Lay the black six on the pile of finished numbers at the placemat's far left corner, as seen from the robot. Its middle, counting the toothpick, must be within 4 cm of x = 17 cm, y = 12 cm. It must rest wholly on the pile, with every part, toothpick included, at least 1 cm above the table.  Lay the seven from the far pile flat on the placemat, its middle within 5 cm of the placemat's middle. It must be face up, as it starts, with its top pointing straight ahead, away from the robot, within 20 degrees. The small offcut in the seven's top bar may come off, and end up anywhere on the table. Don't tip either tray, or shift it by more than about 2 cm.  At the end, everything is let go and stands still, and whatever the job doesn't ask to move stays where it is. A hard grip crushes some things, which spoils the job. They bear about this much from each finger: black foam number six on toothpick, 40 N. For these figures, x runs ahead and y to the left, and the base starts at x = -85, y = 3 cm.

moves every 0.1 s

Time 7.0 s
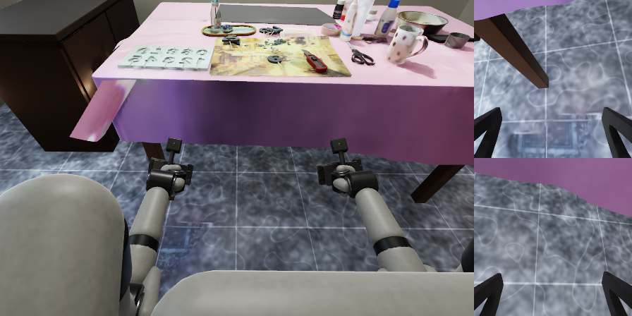C546 R588651388513564576598478501089e579600270 L448652389487564575597522498089e457600271

R503488495497495502500 L497487496497505498495 B500500499
R505475492494490503500 L495477490493509497495
R510463489492488502500 L490465488492512497492
R513461488491488501500 L489464486491512498492
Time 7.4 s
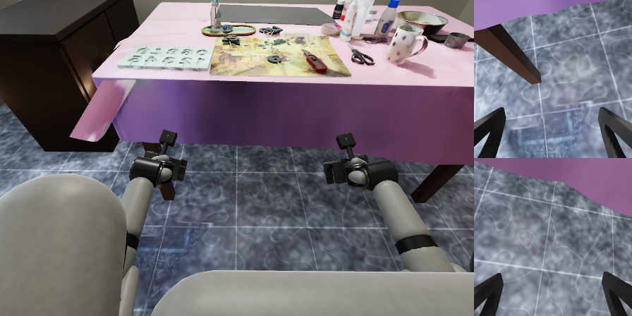C546 R589644383500573569597485516089e588597267 L447642385500572570597517483080e448597269

R510455488491487501500 L490461484490512499492
R509454487491487501500 L492458484489512498492
R508451486491487500500 L492454484489512499492
R507450484490488499500 L491452483490511500493
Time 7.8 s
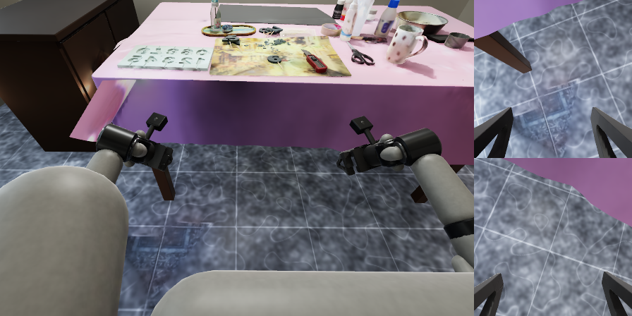C546 R591627376486582555593492535089e603585268 L445625378513581557593510464068e433586270

R505447483490488498500 L494451481490510501500
R504445483491488497500 L495452479489509502500
R502444482491490497500 L497452478490507502500
R499445480491491496500 L498451478490506503500
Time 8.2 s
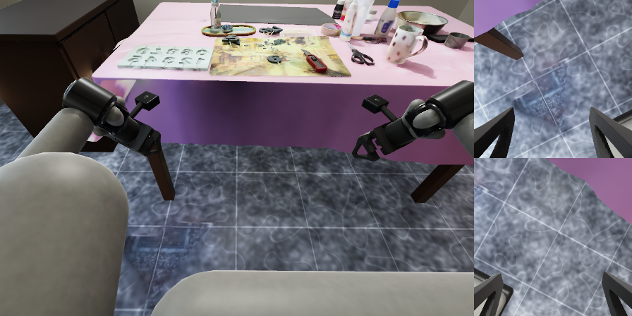C546 R592606368480589540587497550089e615567271 L444606369517589542588505452066e421569272

R495445479492491496500 L500453476490504503500
R493446478492491496500 L501453475491502503500
R490450475492492496500 L504457473492500502500
R489449475493493495500 L498459473493497505500
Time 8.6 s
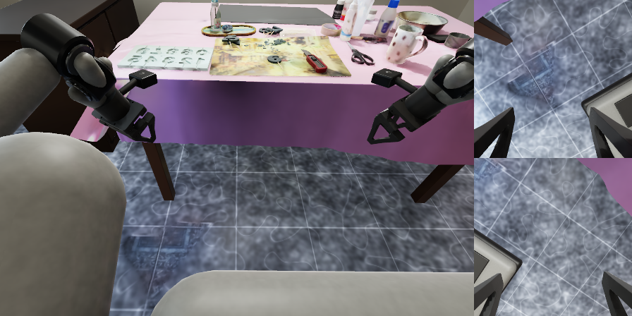C546 R588585358480594527580500559089e620545273 L447587358517594530586501448066e415548273

R486450475495494495500e504438498 L495462473492494505500
R485451476496495495500e500433494 L497464473493492504500e496445492
R487451478497496494500 L498467474494490504500
R488450480499497495500 L497469474495489504500
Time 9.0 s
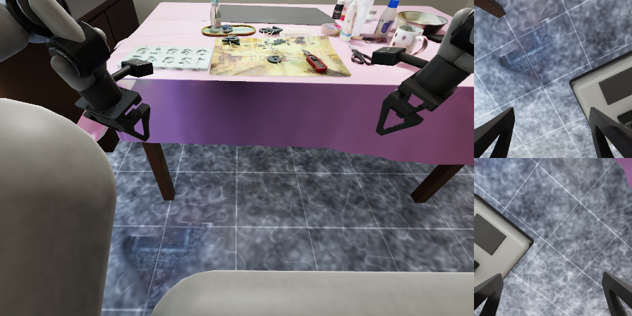C546 R581571348482597516576503565089e621524272 L449578347512597520589498455066e413527271

R486456482500497496500 L495467477498488504500e521421471
R488463484500498496500 L497464481501487504500e528431471
R490472488500499497500 L499470485501489503500e528446475
R486471488501498497500 L502473484501488503500e532450475
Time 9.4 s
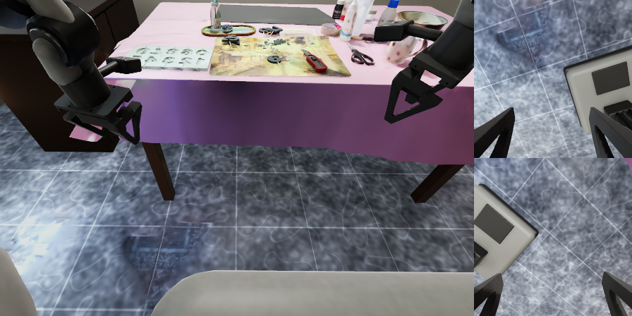C546 R575557340485598512573502568089e616508267 L448571337507599514595498468066e421503262

R483473484500498497500 L503473483501487503500e535453475
R486476488501498498500 L503476489502490502500e529465480
R488477492503499498500 L502479492503491502500e526472483
R488484489501499499500 L504486492502491501500
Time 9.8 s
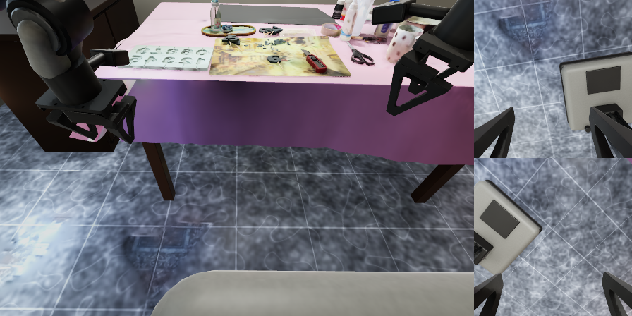C546 R569549333487599511572502570089e611497263 L450565328504599513599498485066e432489253

R488486490 L503491490500492501500
R493488495501499498500 L501492496501495502500
R494489496e493464493 L498494493500497501500
R496488499e493462492 L502494494498496501500
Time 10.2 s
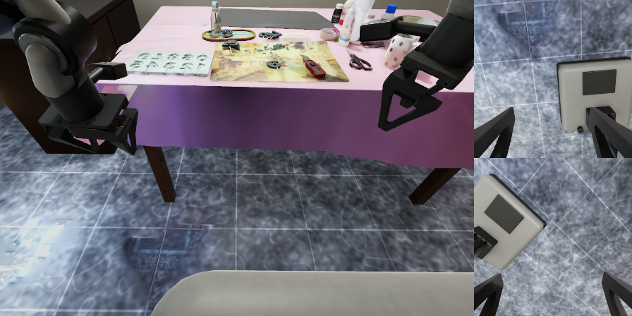C546 R566554329489599508571503570089e609496262 L450570326503599515600498491066e434488251

R496483500 L500494495499498500500
R497485502 L501494497498496502500
R496492500e499467500 L500499495499497501500e500469510
R498496499e500465502 L501497496498496502500e501464515
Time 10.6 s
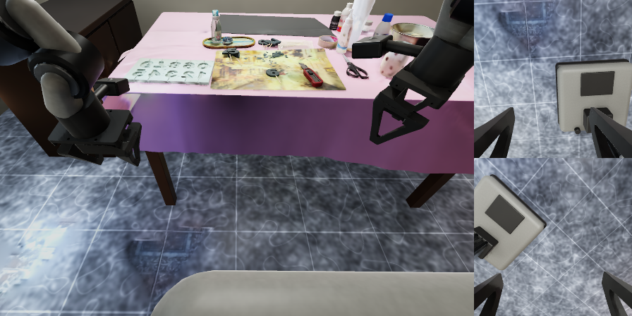C546 R565559328489599509571502570089e608494260 L450576325503599515600498494066e434488252

R496487501502499500500e501464503 L502495495497496502500e501463516
R495485500e502466505 L501495495499497501500e500463516
R497491498e503468507 L501496494498496502500e501464517
R496492498e504469509 L501496494497496502500e501465519
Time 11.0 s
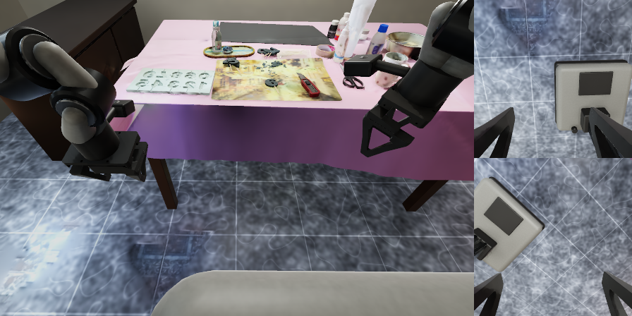C546 R564567329489599511571500570089e607495260 L450587324503599515600498498066e434490256

R495492497500499500500e504470510 L500495494498497501500e500466519
R495494497e504471512 L501496494497496502500e501466521
R497494499e504472512 L501496495498497502500e501467523
R499496498e504480509 L501496497498498502500e502475518
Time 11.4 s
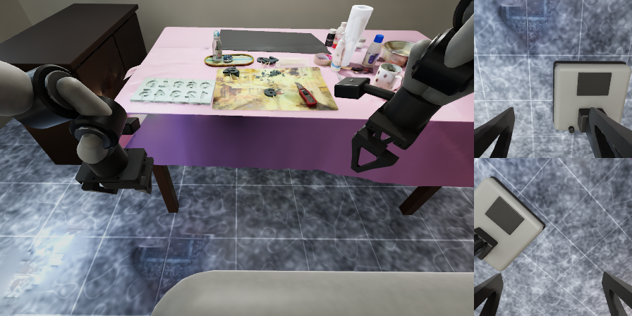C546 R563575328489599511571500571089e608497262 L451595323502599515600498500066e434491260

R499495499e503487507 L500496496498498502500e501483512
R499496500 L500496498
R501494503e498496499 L498496498e500498499
R501498503e498501497 L497499499e500504495
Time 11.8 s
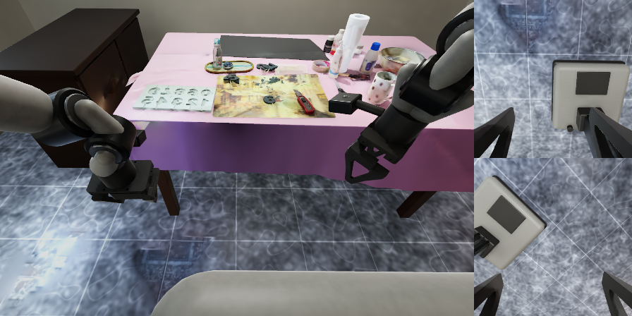C546 R562582327489599510570501571089e609501265 L452603322502599514600498501066e434494265

Re497504497 L497499497e500507492
R500503499e497510497 L496500500e499511489
R499503501e498512497 L498501500e499512489
R499503500e498513497 Le499513489
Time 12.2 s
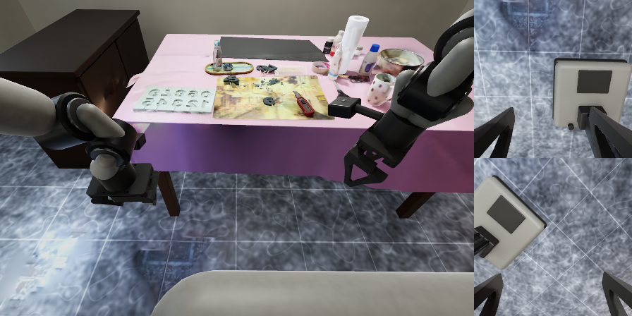C546 R563584327489599510570501571089e609500265 L451604322501599513600499502066e435494266

Re498512496 Le500512488
Re497512495 Le499513487
Re497511495 Le499513487
Re497511495 Le499513487
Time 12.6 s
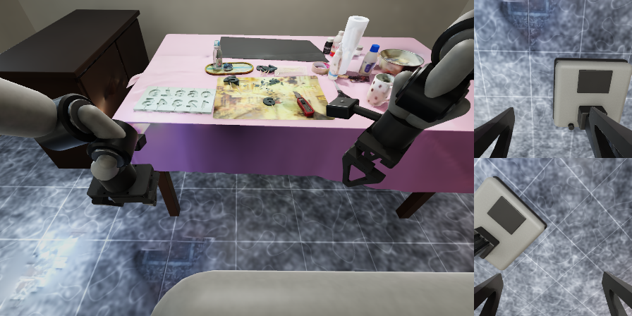C546 R562584327488599510570501571089e609501265 L451605322501599513600499502066e435494267

Re498512495 Le499513487
Re498512495 Le499513486
Re498511494 Le499513486
B504497500
B509495500
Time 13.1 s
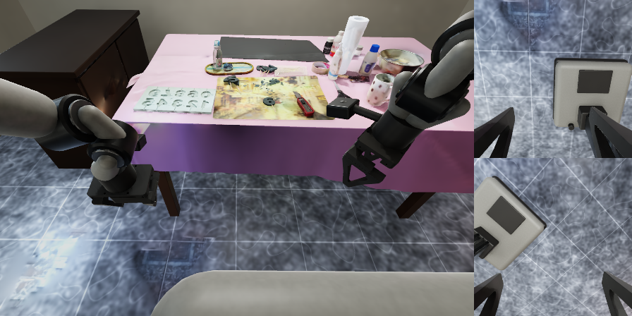C546 R562584327489599510570501571089e609501266 L451605322501599513600499502066e435494267

B513492500
B516490500
B517489500
B517489500
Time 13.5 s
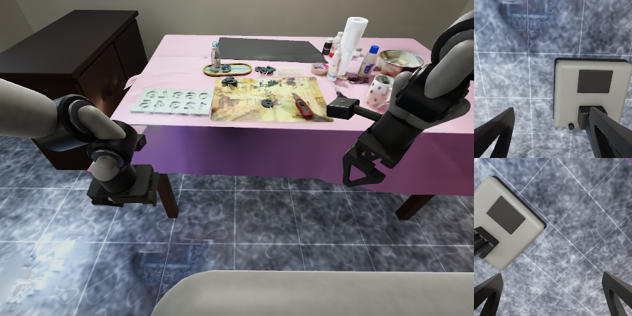C546 R562584327489599510570501571089e609501265 L451605322501599513600499502066e435494267

B517489500
B517490500
B517490500
B517490500
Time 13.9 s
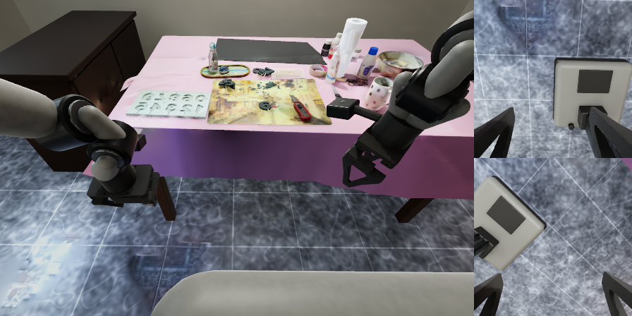C546 R562584327489599510570501571089e609501265 L451605322501599513600499502066e435494267

B516489500
B516489500
B516489500
B517489500
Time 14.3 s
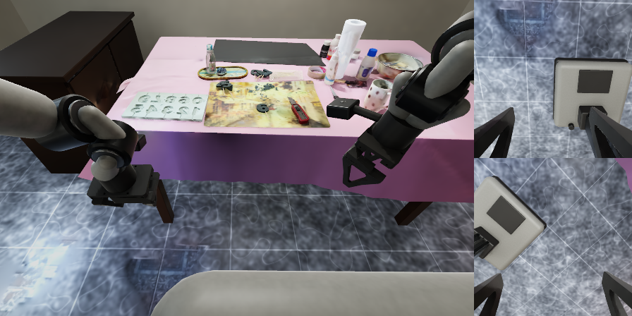C546 R562584327489599510570501571089e609501265 L451605322501599513600499502066e435494267

B517490500
B517490500
B517490500
B517489500
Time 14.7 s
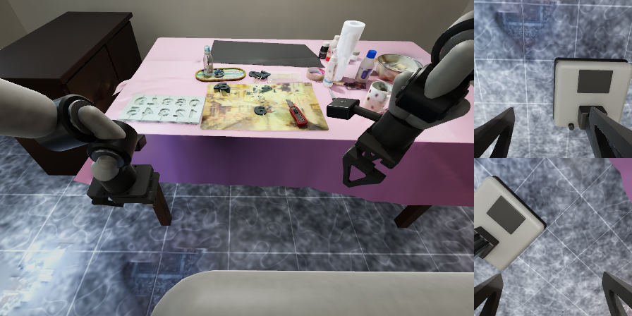C546 R562584327489599510570501571089e609501265 L451605322501599513600499502066e435494267

B517489500
B517489500
B517489500
B517490500
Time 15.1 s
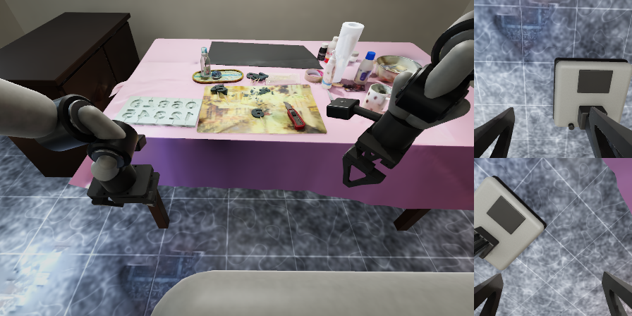C546 R562584327489599510570501571089e609501265 L451605322501599513600499502066e435494267

B517490500
B517490500
B517489500
B517489500
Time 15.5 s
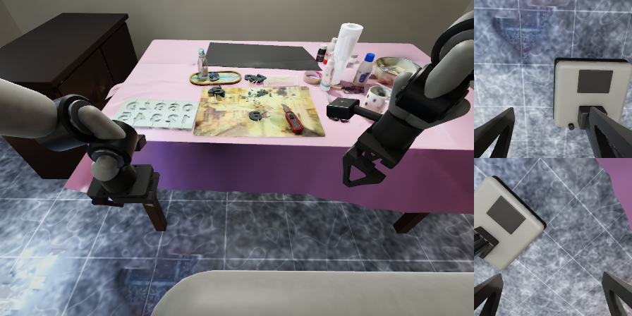C546 R562584327489599510570501571089e609501265 L451605322501599513600499502066e435494267

B517489500
B517489500
B517489499
B517489500
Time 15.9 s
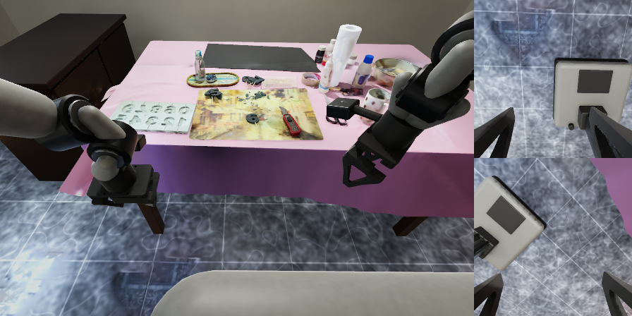C546 R562584327489599510570501571089e609501265 L451605322501599513600499502066e435494267

B517490500
B517490500
B516490500
B516489500
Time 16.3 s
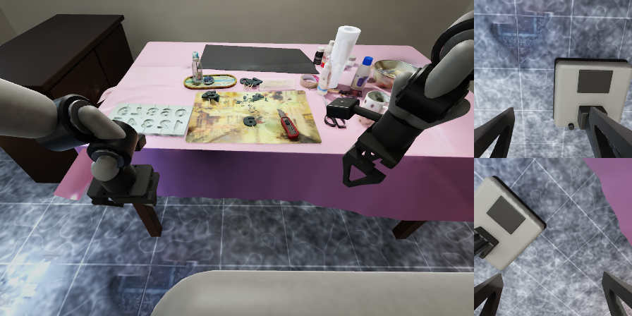C546 R562584327489599510570501571089e609501265 L451605322501599513600499502066e435494267

B516489500
B517489500
B517489500
B517490500
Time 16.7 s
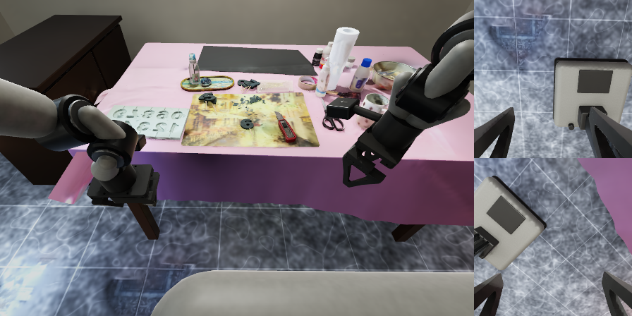C546 R562584327489599510570501571089e609501265 L451605322501599513600499502066e435494267

B517490500
B517490500
B517489500
B517489500
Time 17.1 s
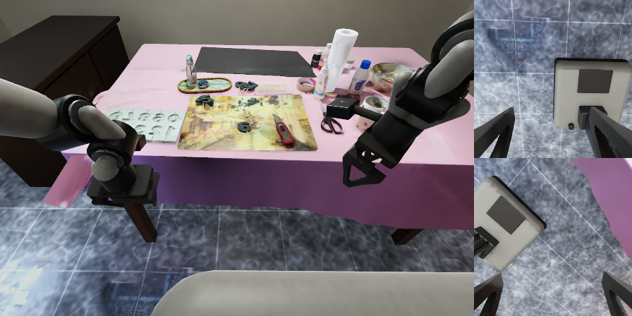C546 R562584327489599510570501571089e609501265 L451605322501599513600499502066e435494267

B517489500
B517489500
B517490500
B517490500
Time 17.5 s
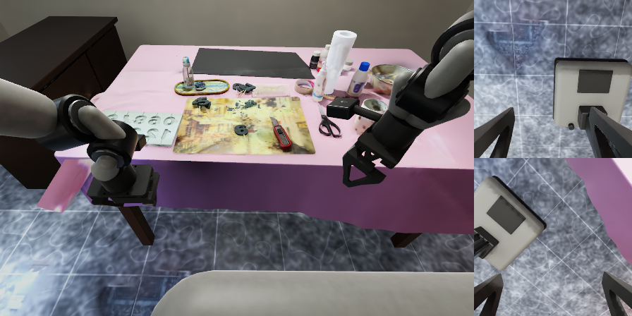C546 R562584327489599510570501571089e609501265 L451605322501599513600499502066e435494267

B517490500
B517489500
B517489500
B517489500
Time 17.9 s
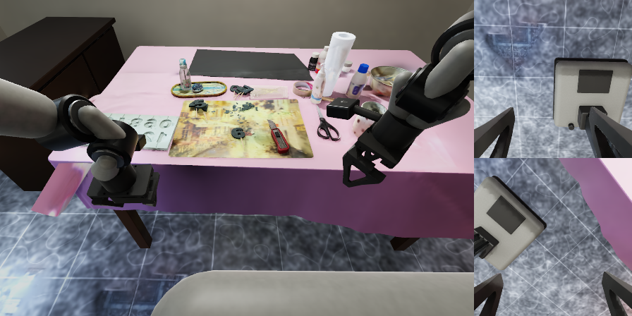C546 R562584327489599510570501571089e609501265 L451605322501599513600499502066e435494267

B517489500
B517490500
B517490500
B517490500
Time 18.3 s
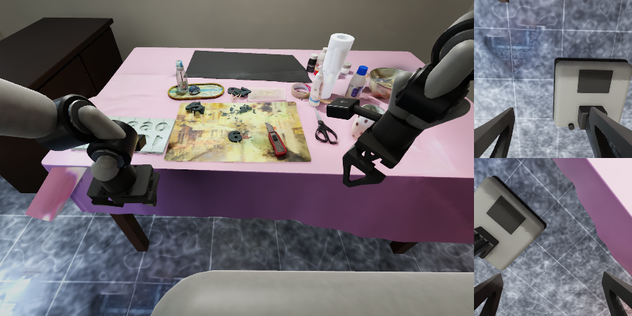C546 R562584327489599510570501571089e609501265 L451605322501599513600499502066e435494267

B516489500
B516489500
B516489500
B517489500
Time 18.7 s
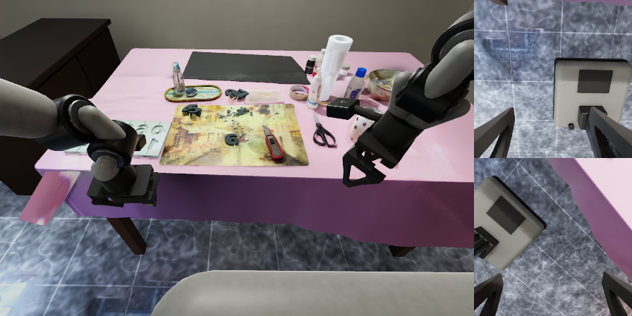C546 R562584327489599510570501571089e609501265 L451605322501599513600499502066e435494267

B517489500
B517490500
B517490500
B517490500
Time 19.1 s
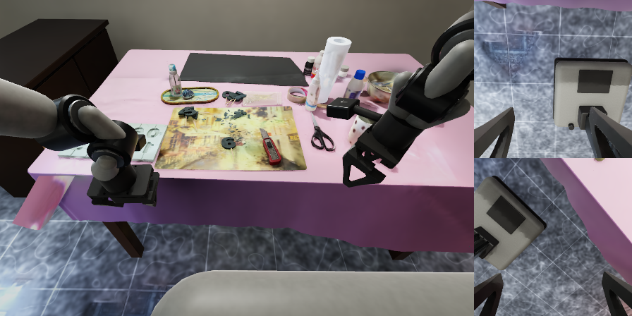C546 R562584327489599510570501571089e609501265 L451605322501599513600499502066e435494267

B517489500
B517489500
B517489500
B517489500
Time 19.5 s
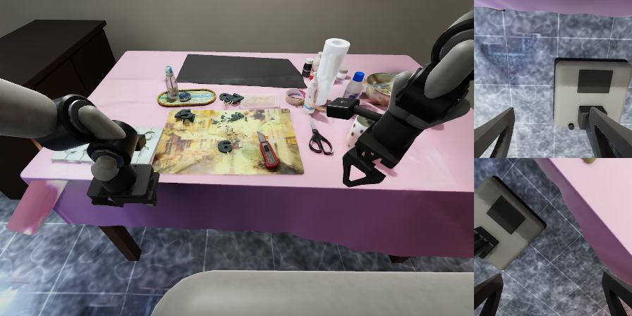C546 R562584327489599510570501571089e609501265 L451605322501599513600499502066e435494267

B517490500
B517490500
B517490500
B517489500
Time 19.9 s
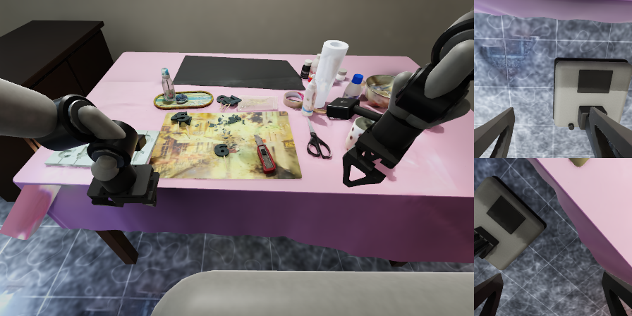C546 R562584327489599510570501571089e609501265 L451605322501599513600499502066e435494267

B517489500
B517489500
B517489500
B517489500
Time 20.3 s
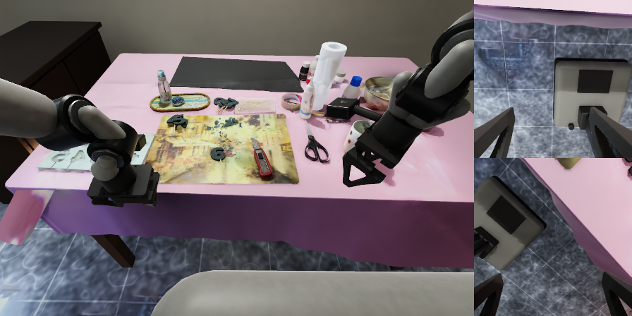C546 R562584327489599510570501571089e609501265 L451605322501599513600499502066e435494267

B517490500
B517490500
B516490500
B516489500
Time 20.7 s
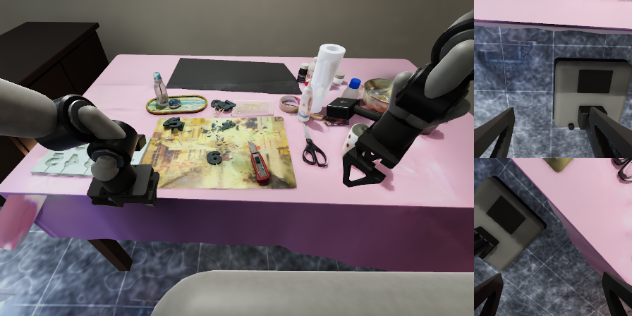C546 R562584327489599510570501571089e609501265 L451605322501599513600499502066e435494267

B516489500
B517489500
B517489500
B517490500
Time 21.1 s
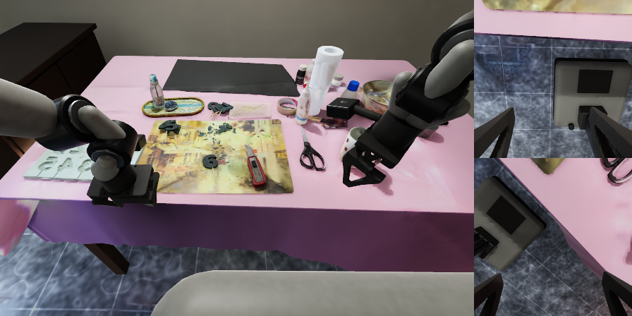C546 R562584327489599510570501571089e609501265 L451605322501599513600499502066e435494267

B517490500
B517490500
B517489500
B517489500
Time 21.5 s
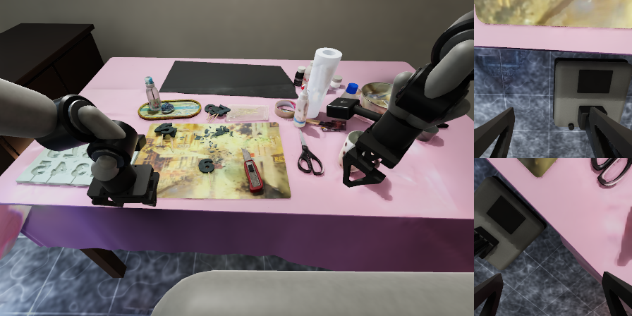C546 R562584327489599510570501571089e609501265 L451605322501599513600499502066e435494267

B517489500
B517489500
B517489500
B517489500
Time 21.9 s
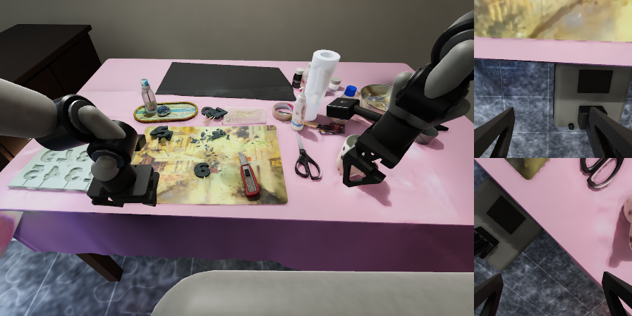C546 R562584327489599510570501571089e609501265 L451605322501599513600499502066e435494267

B517490500
B517490500
B517490500
B517489500
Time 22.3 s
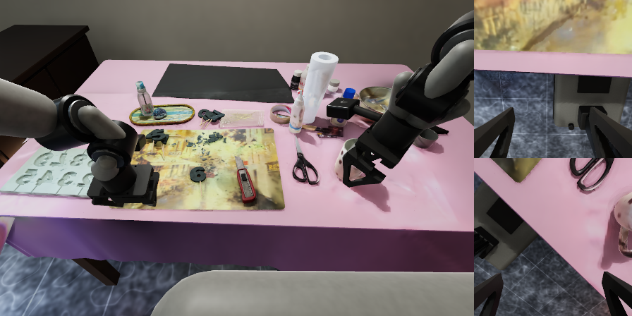C546 R562584327489599510570501571089e609501265 L451605322501599513600499502066e435494267

B517489500
B517489500
B517489500
B517490500
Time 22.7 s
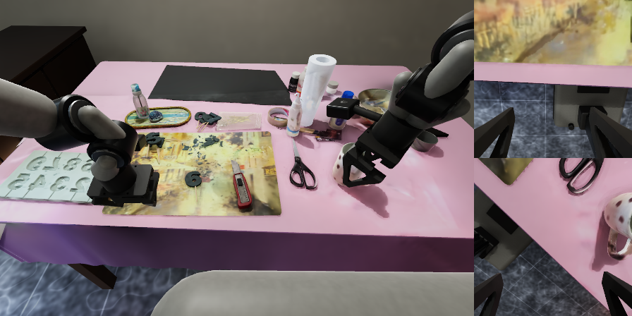C546 R562584327489599510570501571089e609501265 L451605322501599513600499502066e435494267

B516490500
B516490500
B516489500
B517489500
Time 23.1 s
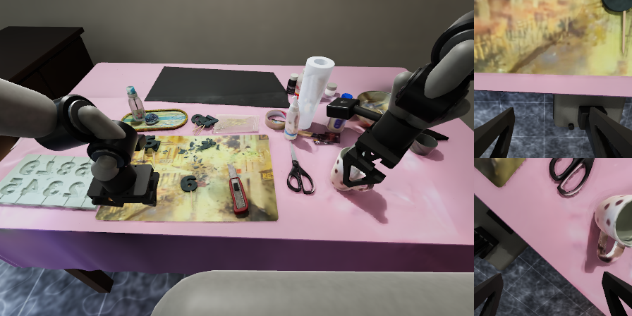C546 R562584327489599510570501571089e609501265 L451605322501599513600499502066e435494267

B517489500
B517489500
B517490500
B517490500
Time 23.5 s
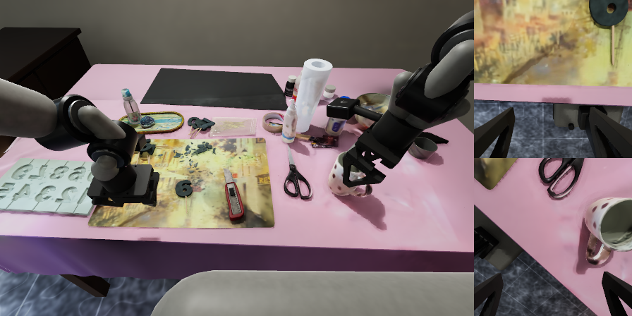C546 R562584327489599510570501571089e609501265 L451605322501599513600499502066e435494267

B517490500
B517489500
B517489500
B517489500
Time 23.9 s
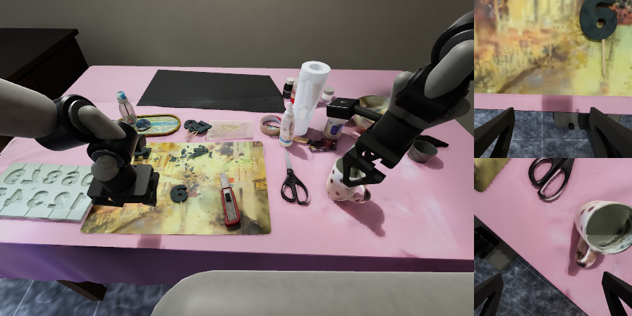C546 R562584327489599510570501571089e609501265 L451605322501599513600499502066e435494267

B517489500
B517490500
B517490500
B517490500
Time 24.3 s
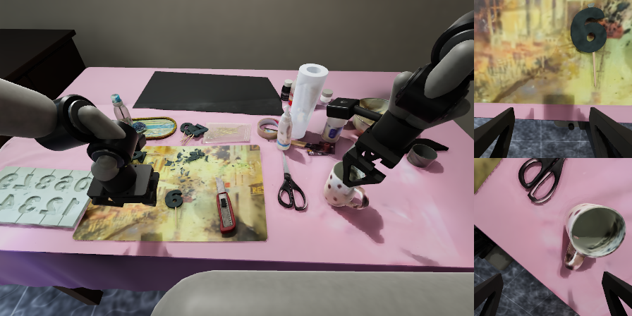C546 R562584327489599510570501571089e609501265 L451605322501599513600499502066e435494267

B517489500
B517489500
B517489500
B517489500
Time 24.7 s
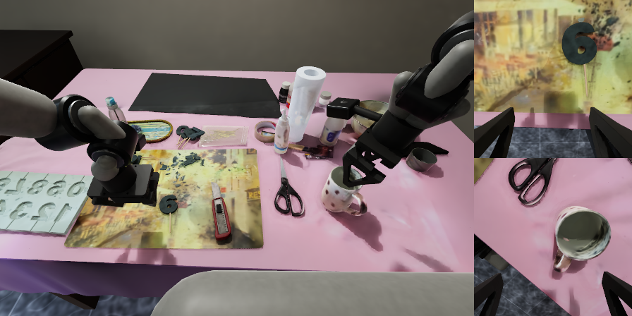C546 R562584327489599510570501571089e609501265 L451605322501599513600499502066e435494267

B517489500
B516490500
B516490500
B516490500
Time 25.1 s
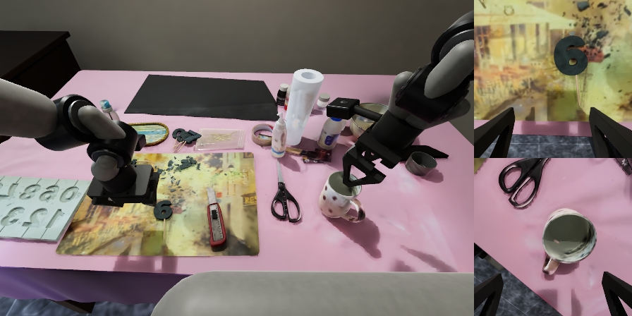C546 R562584327489599510570501571089e609501265 L451605322501599513600499502066e435494267

B517489500
B517489500
B517489500
B517489500
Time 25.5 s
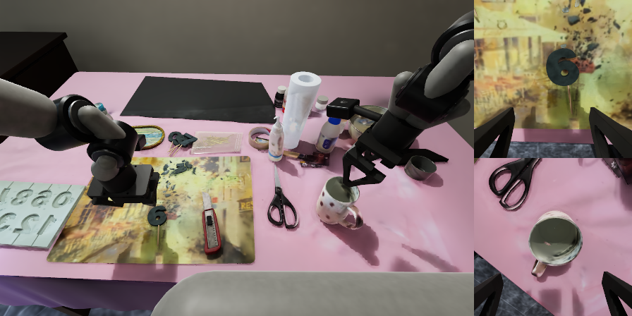C546 R562584327489599510570501571089e609501265 L451605322501599513600499502066e435494267

B517490500
B513492500
B509495500
B505497500
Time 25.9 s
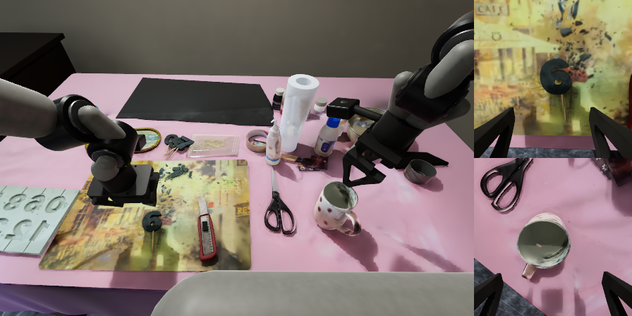C546 R562584327489599510570501571089e609501265 L451605322501599513600499502066e435494267

hold
hold
hold
L502506500
L504514499
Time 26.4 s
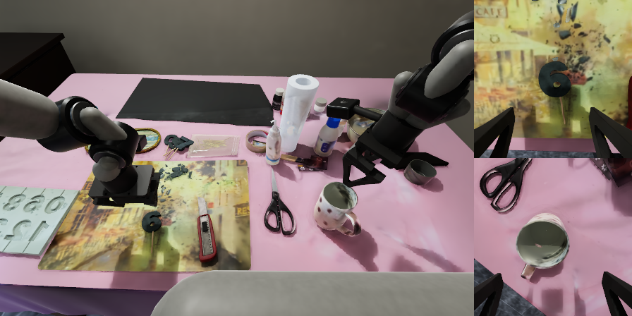C546 R562584327489599510570501571089e609501265 L452606322501599513600499502066e435494268

L504521497
L501521496
L500518497
L500512499
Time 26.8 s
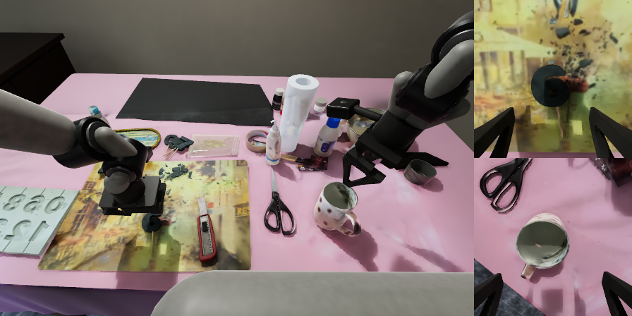C546 R562584327489599510570501571089e609501265 L453613322501599513600499503066e435497272

L500510499
L499509499
L498508499
L498508499
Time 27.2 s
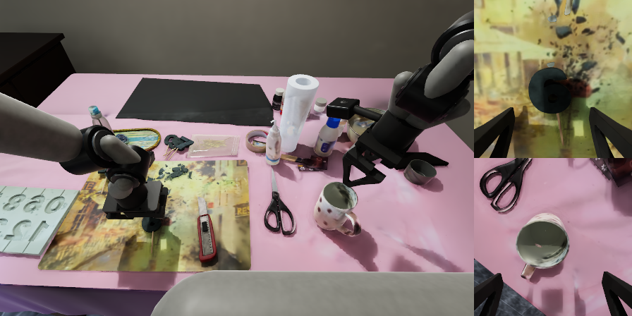C546 R562584327489599510570501571089e609501265 L453617321501599513600499503066e435499275

L499508499
L500508499
L500506499
L499503499
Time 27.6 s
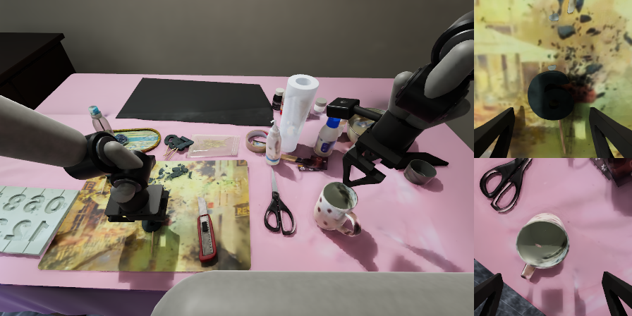C546 R562584327489599510570501571089e609501265 L453620321500599512600499503066e435501277

hold
hold
hold
L500504500500501500500
L500509500
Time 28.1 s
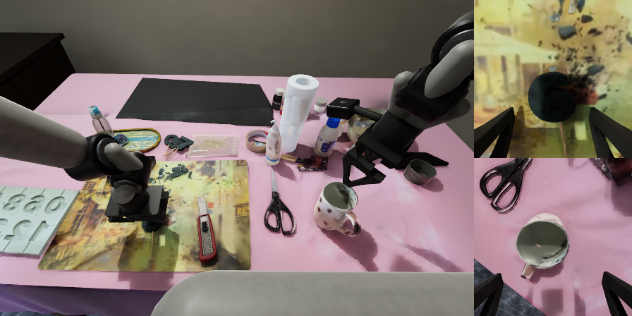C546 R562584327489599510570501571089e609501265 L452621322500599513600500502066e435502278

L500511499
L501510498
L500507499
L500506499e496506502
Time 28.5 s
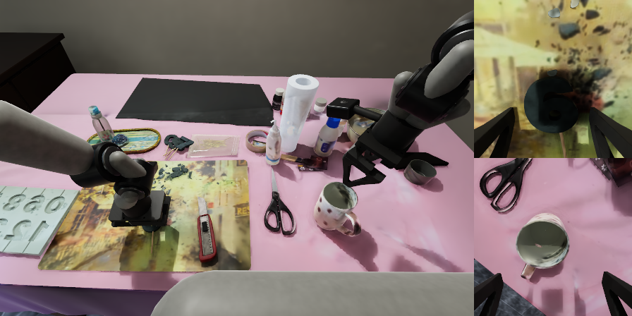C546 R562584327489599510570501571089e609501265 L452625321500599512600500502066e435504280

L500503500500501500495e496505500
L500500501500500500495
L501499501500500500492
L501498500500500500492
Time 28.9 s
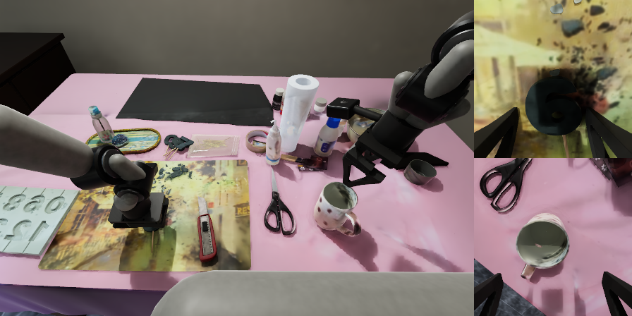C546 R562584327489599510570501571089e609501265 L452626321500599512600500501057e434505280

L501498500499500500492
L501499500499500500492
L501498501500500500492
L501498501500500500492
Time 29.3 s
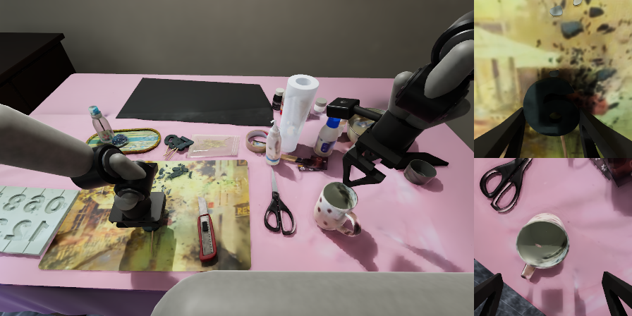C546 R562584327489599510570501571089e609501265 L452626321500599512600500501046e434505280

L500499500500500500492
L501499500500500500495
L500498500500500500495
L500494500500500500506
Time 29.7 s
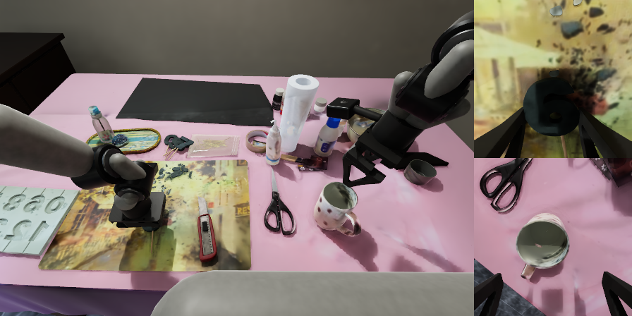C546 R562584327489599510570501571089e609501265 L452626321500599512600500501046e434505280

L500491500
L500483501
L500478499
L499484499
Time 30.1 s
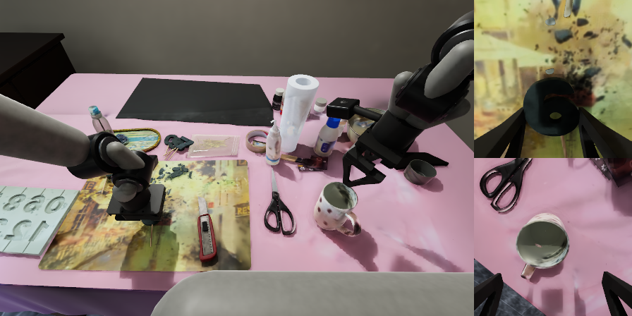C546 R562584327489599510570501571089e609501265 L453620323500599513600500501046e435502277

L498494497
L498500495
L498501495
L499500495
L499500495
L500500496
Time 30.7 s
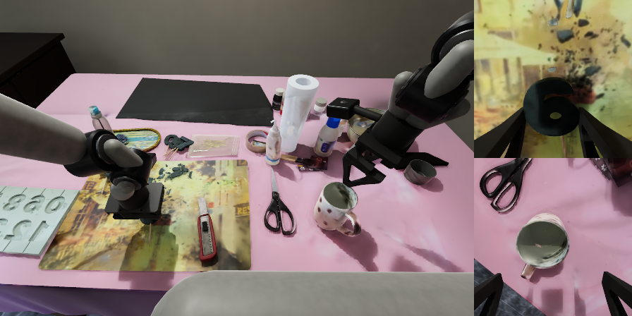C546 R562584327489599510570501571089e609501265 L453619322500599513600500501046e435501277

L499499498
hold
hold
hold
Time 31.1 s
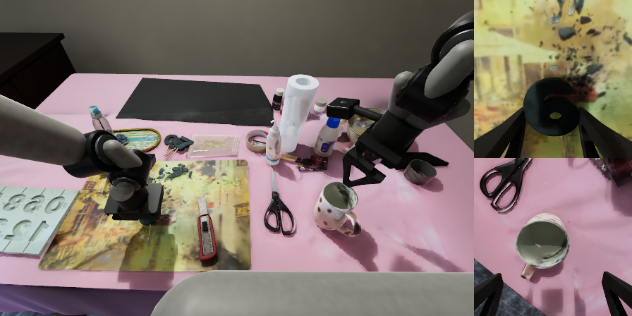C546 R562584327489599510570501571089e609501265 L452619322500599513600500501046e435501276

hold
L494493508500501500500
L487486515
L479483527502504500500e492502494
L477484534503507499500e490506496
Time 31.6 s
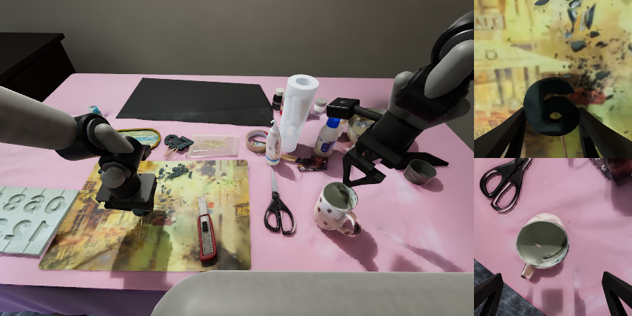C546 R562584327489599510570501571089e609501265 L448615328500599512600500496046e434501275

L476491527501505499500
L474497520499506500500
L477495527501509499500
L480492532502509499500e500506509
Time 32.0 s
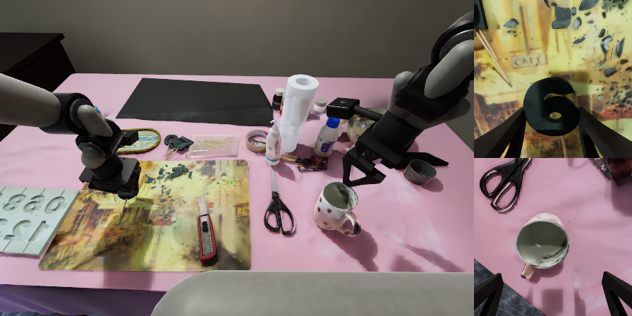C546 R562584327489599510570501571089e609501265 L437613337501599512599500486046e433503277

L480495530501508500500e499509510
L477499527500508499500
L474501523500508500500
L478501526500507500500
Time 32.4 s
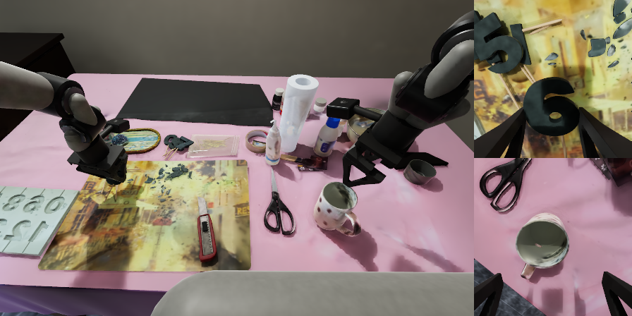C546 R562584327489599510570501571089e609501265 L427613345502599512597501477046e433506281

L482501531500507499500
L481502529500507499500
L484505522500504499500
L489507518
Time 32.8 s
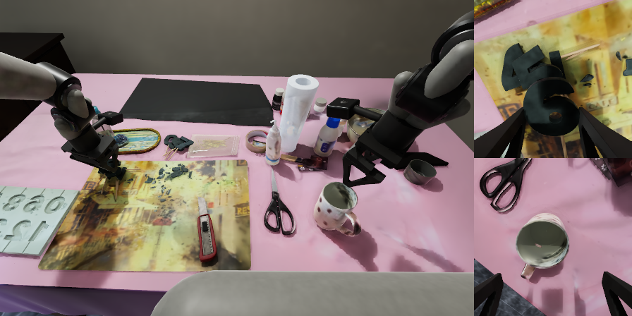C546 R562584327489599510570501571089e609501265 L417614355503599511596500470046e437511288

L493506517
L496504514
L498505510
L500505508
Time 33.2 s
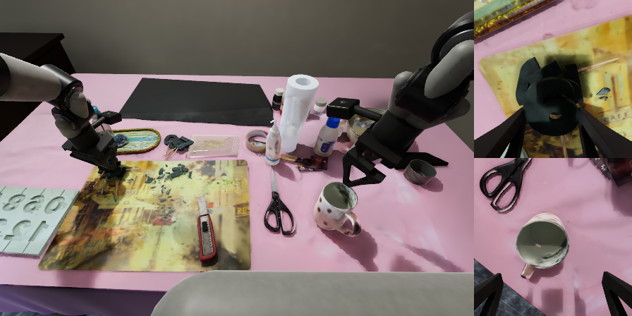C546 R562584327489599510570501571089e609501265 L415617359503599511595500470046e439515292

L500506507
L500504508
L501502507
L502502505
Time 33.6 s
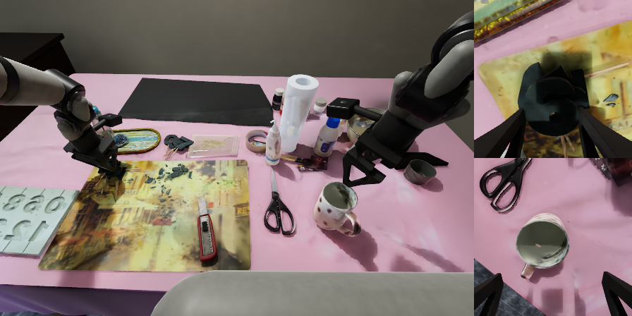C546 R562584327489599510570501571089e609501265 L414619360503599510595500470046e439518293

L502504505
L502504505
L502501505
L502498505
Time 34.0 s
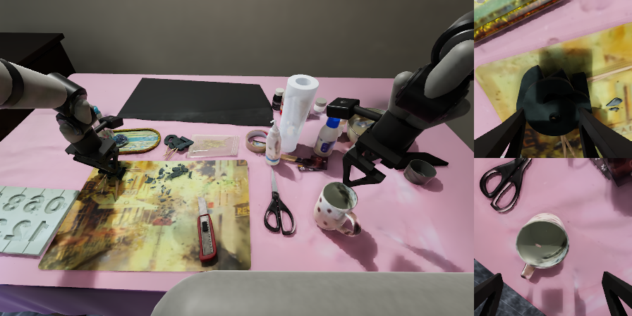C546 R562584327489599510570501571089e609501265 L414621360503599510595500470046e440519294

L502498504
L502498504
L502497504
L501498503
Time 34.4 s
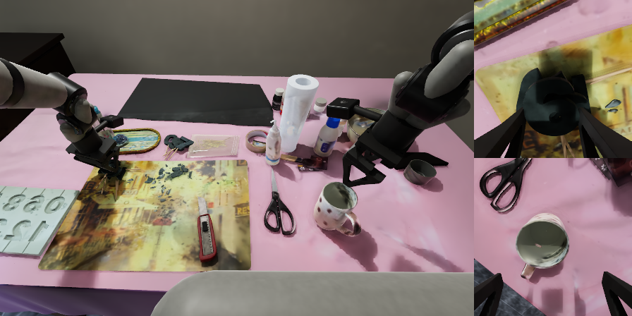C546 R562584327489599510570501571089e609501265 L414621361504599511595500470046e440519294

L501498502
L501498501
hold
hold
L501499500500500500514
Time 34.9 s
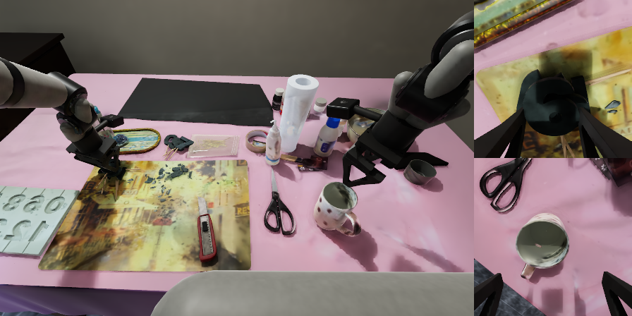C546 R562584327489599510570501571089e609501265 L414621361504599511595500470048e440519294

L500499500500500500513
L501494501500500500509
L502488501
L508480504500501500500
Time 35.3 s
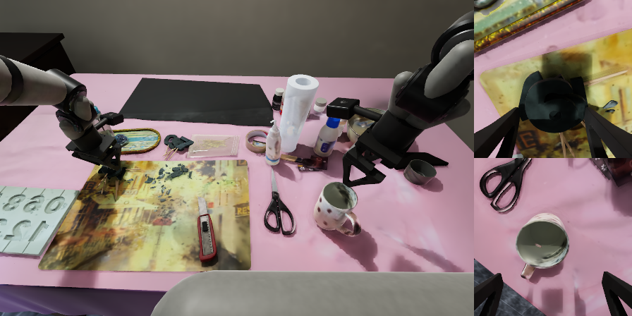C546 R562584327489599510570501571089e609501265 L415618362504599512595500469058e440518294

L514476506500502501500
L523479510501504502495
L529484513501506504495
L530488512500507504492
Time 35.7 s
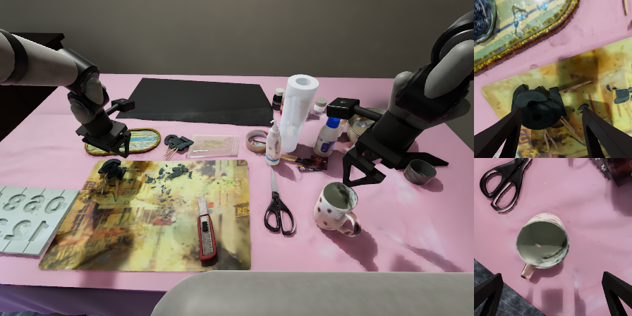C546 R562584327489599510570501571089e609501265 L424611367502599513593503463052e443513294

L531491512500508505492
L530492513501509507492
L532494513501510507492
L532496513501511507492
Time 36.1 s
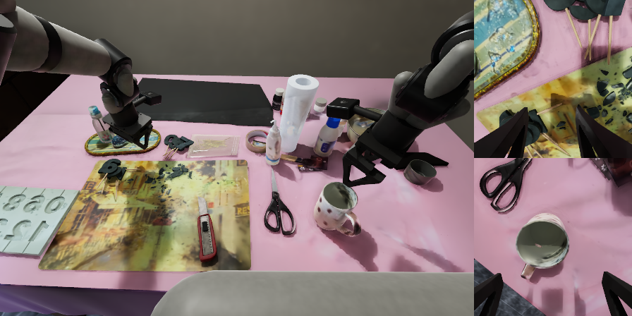C546 R562584327489599510570501571089e609501265 L437608372497599515587509452040e448511297

L530497513501511507492e511501508
L530498512501510507492e511502508
L532499514501509506494
L533503513500509506500
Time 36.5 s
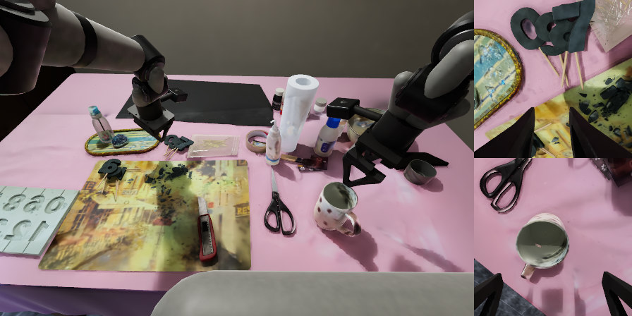C546 R562584327489599510570501571089e609501265 L450607378492598517578517440030e454512300

L532503514500508505500
L525507514501505504500
L518512511501502503500
L513515508
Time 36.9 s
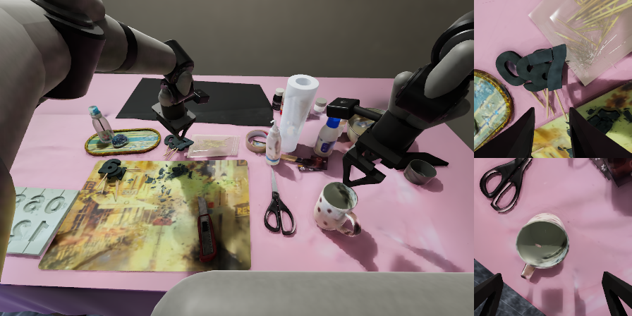C546 R562584327489599510570501571089e609501265 L461611383490598519573520435030e461516305

L510512506500501502500
L505505504
L500505503
L495507503
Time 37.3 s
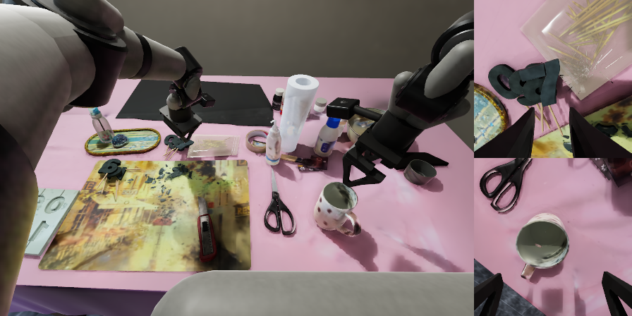C546 R562584327489599510570501571089e609501265 L463614385488598519573521435030e464519306

L495509501
L497509500
L499507501
L497506502
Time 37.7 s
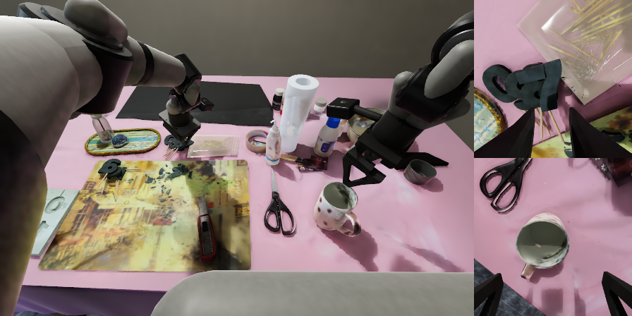C546 R562584327489599510570501571089e609501265 L462617385488598518573521435030e465522307

L497506502
L498504501
hold
hold
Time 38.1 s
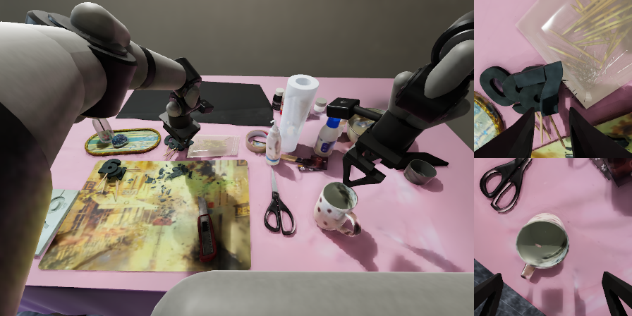C546 R562584327489599510570501571089e609501265 L461619385488598518573521435030e465523308

L499499501
L498499501
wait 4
L499503502499499501500
L499507504499499503500
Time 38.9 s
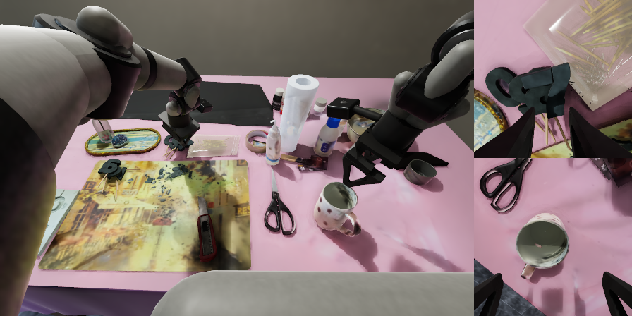C546 R562584327489599510570501571089e609501265 L460619387486597519573523435030e466524308

L502509502
L504510499
L500507499
L498505499
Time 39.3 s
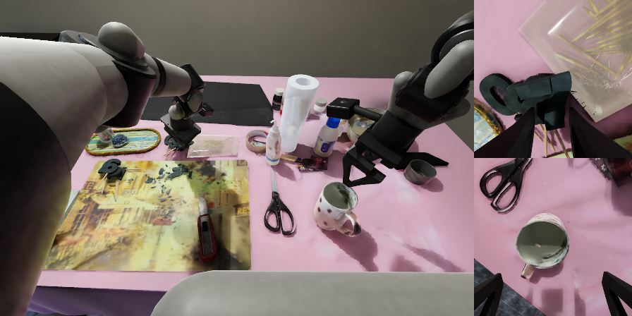C546 R562584327489599510570501571089e609501265 L460623387484597518573524435030e469527309

L500503499499500500495
L502501499499500499495
L502499499499500499492
L501499499500500499492
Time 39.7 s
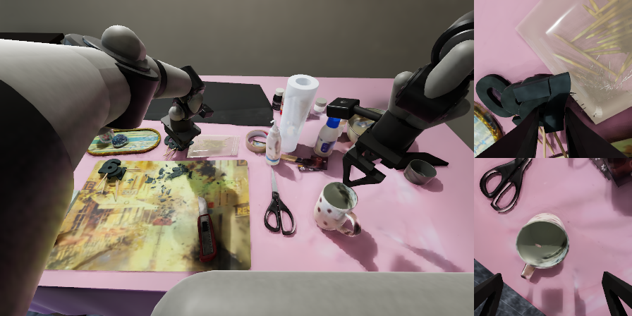C546 R562584327489599510570501571089e609501265 L460623387484597518572523435021e469528309

L500499500500500500492
L500499500500500500492
L501499499500500500492
L500499499500500500493
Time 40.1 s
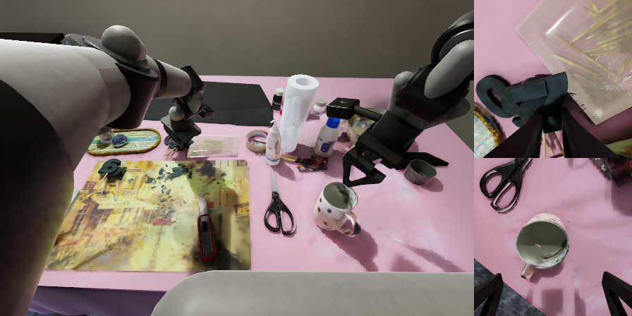C546 R562584327489599510570501571089e609501265 L460623387485597518572523435017e469528309

L500499500500500500495
L500499500500500500506
L501495499
L501491499
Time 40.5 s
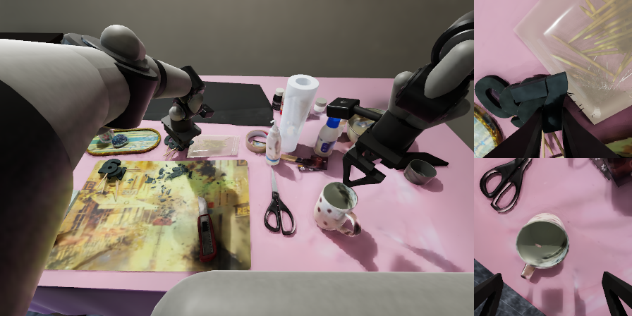C546 R562584327489599510570501571089e609501265 L461623387485597518572523435017e469527309

L503484498
L501477498
L500483500
L496492500
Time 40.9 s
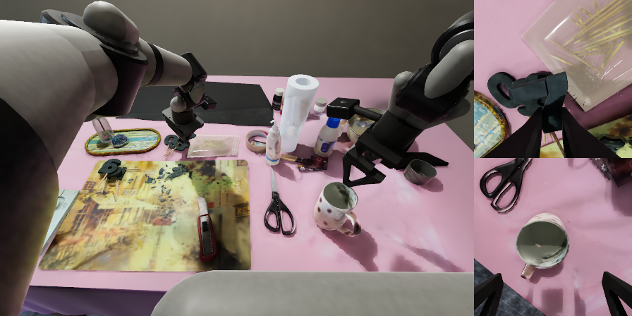C546 R562584327489599510570501571089e609501265 L463616387486597519572523435017e468523308

L496499499
L496501498
L497501498
L497501498
L498500499
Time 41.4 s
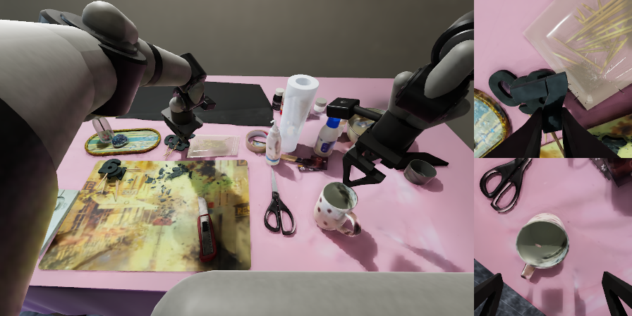C546 R562584327489599510570501571089e609501265 L463617387486597519572523435017e467522308

hold
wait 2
L499494489499498499500
L499490479499497498500
L496488471499493496500
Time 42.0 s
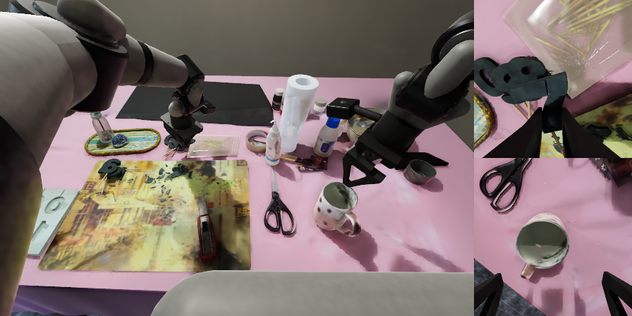C546 R562584327489599510570501571089e609501265 L463617381487598516574520436017e464520307

L493486469499489495500
L493490476498491496500
L495492476498490495500
L497494470498487493500
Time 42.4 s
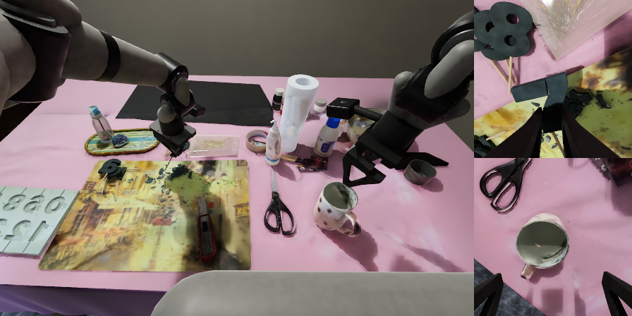C546 R562584327489599510570501571089e609501265 L461614368492599511585512449017e453514301

L498496479499491495500
L495495481499491496500
L498496473499489494500
L499497476499491494500e481493486
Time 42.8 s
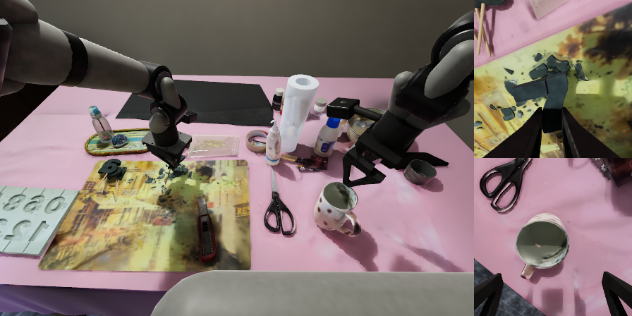C546 R562584327489599510570501571089e609501265 L461614357499600506592504461017e446512296

L493499476499493497500
L496500472500494497500
L499501468499495497500
L497503471500497498500
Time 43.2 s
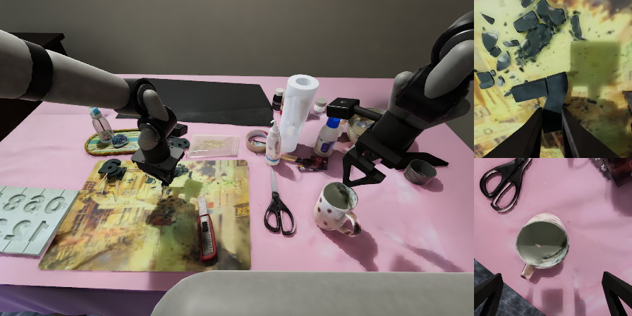C546 R562584327489599510570501571089e609501265 L459615345502600504595500468017e439509290

L497504472
L498505471e496487486
L498507478e500490492
L501505489
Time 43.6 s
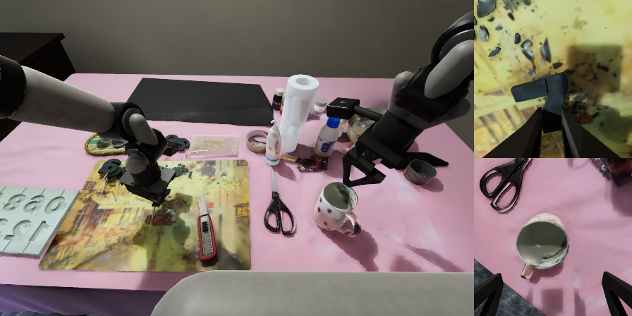C546 R562584327489599510570501571089e609501265 L456619333501600504595500470017e437507285

L506505492
L503505492
L498505494
L500505498
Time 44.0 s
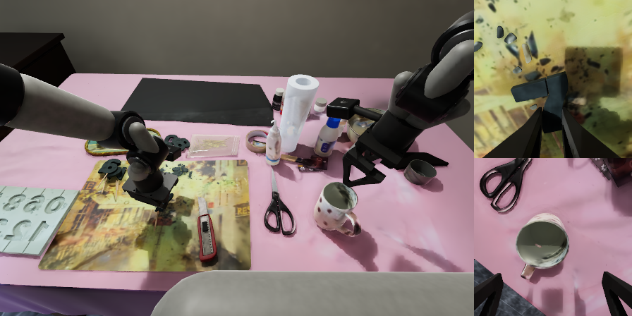C546 R562584327489599510570501571089e609501265 L458621331503600505595499470017e436507284

L501506497
L500506498
L501504499
L501504500
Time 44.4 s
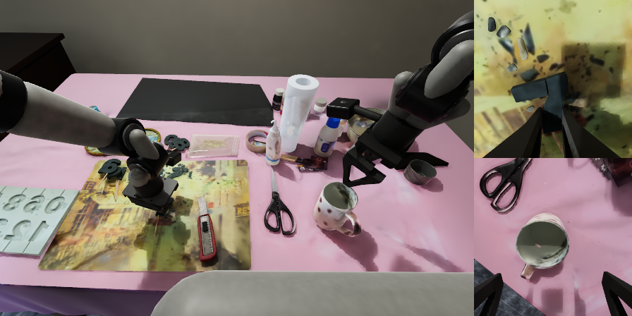C546 R562584327489599510570501571089e609501265 L457624329503600505595499470017e436508285

L501505501
L500505501
L500502502
L501499503
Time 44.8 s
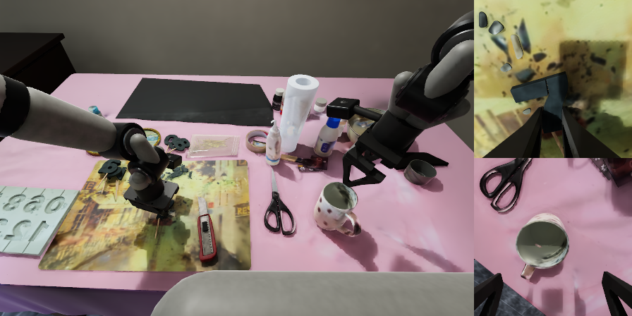C546 R562584327489599510570501571089e609501265 L458626329503600504595498470017e435509285

L501499503
L501499503
L500499503
L500499502
L500499502
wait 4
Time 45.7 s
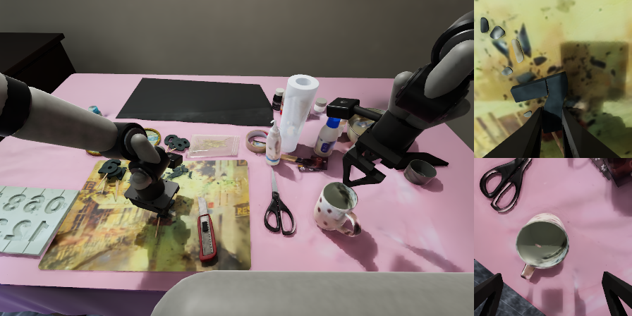C546 R562584327489599510570501571089e609501265 L458626329503600505595499469017e436509285

L500499500500500500514
L501499500500500500513
L501494500500500500508
L500488500
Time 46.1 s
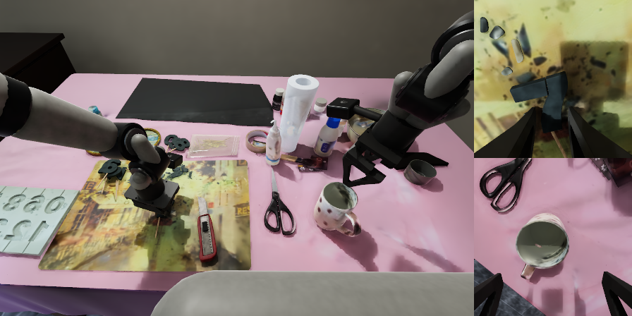C546 R562584327489599510570501571089e609501265 L458625330502600506595499469028e436509285

L499479500500500500540
L499473500500500500540
L496464501500500499532
L494458502500500499513
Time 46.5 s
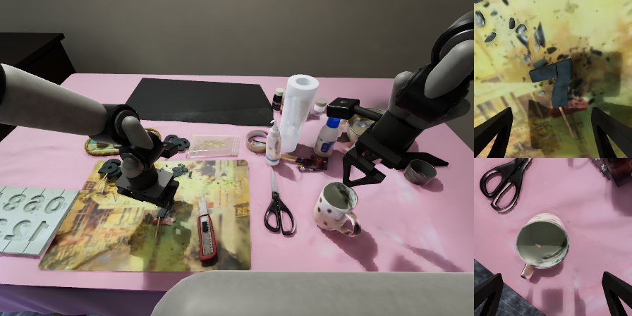C546 R562584327489599510570501571089e609501265 L455615330501600505595501468071e435503281

L492458506501499499505
L492463507
L496479503
L500491501
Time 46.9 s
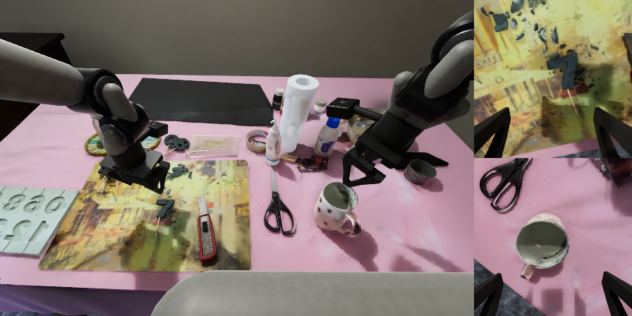C546 R562584327489599510570501571089e609501265 L453604332501600507595501469074e435498275

L502497500
L501497499
L501497499
L501498499
L501498499
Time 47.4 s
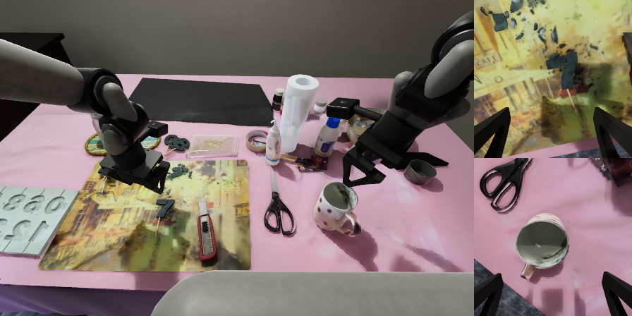C546 R562584327489599510570501571089e609501265 L453604332502600506595500469074e435498275

L501498500
L501498500
hold
hold
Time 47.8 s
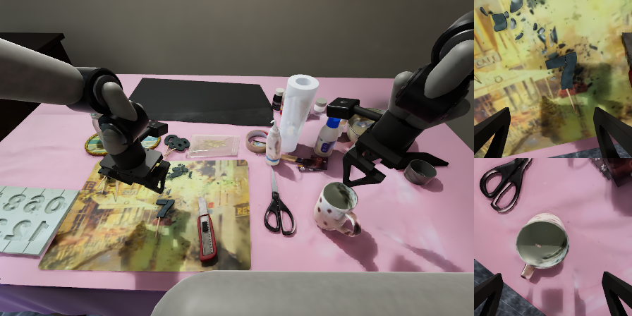C546 R562584327489599510570501571089e609501265 L453604332502600506595500469074e435498275

hold
hold
hold
hold
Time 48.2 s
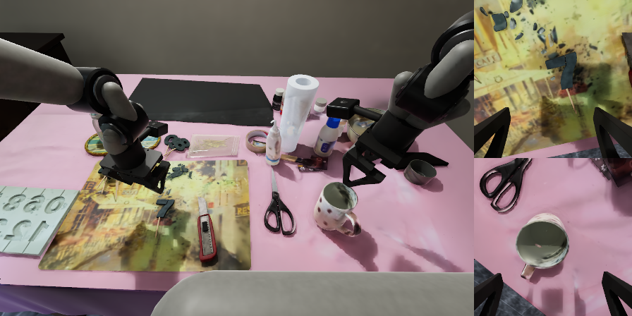C546 R562584327489599510570501571089e609501265 L453604332502600506595500469074e435498275

hold
hold
hold
hold
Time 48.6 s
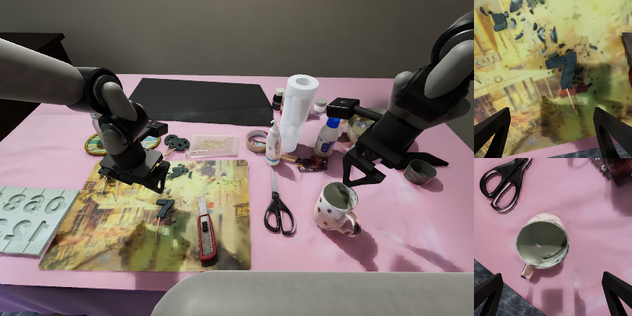C546 R562584327489599510570501571089e609501265 L453604332502600506595500469074e435498275

done
